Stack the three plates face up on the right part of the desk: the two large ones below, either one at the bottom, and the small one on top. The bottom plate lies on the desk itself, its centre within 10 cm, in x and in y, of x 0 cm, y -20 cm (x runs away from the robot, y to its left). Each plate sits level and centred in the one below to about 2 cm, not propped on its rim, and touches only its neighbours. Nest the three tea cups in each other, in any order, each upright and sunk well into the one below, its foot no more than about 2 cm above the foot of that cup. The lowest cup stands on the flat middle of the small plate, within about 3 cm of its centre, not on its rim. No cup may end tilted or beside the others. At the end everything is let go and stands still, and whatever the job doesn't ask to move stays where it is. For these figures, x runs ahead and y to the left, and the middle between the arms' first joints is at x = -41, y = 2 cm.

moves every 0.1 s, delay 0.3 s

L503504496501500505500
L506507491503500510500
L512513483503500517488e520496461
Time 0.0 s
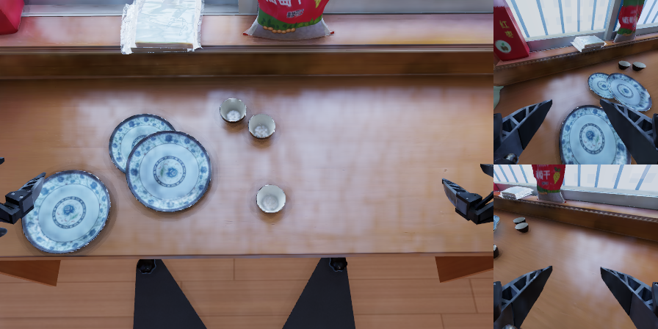C567 R600670316468560573592502538080e580654206 L401663318530556577593502462080e431657213

L514517478503500524488e527491450
L521523472500501528483
L522524470499501529489
L525523470496503529484
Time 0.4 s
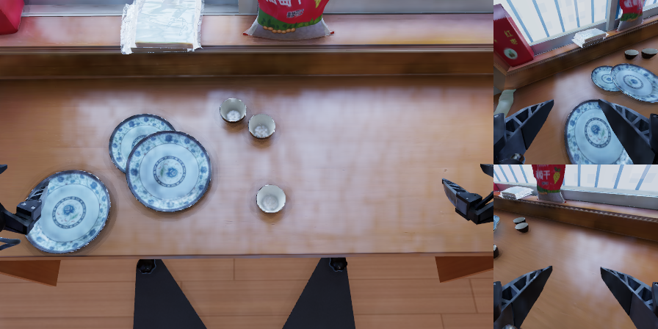C567 R600670316468560573592502538080e580654206 L403666314517557580590523464072e438656204

L525524469493503529489
L526523469491504528484
L527525469489504526489
L525522473488504521487
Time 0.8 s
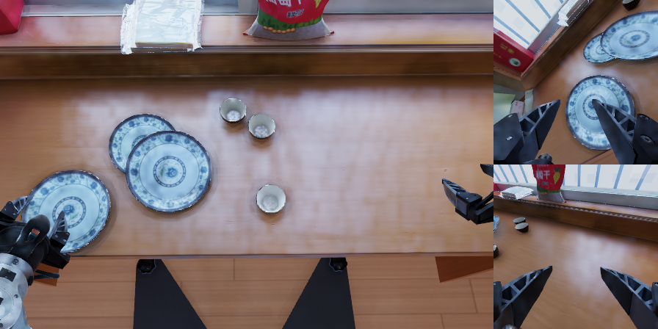C567 R600670316468560573592502538080e580654206 L409676302490562577570560461051e453648184

L523520476488503517492
L516513485492502512493
L513510490494502506500
L506505495497501503500
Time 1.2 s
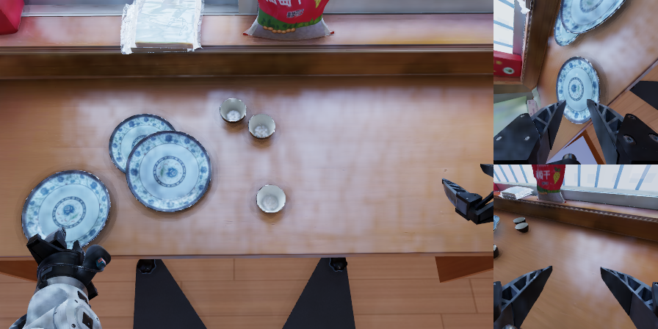C567 R600670316468560573592502538080e580654206 L417684291468567567542574447033e460637172

L503502498
hold
hold
hold
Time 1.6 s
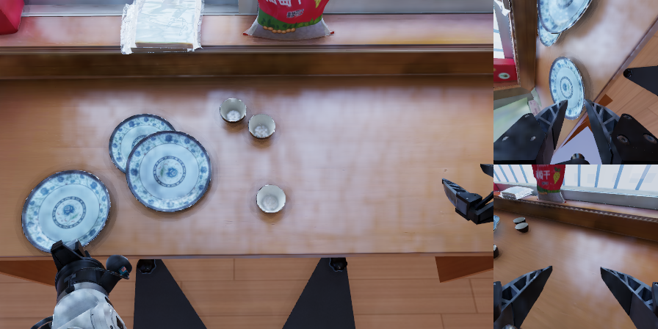C567 R600670316468560573592502538080e580654206 L421687287463568563534573441028e461634170

L499509503501500500500
L497517505502500501500
L495521508501500501493
L494520511501500501493
L494514512501500501492
L494511510500500500495
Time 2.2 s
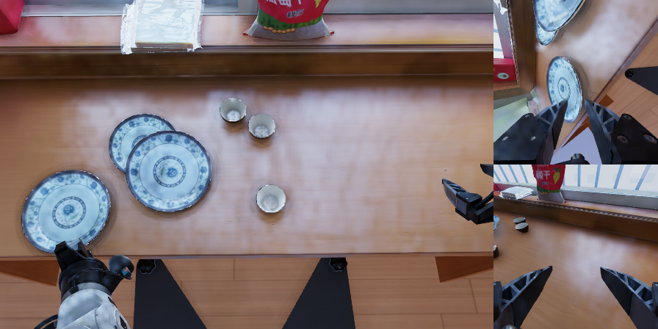C567 R600670316468560573592502538080e580654206 L420692289462567564533574442027e461635171

L496505506501500500481
L498502502500500500483
L500501500500500500495
hold
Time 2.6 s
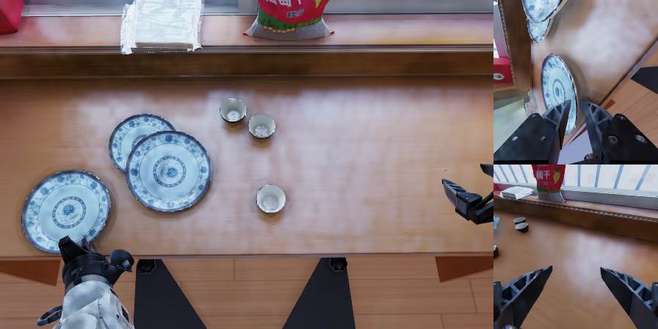C567 R600670316468560573592502538080e580654206 L418697293462566565533575443012e460640175

hold
hold
hold
L500492500
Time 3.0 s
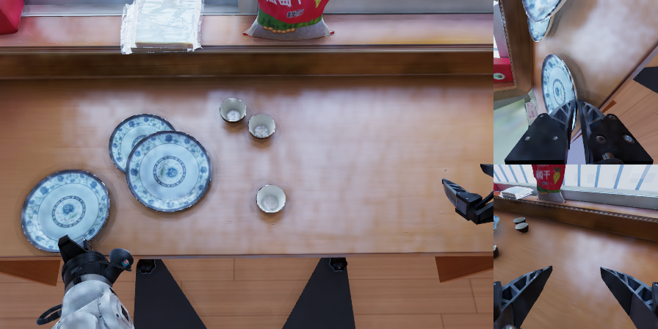C567 R600670316468560573592502538080e580654206 L418698293461565565533576443005e459640175

L500483500
L507470502500503500497
L514463503501506500497
L517468504502506500497
L517478503501506501497
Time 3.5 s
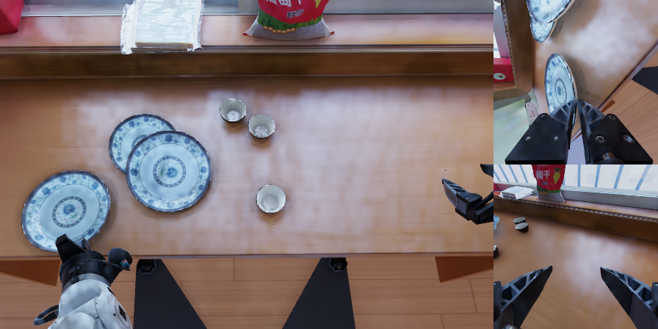C567 R600670316468560573592502538080e580654206 L418694292462567564533574442004e459639174

L510488503501504500497
L503495502
L500498501
L499498501
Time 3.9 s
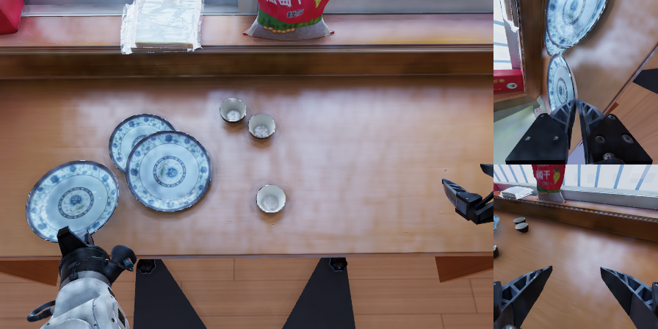C567 R600670316468560573592502538080e580654206 L425684294468566568528575440004e457637172

L499498501
L499498501
L500498501
hold
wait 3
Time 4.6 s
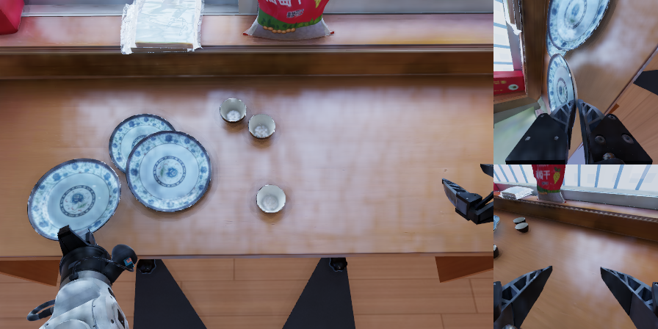C567 R600670316468560573592502538080e580654206 L425683294468566568528575440004e457637172

L503496509500502500497
L506492517500503500497
L511484532501506500497
L517480542502509500497
L530480542503515500497
L542486535502519500497
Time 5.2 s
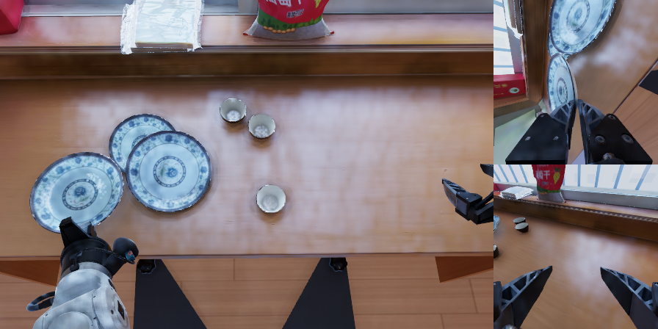C567 R600670316468560573592502538080e580654206 L426681298471567568526574438004e455641176

L552495518502521499497
L558501504501523499497
L564507495500525499497
L567507494501526499497
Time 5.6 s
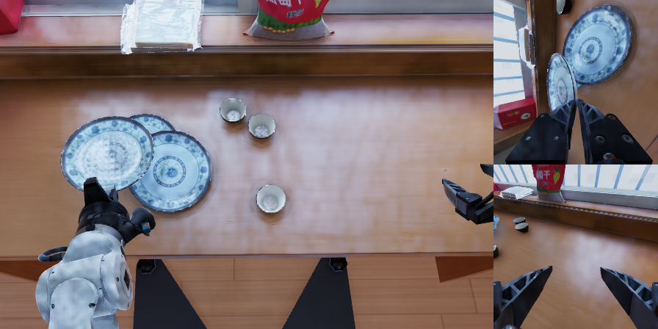C567 R600670316468560573592502538080e580654206 L440675313487565575511576436004e447650187

L568509492500527499497
L568508492500527499497
L568507493500526499497
L568506494500526498497
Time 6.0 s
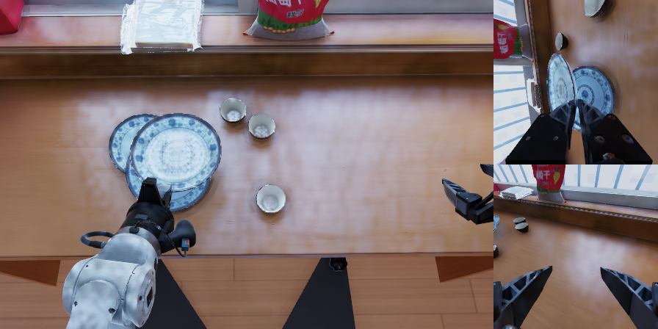C567 R600670316468560573592502538080e580654206 L467676313516564575488577438004e440650188

L568506494500527498497
L567507494500526499497
L565511494501522499497
L564515493501518499497
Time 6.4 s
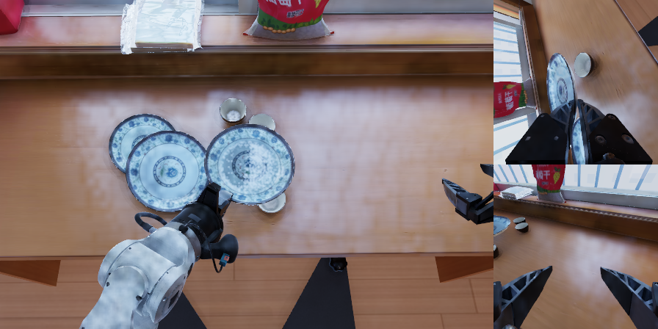C567 R600670316468560573592502538080e580654206 L496679310545563563466578447004e436653197

L555519491500513499497
L547518492499508499497e515506518
L532519494499504500497
L522519496
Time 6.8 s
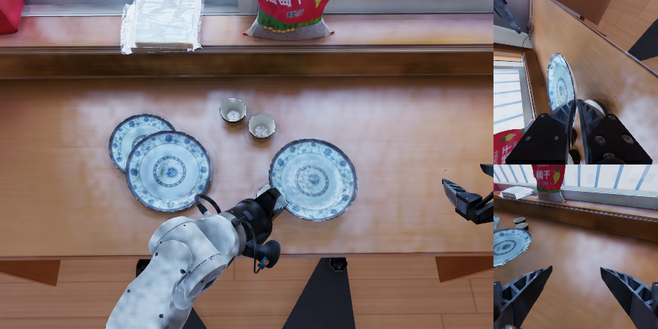C567 R600670316468560573592502538080e580654206 L522685308563562547453578460004e439659210

L510519498
L504517498
L501509500500500499514
L501504499499500500510
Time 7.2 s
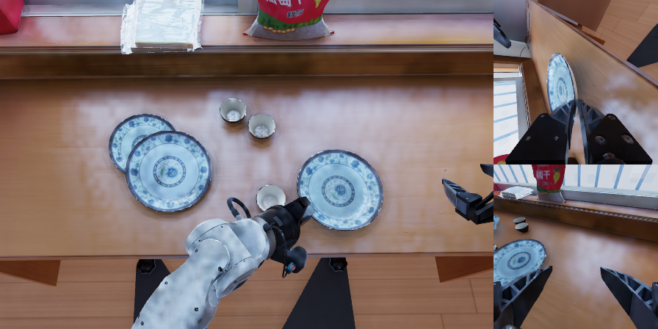C567 R600670316468560573592502538080e580654206 L533693306565562544451578462004e443660214

L501502499499500500506
hold
hold
hold
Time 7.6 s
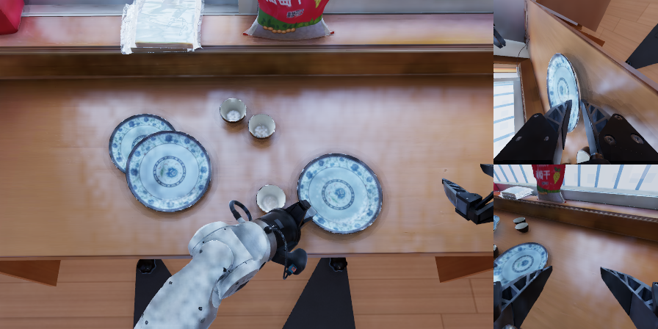C567 R600670316468560573592502538080e580654206 L534696306565562544451578462014e443660214

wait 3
L494495496
L487491492
L478487492501499501500
L474485492
L464483497502496501500
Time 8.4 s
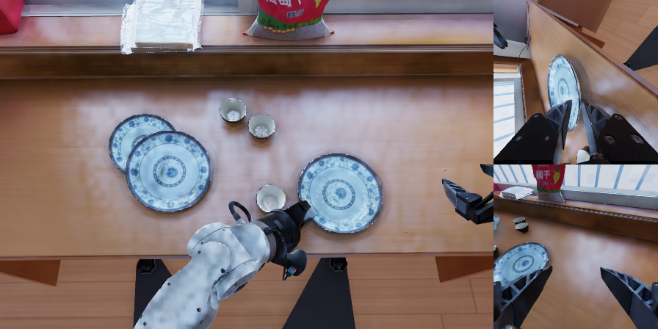C567 R600670316468560573592502538080e580654206 L533694305566562543452579462014e442660213

L455482502504493502500
L444487505504491503504
L437491505504490504500
L432497505505489505505
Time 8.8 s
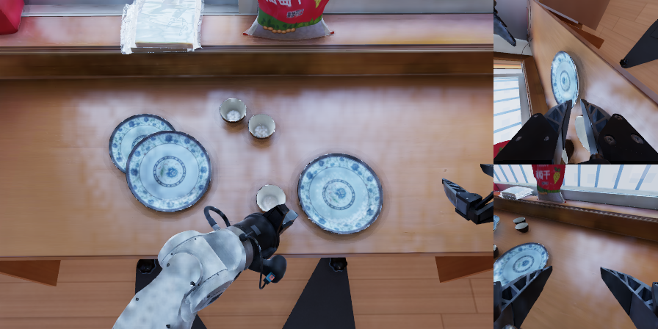C567 R600670316468560573592502538080e580654206 L521688303563561547452579462014e434656207

L433500504505490505500
L432503504503490505500
L432502505503489505500
L432503504503489506506
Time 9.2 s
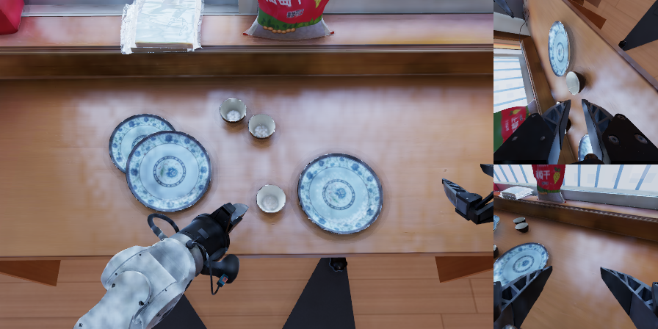C567 R600670316468560573592502538080e580654206 L495684305553560560454580461019e422648196

L433505503503490506506e482472483
L442507503503492505505e486477488
L450510502501493505500
L465508501500494504500
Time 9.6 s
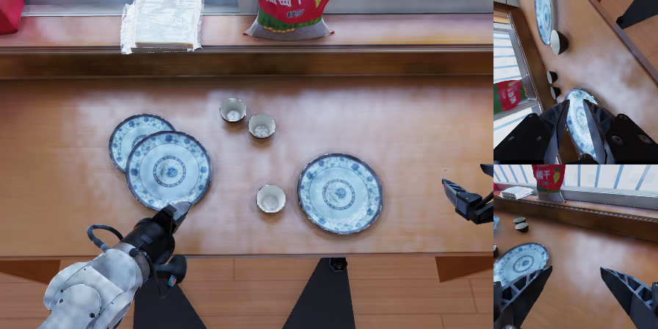C567 R600670316468560573592502538080e580654206 L468684307539559571456579458023e415637187

L476505501501496503500
L488502501
L495502500
hold
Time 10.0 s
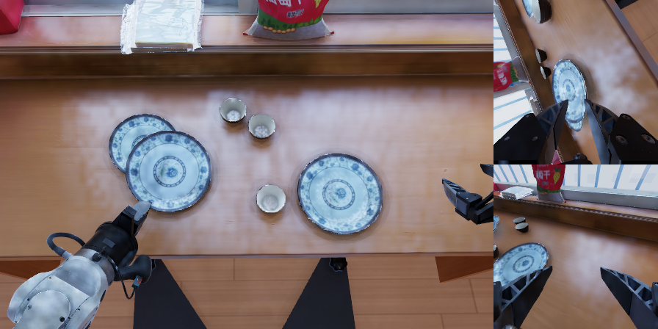C567 R600670316468560573592502538080e580654206 L450687307529560575455578455027e412631184

hold
L501508503499500501500
L502516506498500501500
L505518510498500501495
L506517513498500501495
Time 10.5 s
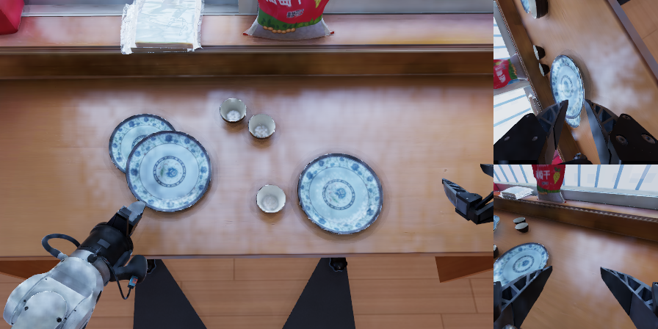C567 R600670316468560573592502538080e580654206 L448688308527560575455577455027e412632184

L506513513499500500492
L505509512500500500495
L503505507500500500481
L501501502501500500483
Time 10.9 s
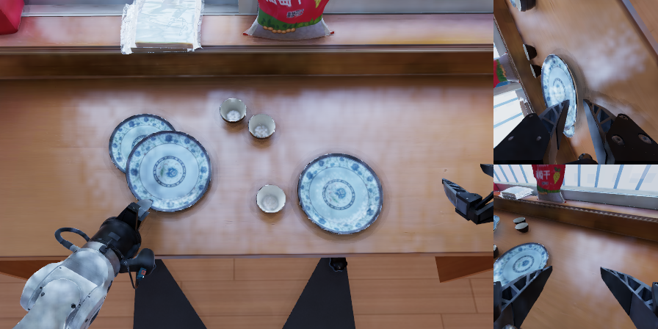C567 R600670316468560573592502538080e580654206 L450695312526562574454575453021e412636189

L500500500500500500495
hold
hold
hold
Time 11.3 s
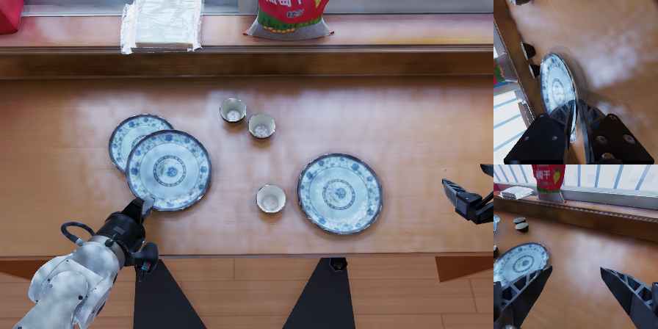C567 R600670316468560573592502538080e580654206 L451696314526562574454576453006e413639191

L500492500
L500483500
L508475500501501499496
L516471499500503499496
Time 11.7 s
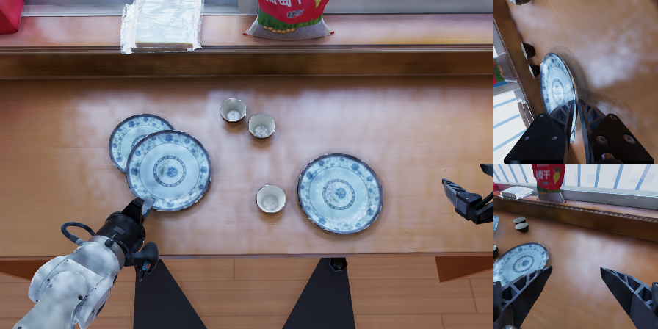C567 R600670316468560573592502538080e580654206 L451696314526562574455575452005e413639191

L520477498500504499497
L521483500501503499497
L514492500
L506495502
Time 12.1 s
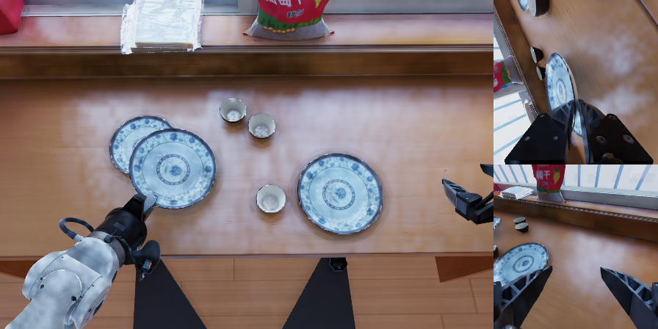C567 R600670316468560573592502538080e580654206 L455688313528563572454575452005e412638191

L501497501
L501498501
L501498501
hold
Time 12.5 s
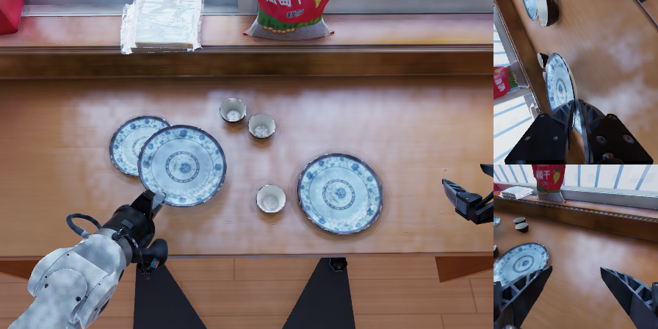C567 R600670316468560573592502538080e580654206 L459685313530563572453575453005e412639192

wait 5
L508497499500502499497
L517493498499503499497
L531489496498506498497
L542486496498507496497
L553487495498509496497
L561489494498511496497
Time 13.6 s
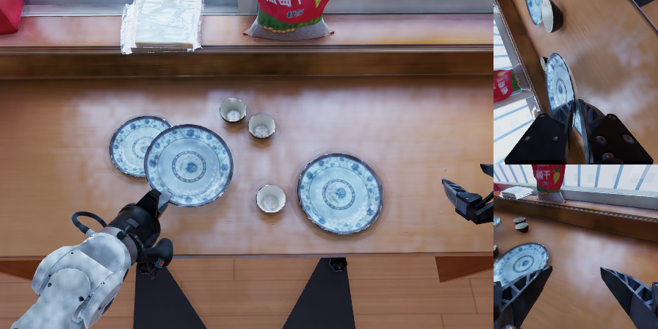C567 R600670316468560573592502538080e580654206 L464683313533563570453575454005e413640194

L565493493497511496497
L565496493496511496497
L565501493496512496497
L563504494497511496497
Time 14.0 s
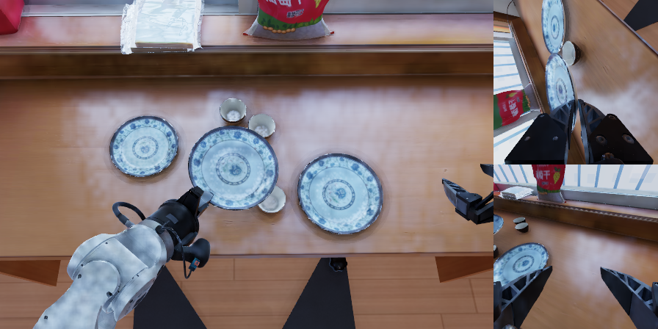C567 R600670316468560573592502538080e580654206 L486679311545564562451576457005e417647202

L560512494496510497497
L557519493496510498497
L547519494497506499497
L540516495498503499497
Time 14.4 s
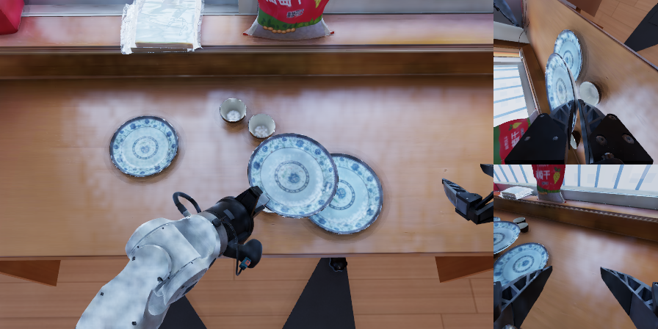C567 R600670316468560573592502538080e580654206 L512680308558564551449577461005e428656212

L528516496
L517519497
L506520498
L502517498
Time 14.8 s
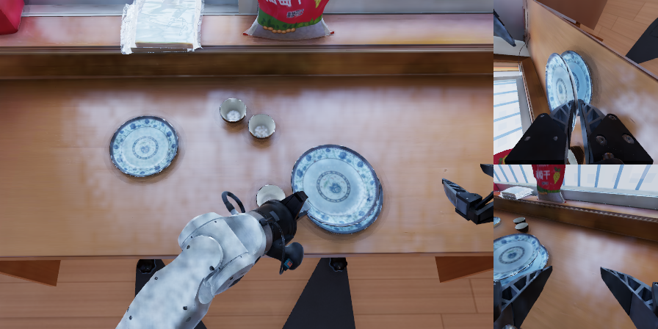C567 R600670316468560573592502538080e580654206 L531687307563564544448577462005e439660219

L499511499500500501514
L499506498500500501507
L499503498
L499504498
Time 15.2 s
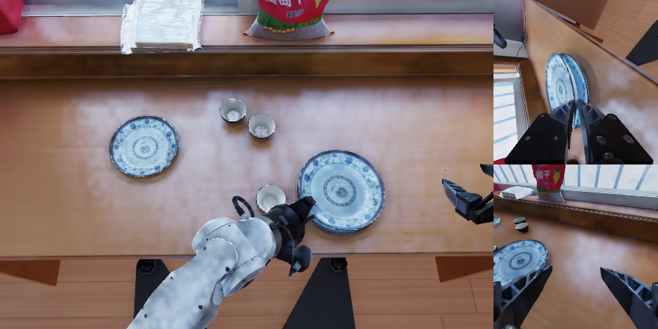C567 R600670316468560573592502538080e580654206 L534693307563564544448577462006e441660219

L499503499
L499503499
L499503499
L499502499
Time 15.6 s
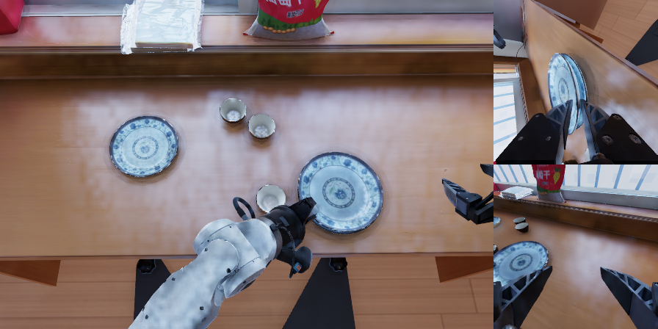C567 R600670316468560573592502538080e580654206 L534693307563564544448577463012e441660219

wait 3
L494495496
L488491492
L481486493
L476484494500498500500
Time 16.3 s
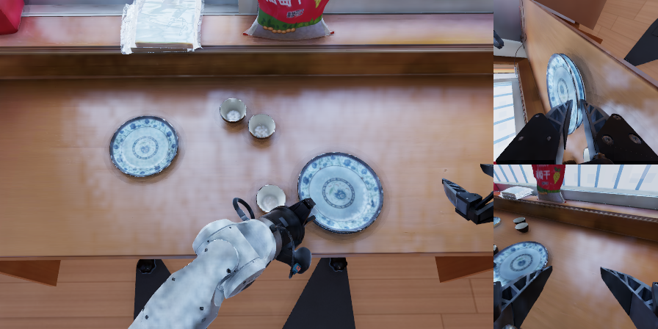C567 R600670316468560573592502538080e580654206 L534694306563564544448576462012e440660218

L467483503500495500500
L461482509500493500500
L448485516501490501500
L440489518501488500500
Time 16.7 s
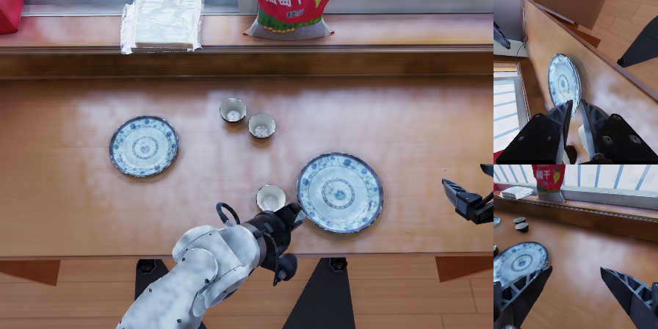C567 R600670316468560573592502538080e580654206 L525688303562565545448576461012e434658214

L434495519500487501506
L433499519500487501506
L433499519500487501507
L433500518500487501500
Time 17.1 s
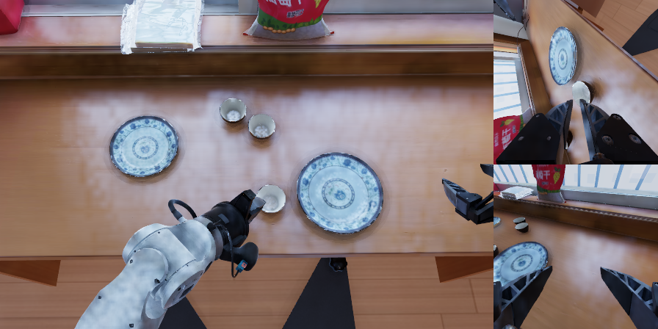C567 R600670316468560573592502538080e580654206 L504683308555565553454576454013e425654208

L433500519500487501500
L433501518500487501500
L433505519500487501505
L434509518500487501505e489491497
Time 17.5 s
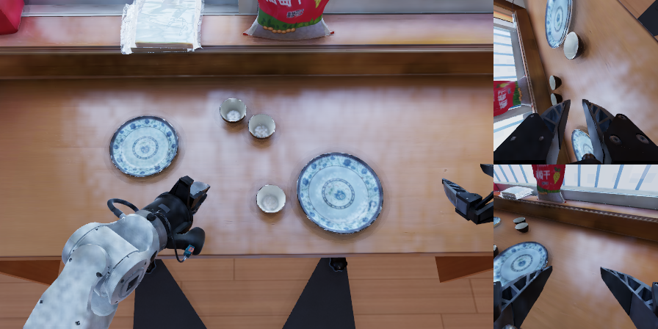C567 R600670316468560573592502538080e580654206 L477683315544565562463576446020e418648202

L442512515500489501505e492494499
L451514512499491502500
L466511509499493501500
L477507507500496500500
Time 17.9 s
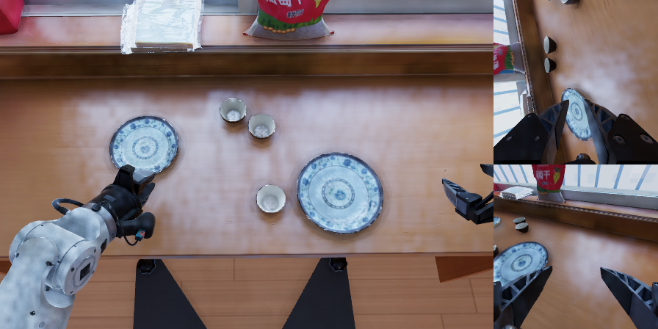C567 R600670316468560573592502538080e580654206 L450685322532565569473576441025e414644199

L489503504
L495501502
L499499501
hold
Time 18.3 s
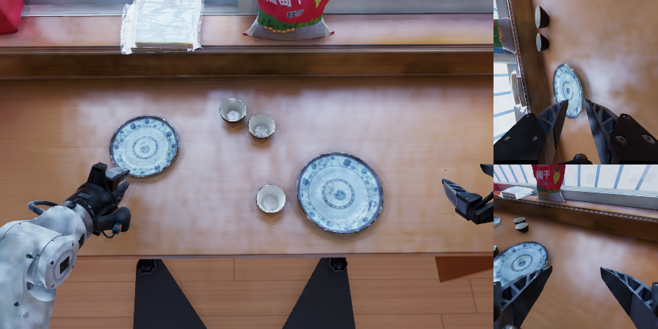C567 R600670316468560573592502538080e580654206 L438689324526566570477575438027e413644200

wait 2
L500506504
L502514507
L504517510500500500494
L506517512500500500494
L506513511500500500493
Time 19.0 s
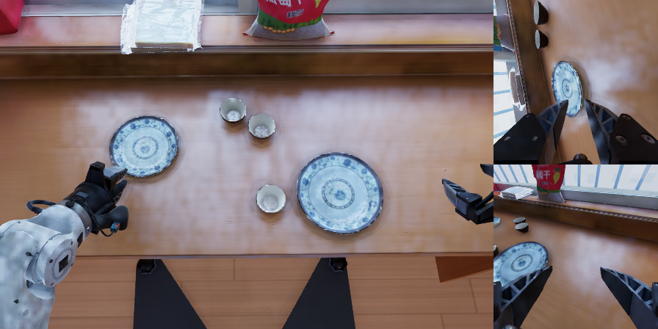C567 R600670316468560573592502538080e580654206 L437691326525566571477575438027e413644201

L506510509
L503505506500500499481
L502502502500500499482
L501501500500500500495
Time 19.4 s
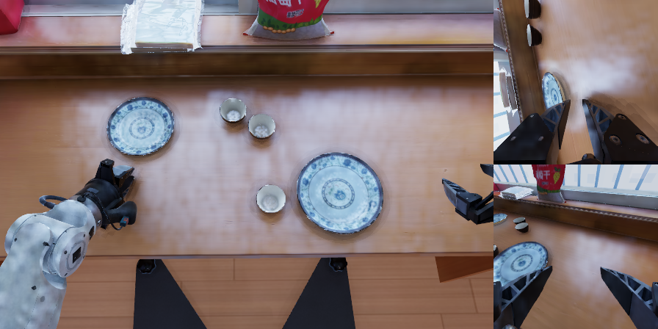C567 R600670316468560573592502538080e580654206 L439697330525566571477575438019e414647205

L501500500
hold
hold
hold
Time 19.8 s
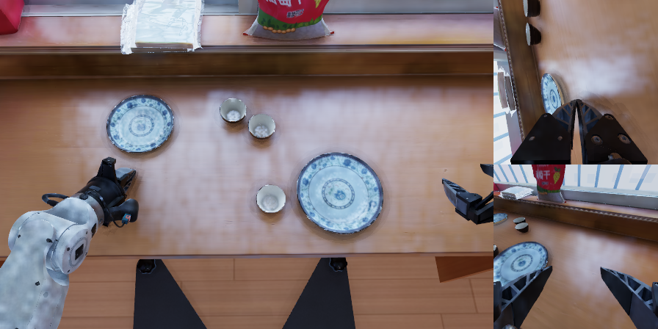C567 R600670316468560573592502538080e580654206 L439698331525566571477575438000e415648206

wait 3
L498495504500498500514
L496491508500497500509
L493484514501496500517
L490480517501494500511
L492482515501495500513
L495487511501497499507
L497493506
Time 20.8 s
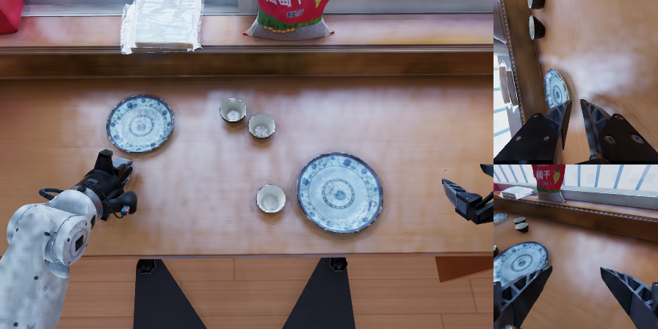C567 R600670316468560573592502538080e580654206 L437694334521567571480575437017e415649209

L497497502
hold
hold
hold
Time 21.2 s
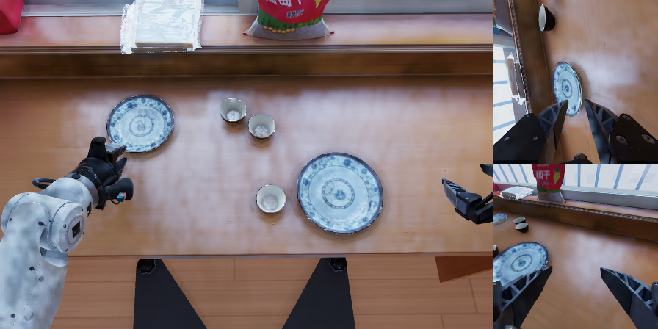C567 R600670316468560573592502538080e580654206 L435690338519566573483575437026e415650211

hold
L501507503
L503514507
L506518510499500500495
L506517512499500500495
L505513512500500500492
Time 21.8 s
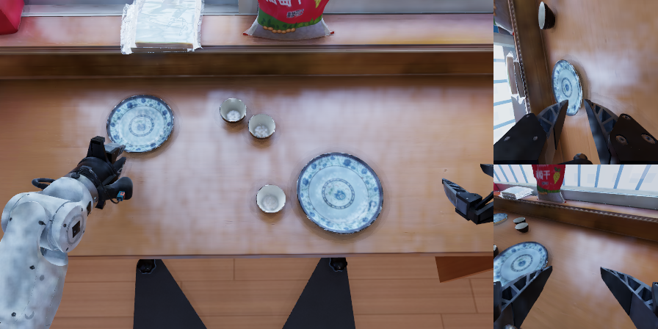C567 R600670316468560573592502538080e580654206 L435691339519566573483576437026e416650212

L504510510500500500495
L503505506500501500481
L502502502500501500483
L501501501500500500495
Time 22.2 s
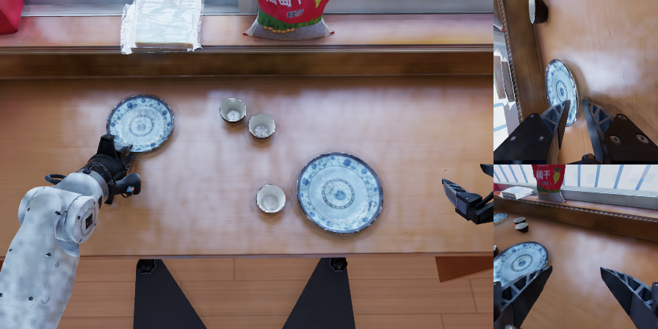C567 R600670316468560573592502538080e580654206 L436697343518566573483575436019e418652217

hold
hold
hold
L500492500
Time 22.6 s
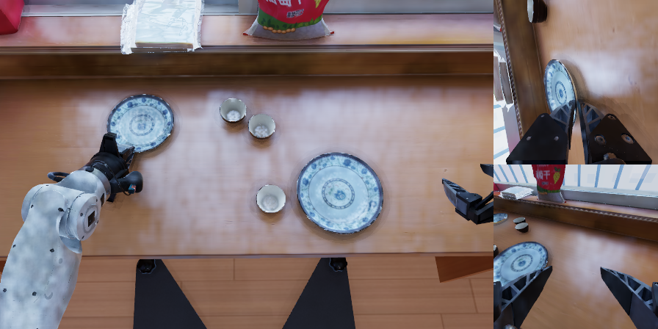C567 R600670316468560573592502538080e580654206 L437698345519566573483575436004e418652218

L500484500
L506474498501501500498
L511469496501503501498
L515475495501504500498
L515482495501503500498
L508492496
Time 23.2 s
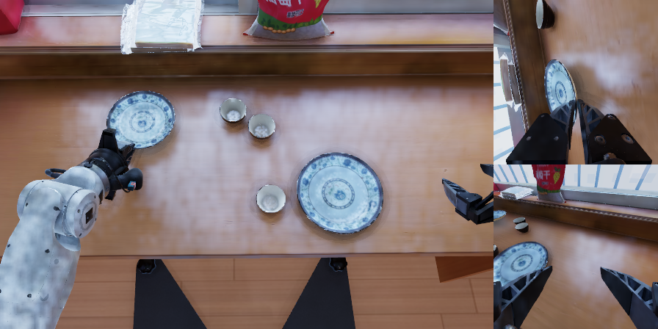C567 R600670316468560573592502538080e580654206 L439692344520567572482575436004e417652218

L503496499
hold
hold
hold
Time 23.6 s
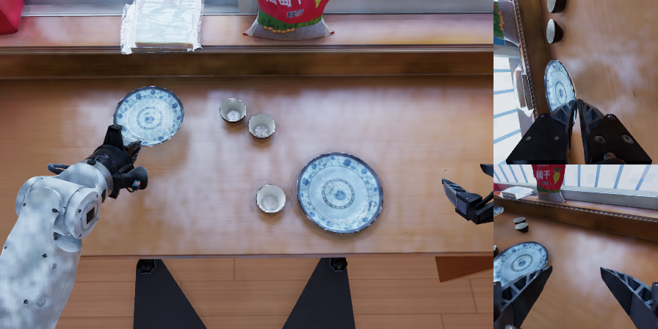C567 R600670316468560573592502538080e580654206 L444686342522566572480575437004e417652217

L509498497500502500498
L518497493499504500498
L534497486499508501498
L545496482500510501498
L556497478499512500498
L562498475499514500498
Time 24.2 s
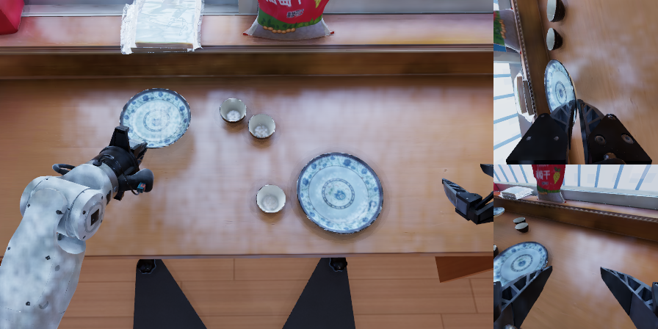C567 R600670316468560573592502538080e580654206 L449685340525567570477574437004e417652217

L565498475499515500498
L565498475499515500498
L566497475499514500498
L566497475499514500498
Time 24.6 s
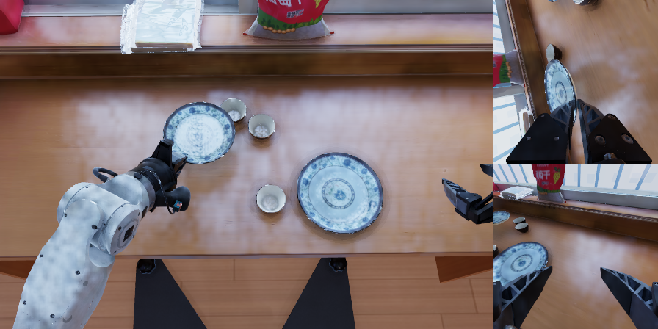C567 R600670316468560573592502538080e580654206 L472685331536569563465573441004e419653217

L566497475499515500498
L565498475500515500498
L563499476500514500498
L562499475499514500498
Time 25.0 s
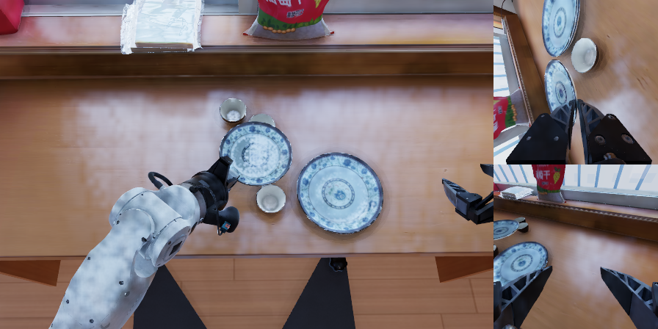C567 R600670316468560573592502538080e580654206 L498685321547570553452571448003e426656221

L554502479499509500498
L545506483500505500498
L531513487
L521516492
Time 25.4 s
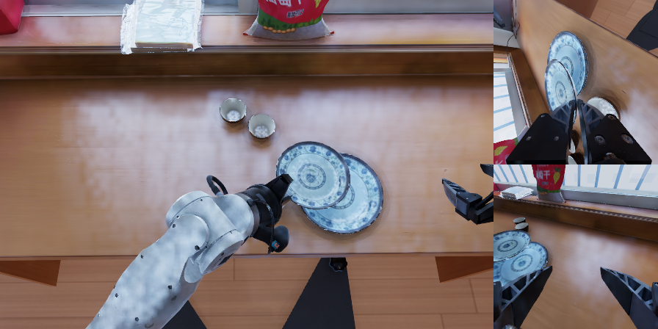C567 R600670316468560573592502538080e580654206 L524685312556571543443570457003e435659227

L509518496
L503517497
L500510499499500500514
L500504499499500501508
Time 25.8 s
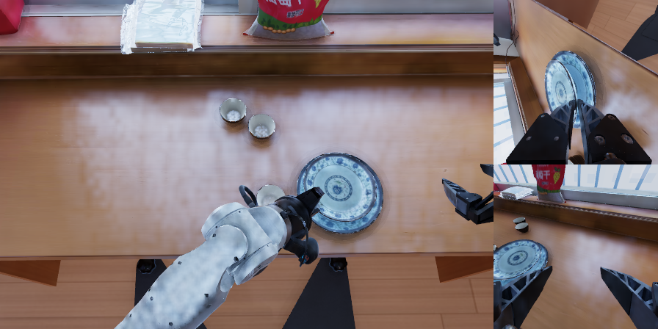C567 R600670316468560573592502538080e580654206 L535690308557571541442570459003e442661228

hold
hold
hold
hold
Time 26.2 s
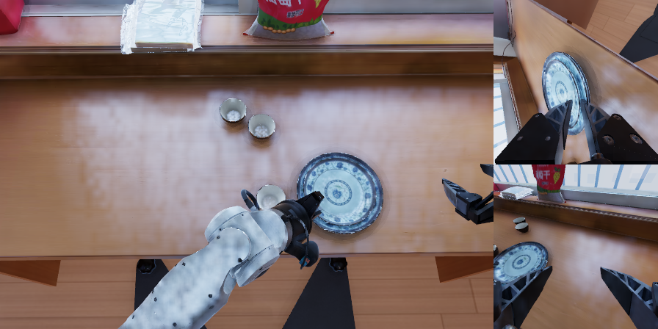C567 R600670316468560573592502538080e580654206 L535693308557572541442570459012e442661227

R490502500499498500500 L494496496
R480504499499496499500 L488491492
R463507498498493499500 L479488491
R452509497496491498500e499496488 L474486492500499499500
R442510497496489498500e501495489 L463487499501496499500
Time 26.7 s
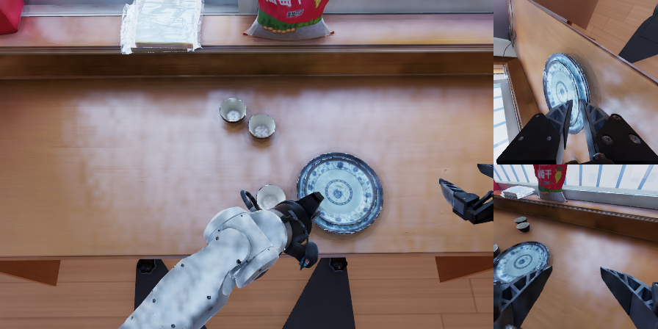C567 R598670316467561572592502540080e579654205 L534692307557572541441570459011e440660226

R437511496496487497500 L456489504501494500500
R436512496496487497500 L445488507501493500500
R436511497496487497500 L438486508501492499500
R436510497496487496500 L435486509501492500500
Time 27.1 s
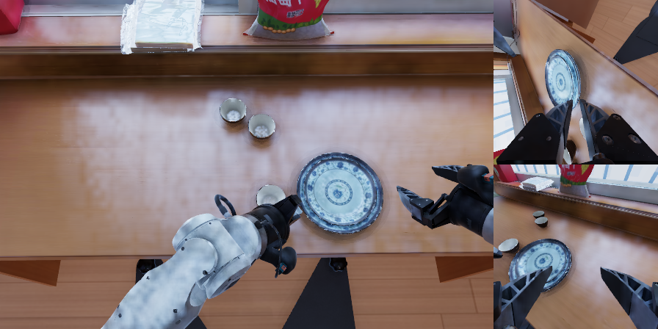C567 R577674314459565564585502552080e578653202 L522687304556571543444571457011e431658220

R436509498497487496500 L435485509501492500500
R437508499498487496500 L435485510501492500500
R438508499498487496500 L434486509501492501500
R445506500498489497500e492510525 L434485509502492501500
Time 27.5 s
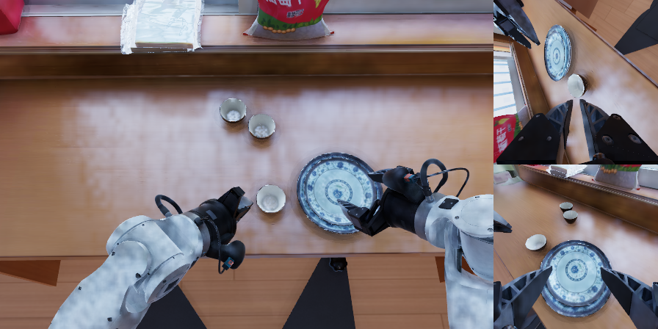C567 R549680312452571551574502567080e579653204 L498681307553569549450572452011e417651212

R452505502499491497500e488510525 L434485508501492500500
R463502503500493499500 L441488507501492501500
R476501502500495499500 L447490507501493501500
R491501502 L463494504500495500500
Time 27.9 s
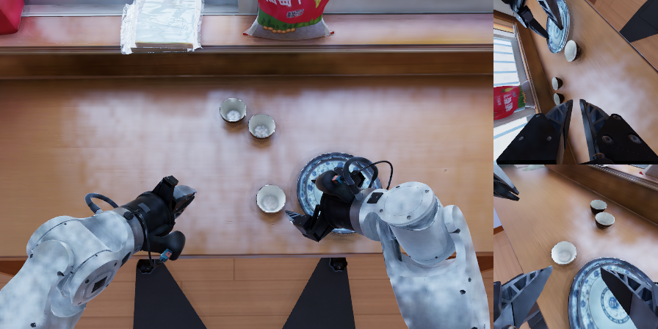C567 R525684310448576540562501579080e578656212 L472674310548568556457574448011e406640203

R497499501e488504500 L473496503500496501500
Re489504498 L488497501
R498499501 L495499501
hold
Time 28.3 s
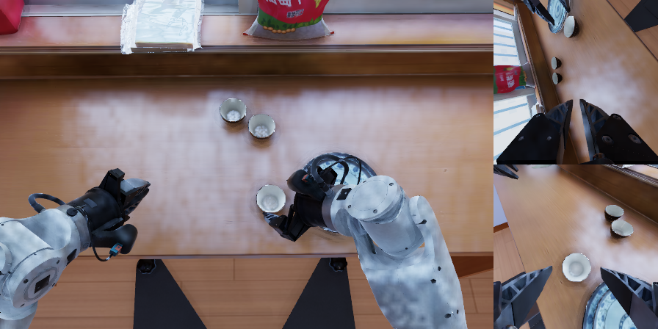C567 R517685310447577536557500582080e576658217 L454670312543567560461574445011e404634197

hold
hold
hold
R498507502
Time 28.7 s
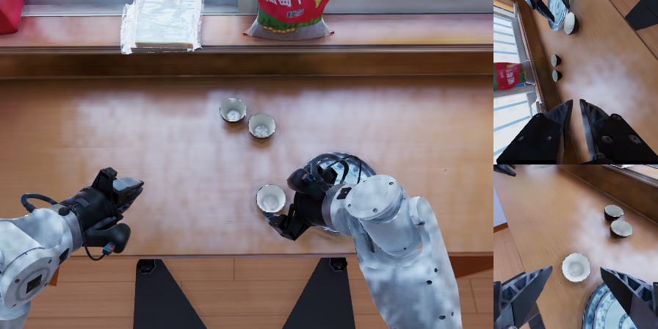C567 R517684310447577536557500582080e573658217 L452670312542567561462574445011e404633196

R495512504
R490517505
R488520507e477506500
R489516506e476506500
R489510504
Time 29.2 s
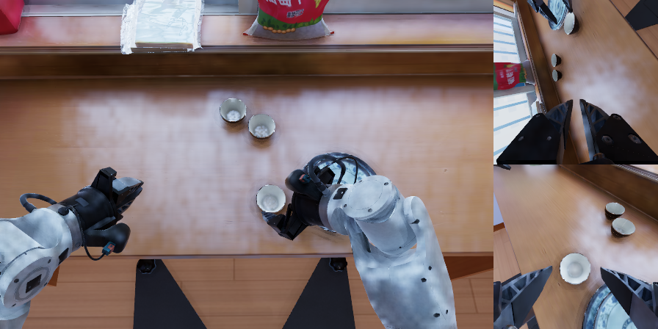C567 R516688311447577536557500582080e571659216 L451670312542567561461574445011e404633196

R495504503500500501464
R498501501500500501464
R499500501500500500477e492501499
R499500500500500500485e492501499
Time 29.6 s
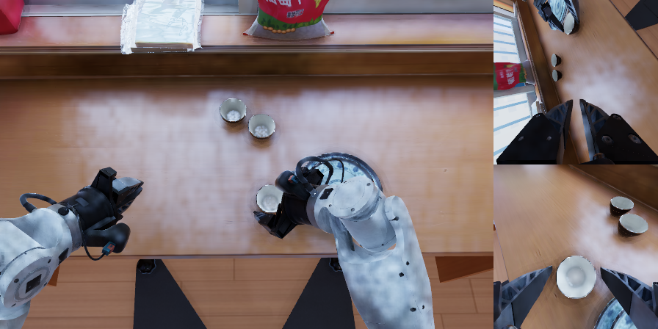C567 R512694313447577536557500582073e565661216 L451670312542567561461574445011e404633196

R498499500500501501485
R499500500500500501485
hold
hold
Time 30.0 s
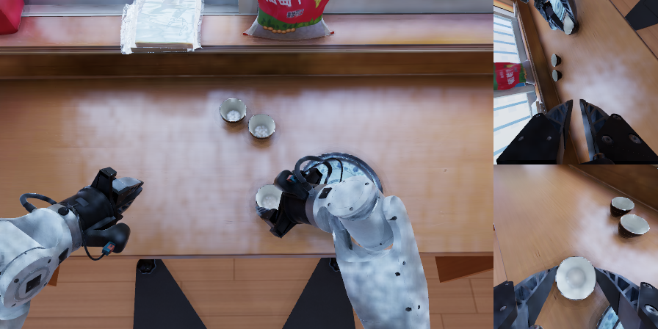C567 R512694314447577536557500582059e563661216 L451670312542567561461574445011e404633196

hold
hold
hold
hold
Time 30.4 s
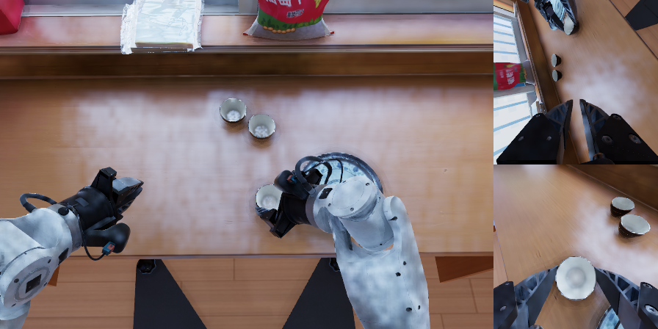C567 R512694314447576536557501582059e563661216 L451670312542567561461574445011e404633196

R501491500
R501482500
R510475502
R518474503
R532480504
R541485504
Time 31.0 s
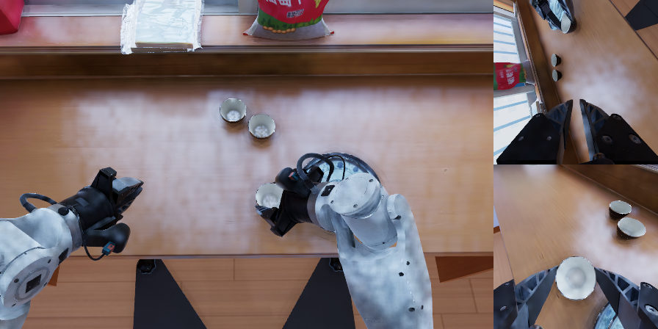C567 R512690313446576536557502582059e564661217 L451670312542567561461574445011e404633196

R551493504
R555498504
R551506502
R544510501e531487495
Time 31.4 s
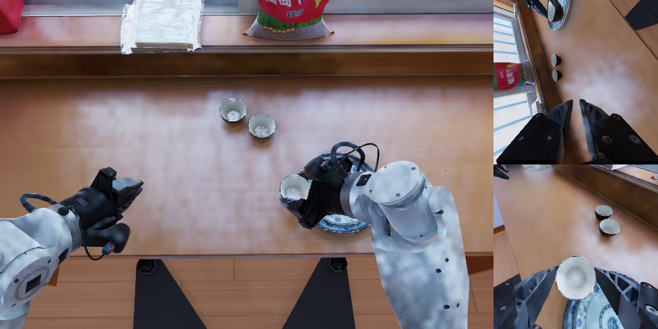C567 R526682315446576536557501582059e572659219 L451670312542567561461574445011e404633196

R530509500e530486495
R525509499499500497490
R511505500
R503502500
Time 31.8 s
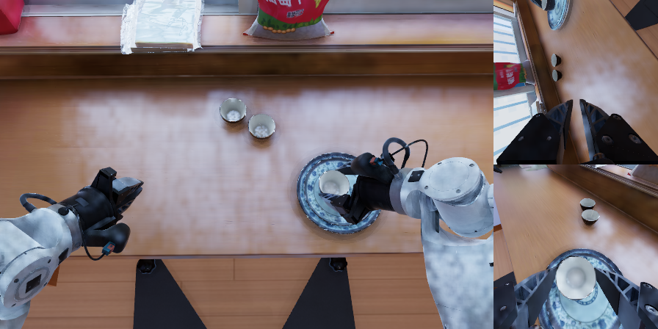C567 R544684317445575537557501582059e580656218 L451670312542567561461574445011e404633196

hold
hold
R499504502
R497510504
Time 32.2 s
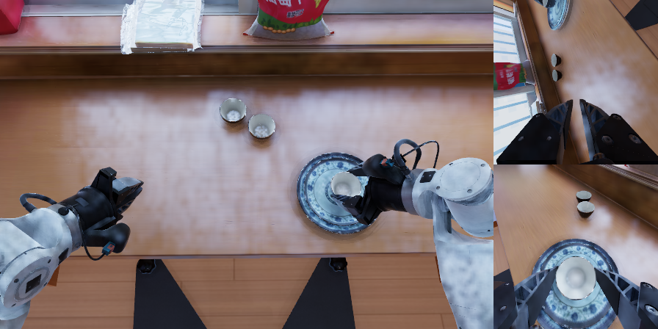C567 R549685317447577536557500582059e584654218 L451670312542567561461574445011e404633196

R498512503
R499510502e508496499
R499506501499501500514e512494499
R501504498499500499513
R501501499500500500510
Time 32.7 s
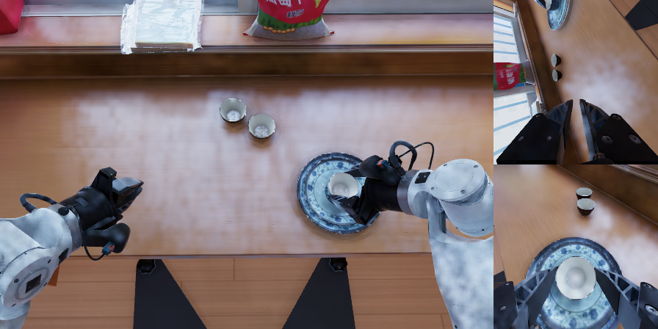C567 R548689318447576537557500582059e584654218 L451670312542567561461574445011e404633196

hold
hold
hold
hold
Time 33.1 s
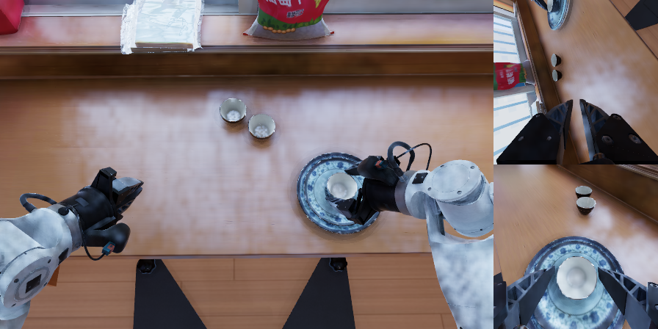C567 R548690318447576537557500582071e586653218 L451670312542567561461574445011e404633196

R501492499
R502483498
R496481506500500499505
R490483513500500499505e510496517
R480489523501501500500e503500525
R476496529
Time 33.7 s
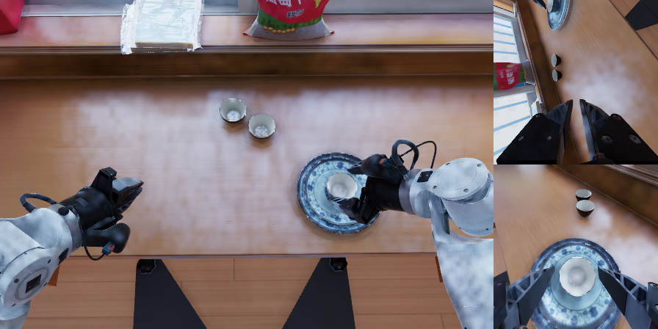C567 R548686318447577536558501582072e587653219 L451670312542567561461574445011e404633196

R466499537501502500500
R460497545501503500500
R455495548502502501500
R455494549502503501500
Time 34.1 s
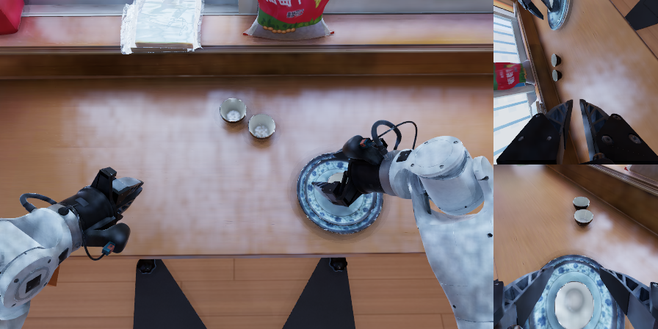C567 R539685326448577537559501581075e586653229 L451670312542567561461574445011e404633196

R459495542501503501500
R463494537e462501533
R474495527e468500523
R478495518501501502500
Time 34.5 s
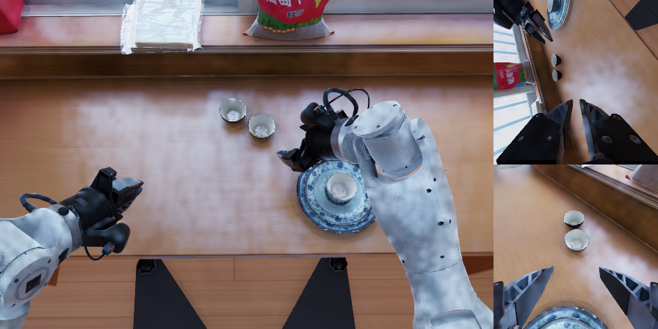C567 R523686344451578539563501578075e575655246 L451670312542567561461574445011e404633196

R490497509
R495498502
hold
hold
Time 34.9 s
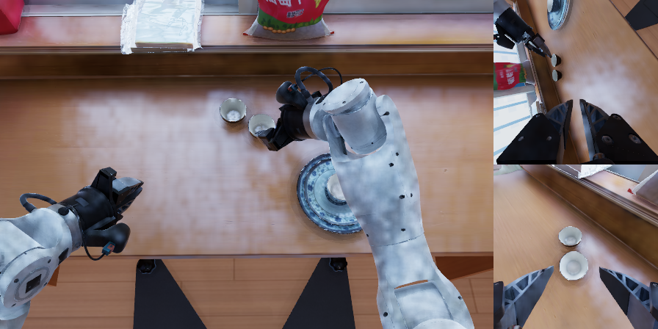C567 R513685353451577541564500577075e564655254 L451670312542567561461574445011e404633196

hold
R497505502
R494511503
R491517504
R489520505
R490516504
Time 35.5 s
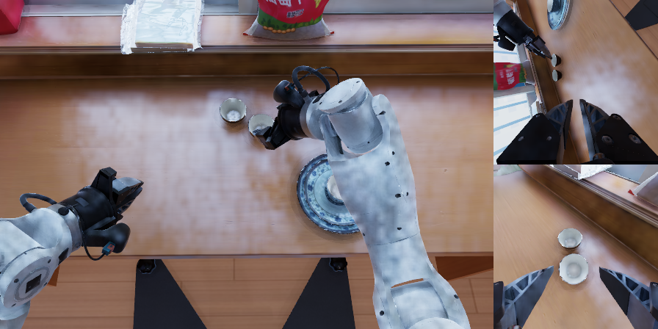C567 R512686354451577541565500576075e562656254 L451670312542567561461574445011e404633196

R491510503e483501501
R495504503500499501468e485501500
R495501500500499502468
R498501500500500500480
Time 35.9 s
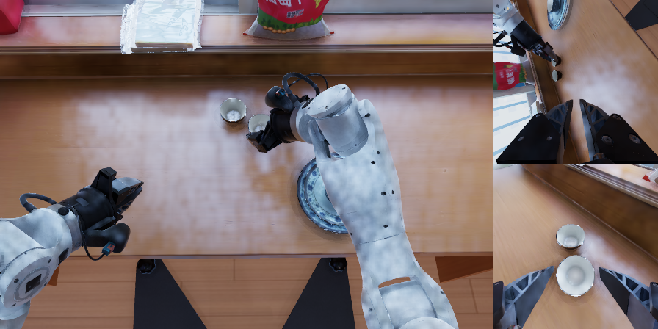C567 R509693356451577541564500576075e558656255 L451670312542567561461574445011e404633196

R500501500500500500484
R500501499500500500484
R500501499500500500484
R501492499
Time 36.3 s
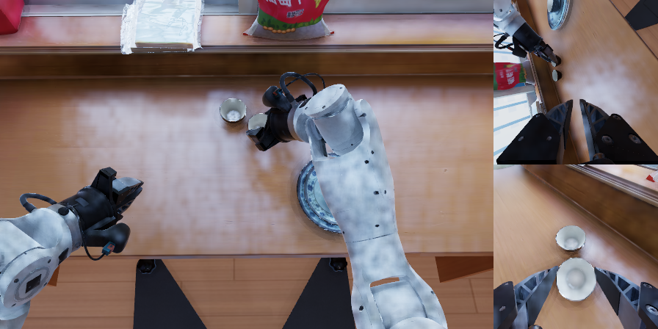C567 R508693356450577541564500577060e555656255 L451670312542567561461574445011e404633196

R502482498
R510478492
R518479486
R529486476e516506479
R537489469e520507472
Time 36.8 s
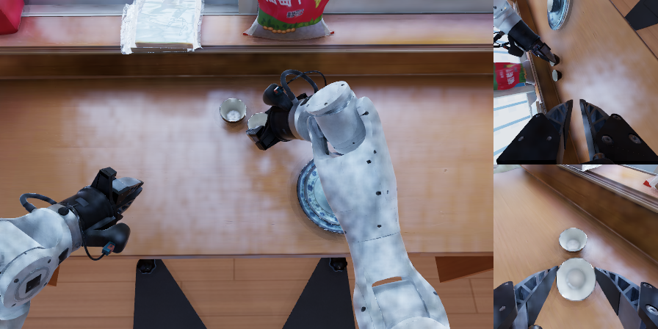C567 R508689355450577540564501577060e557656254 L451670312542567561461574445011e404633196

R541490461
R545490457
R548491456
R547492455
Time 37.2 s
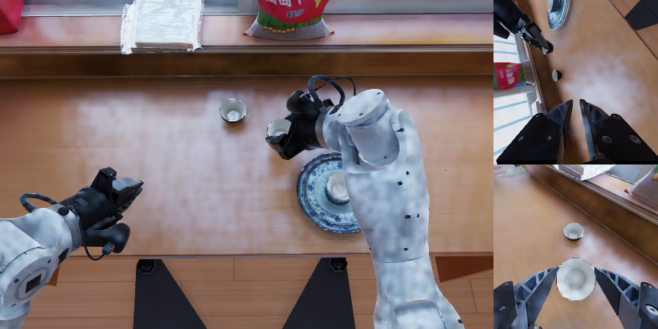C567 R520682345450576541564501577060e564658246 L451670312542567561461574445011e404633196

R541499459
R535505463e526489459
R524508473e523489469
R519510481
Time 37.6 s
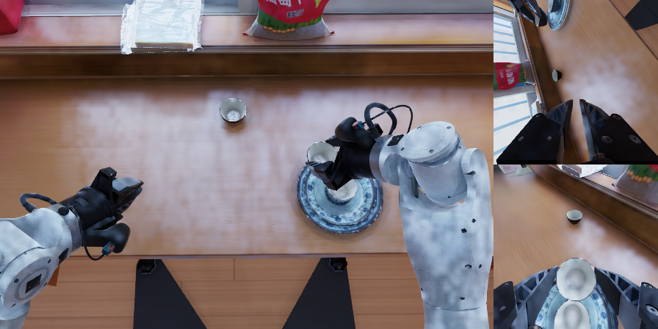C567 R539677329450576542564500577060e577658231 L451670312542567561461574445011e404633196

R508505490
R502501496
hold
hold
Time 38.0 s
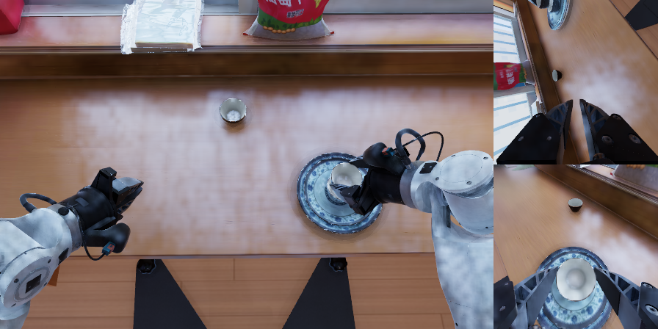C567 R548680319450577541564501577060e583655220 L451670312542567561461574445011e404633196

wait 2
R500507500
R500515501
R499518499
R498517499e503498496
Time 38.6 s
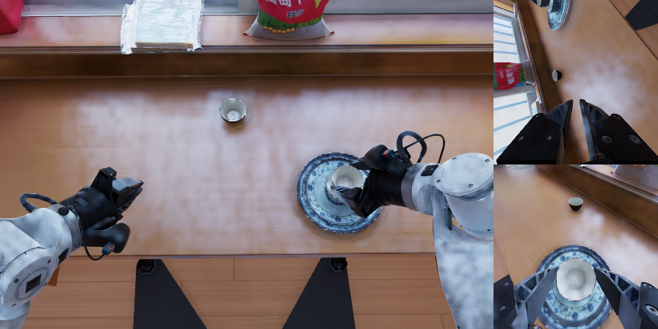C567 R548680319451577541564500577060e583655218 L451670312542567561461574445011e404633196

R499510499499500501514e506497497
R501505498498500500513
R501502500499500500509
hold
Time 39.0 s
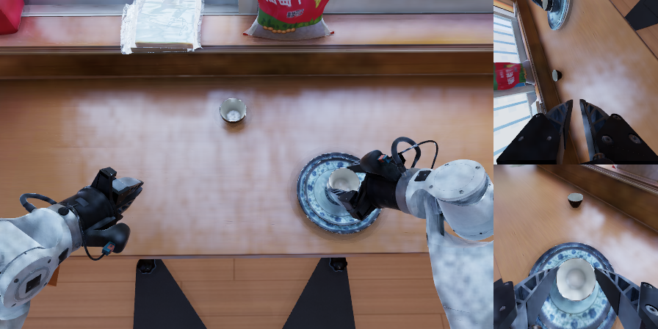C567 R548686319450576541564500577061e583655217 L451670312542567561461574445011e404633196

hold
hold
hold
hold
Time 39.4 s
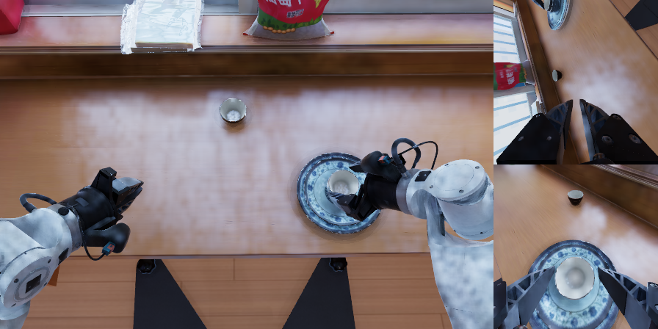C567 R548686319450577541564501577071e584654217 L451670312542567561461574445011e404633196

hold
R501491499
R502482498
R495480507501500499505
R487485514501500499505
R476492523
R470498531e494504533
R461500539e485506542
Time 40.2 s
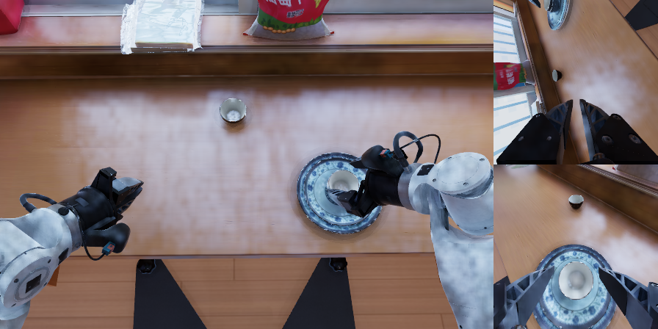C567 R547681320450577540564502577074e585654221 L451670312542567561461574445011e404633196

R456500544
R451499548
R450498548
R450498547
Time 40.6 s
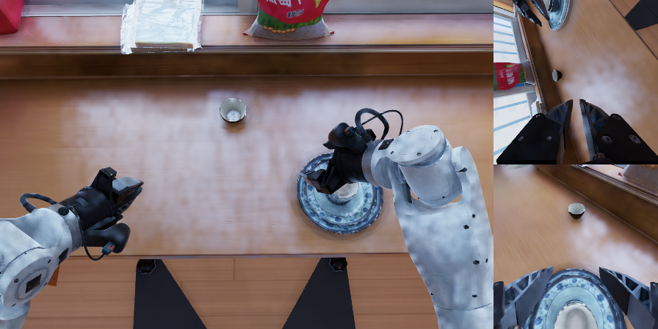C567 R533682332451578539564501577075e580655234 L451670312542567561461574445011e404633196

R449498547e450495542
R453498541e451493536
R453496535
R468497526
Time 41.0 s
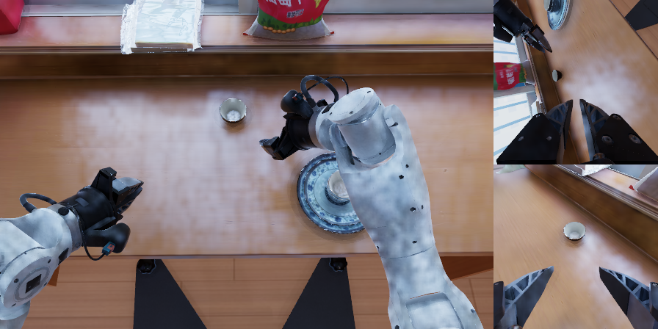C567 R514685350452578540564500577075e566656252 L451670312542567561461574445011e404633196

R477496517
R489498509
R495498503e491499501
Re493501498
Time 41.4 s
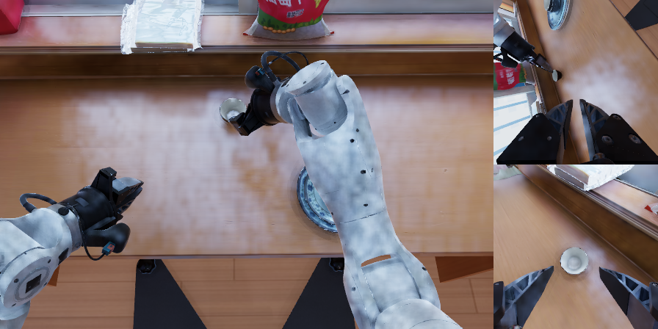C567 R499685362450577540564501577075e552652262 L451670312542567561461574445011e404633196

R498500499
hold
hold
hold
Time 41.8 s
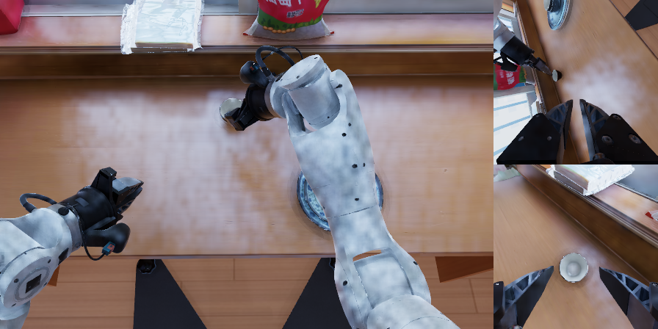C567 R497685363450577541564500577075e549651264 L451670312542567561461574445011e404633196

hold
R497505502
R494511503
R490517504
R488520506
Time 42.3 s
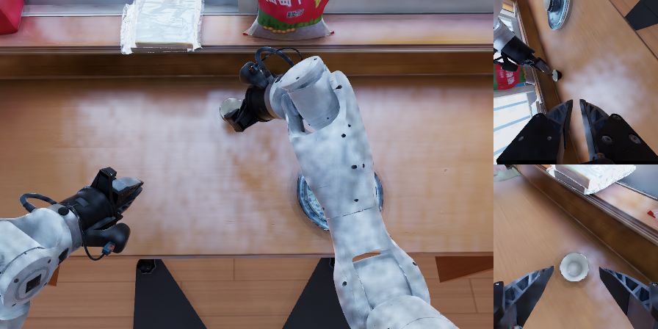C567 R497685363450577541564500577075e548651264 L451670312542567561461574445011e404633196

R489516506e483497502
R491510505e485497502
R492504502500500501468
R497501501500500500468
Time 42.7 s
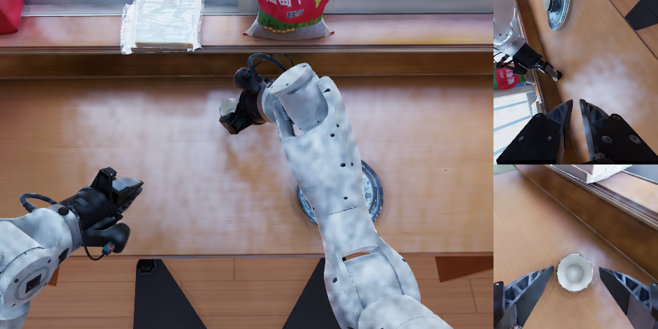C567 R494692365451577541564500577075e544651264 L451670312542567561461574445011e404633196

R500500500500500500481
R500501500500500500484
R501501500500500500484
R500501500500500500484
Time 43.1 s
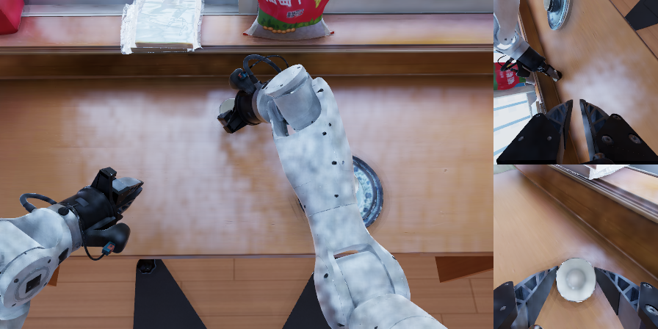C567 R492694366450577541564500577060e541650264 L451670312542567561461574445011e404633196

R501491499
R503481498
R512477491
R521480485
R534488474
R542492466e523517470
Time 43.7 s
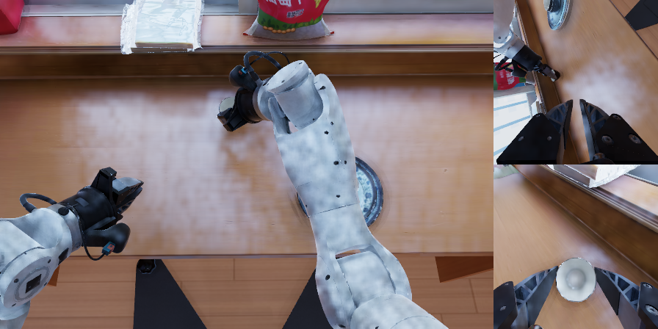C567 R492689365450576540564501577060e543651263 L451670312542567561461574445011e404633196

R550493460e527516464
R550492456
R552492455
R553492455
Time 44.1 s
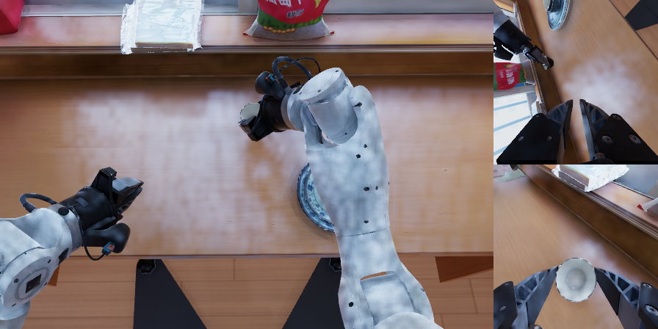C567 R506682354449576541563501577060e552656255 L451670312542567561461574445011e404633196

R552492455
R552492455
R546498458e541491458
R540505463e537488458
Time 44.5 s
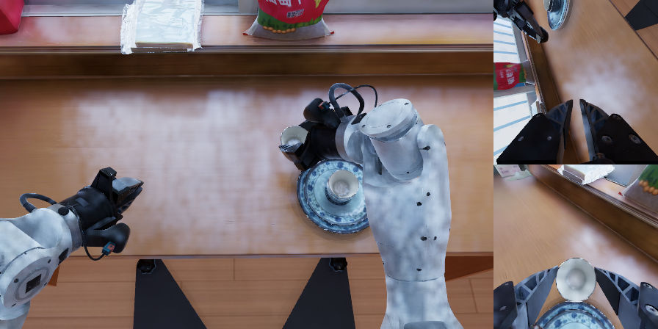C567 R527677337449576541564501577060e566659240 L451670312542567561461574445011e404633196

R532510471498500497490
R520510480
R507505490
R502502496e508496495
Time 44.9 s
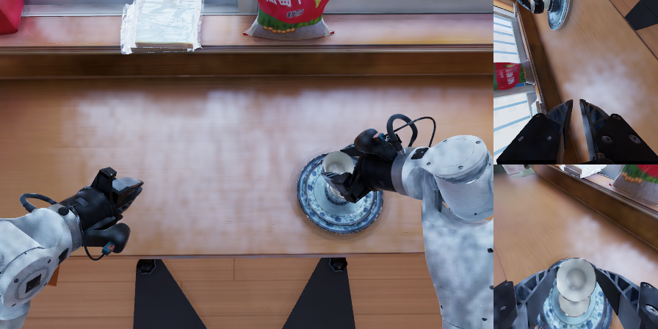C567 R545675323450576542564500577060e580657225 L451670312542567561461574445011e404633196

Re508496498
hold
hold
hold
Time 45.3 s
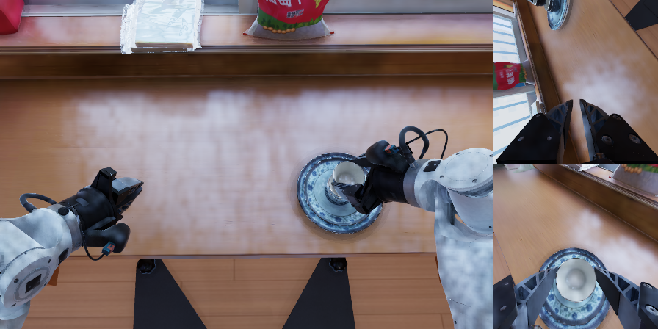C567 R548677319450577541564500577060e582655220 L451670312542567561461574445011e404633196

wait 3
R499507500
R499515500
R499518499
R500517499e505497493
R500510499500500501514e509495495
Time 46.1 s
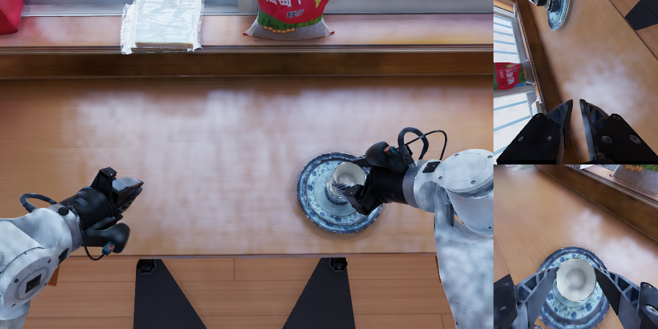C567 R548679319451577541564500577060e583655220 L451670312542567561461574445011e404633196

R502505498499500499513
R501502500499500499510
hold
R502500501
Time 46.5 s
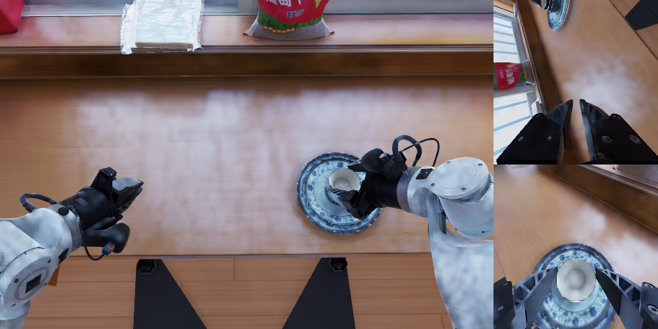C567 R548684319450576541564501577066e583654218 L451670312542567561461574445011e404633196

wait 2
R503491499
R504481497
R511477491502500501505
R518478485503500502505
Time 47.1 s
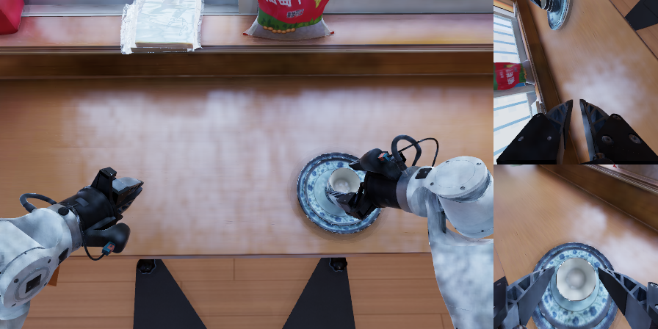C567 R548683319450577540564501577071e584654218 L451670312542567561461574445011e404633196

R527484475502500502505e517483469
R532488468502499503500e516479460
R536493465502499502500
R533494466501500503500
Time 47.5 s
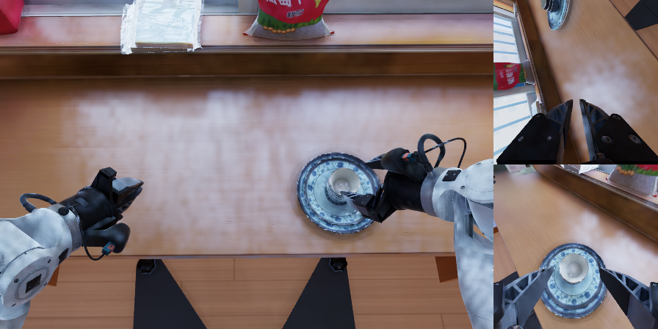C567 R554674315448574543564501576076e587652214 L451670312542567561461574445011e404633196

R523496474e505482471
R515498483500501502500e510480477
R508501489
R503503495
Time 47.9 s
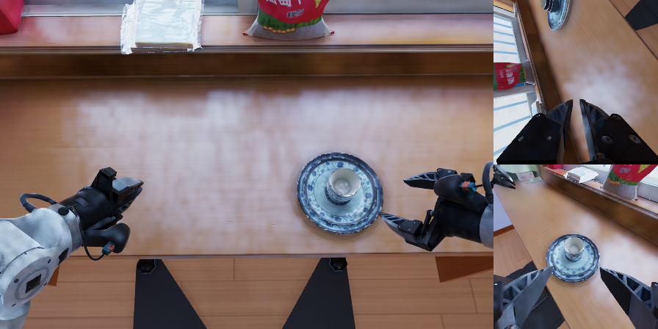C567 R568669303445570546564500577078e590645201 L451670312542567561461574445011e404633196

hold
hold
hold
hold
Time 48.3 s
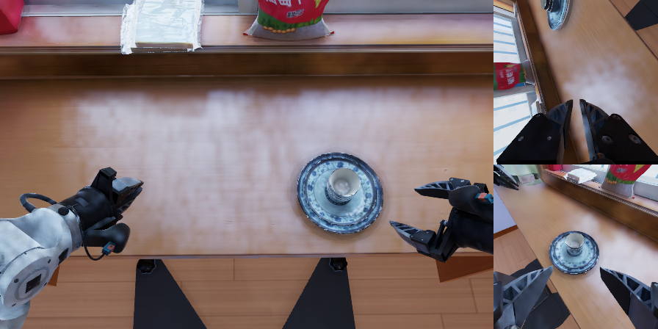C567 R571669300445570546564501577078e593641196 L451670312542567561461574445011e404633196

hold
hold
hold
hold
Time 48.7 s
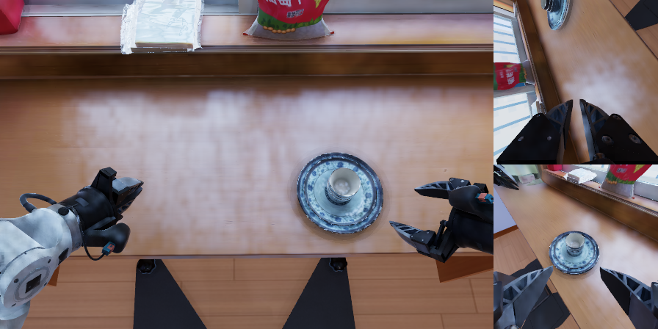C567 R571669300444570546564501577078e593641196 L451670312542567561461574445011e404633196

hold
hold
hold
hold
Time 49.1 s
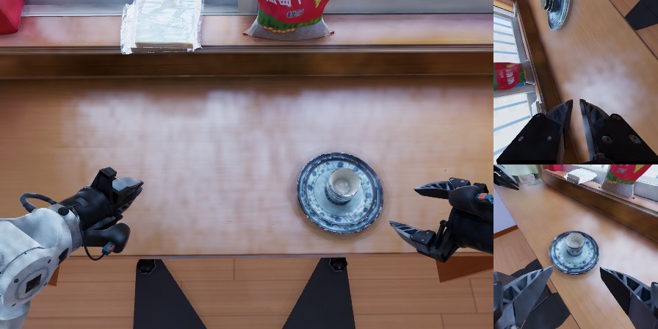C567 R571669300444570546564501577078e593641196 L451670312542567561461574445011e404633196

hold
hold
hold
hold
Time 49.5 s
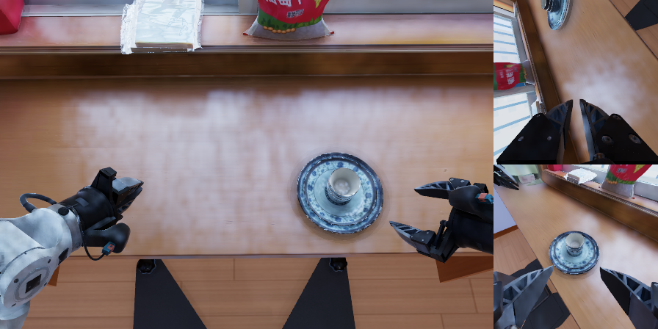C567 R571669300444570546564501577078e593641196 L451670312542567561461574445011e404633196

done
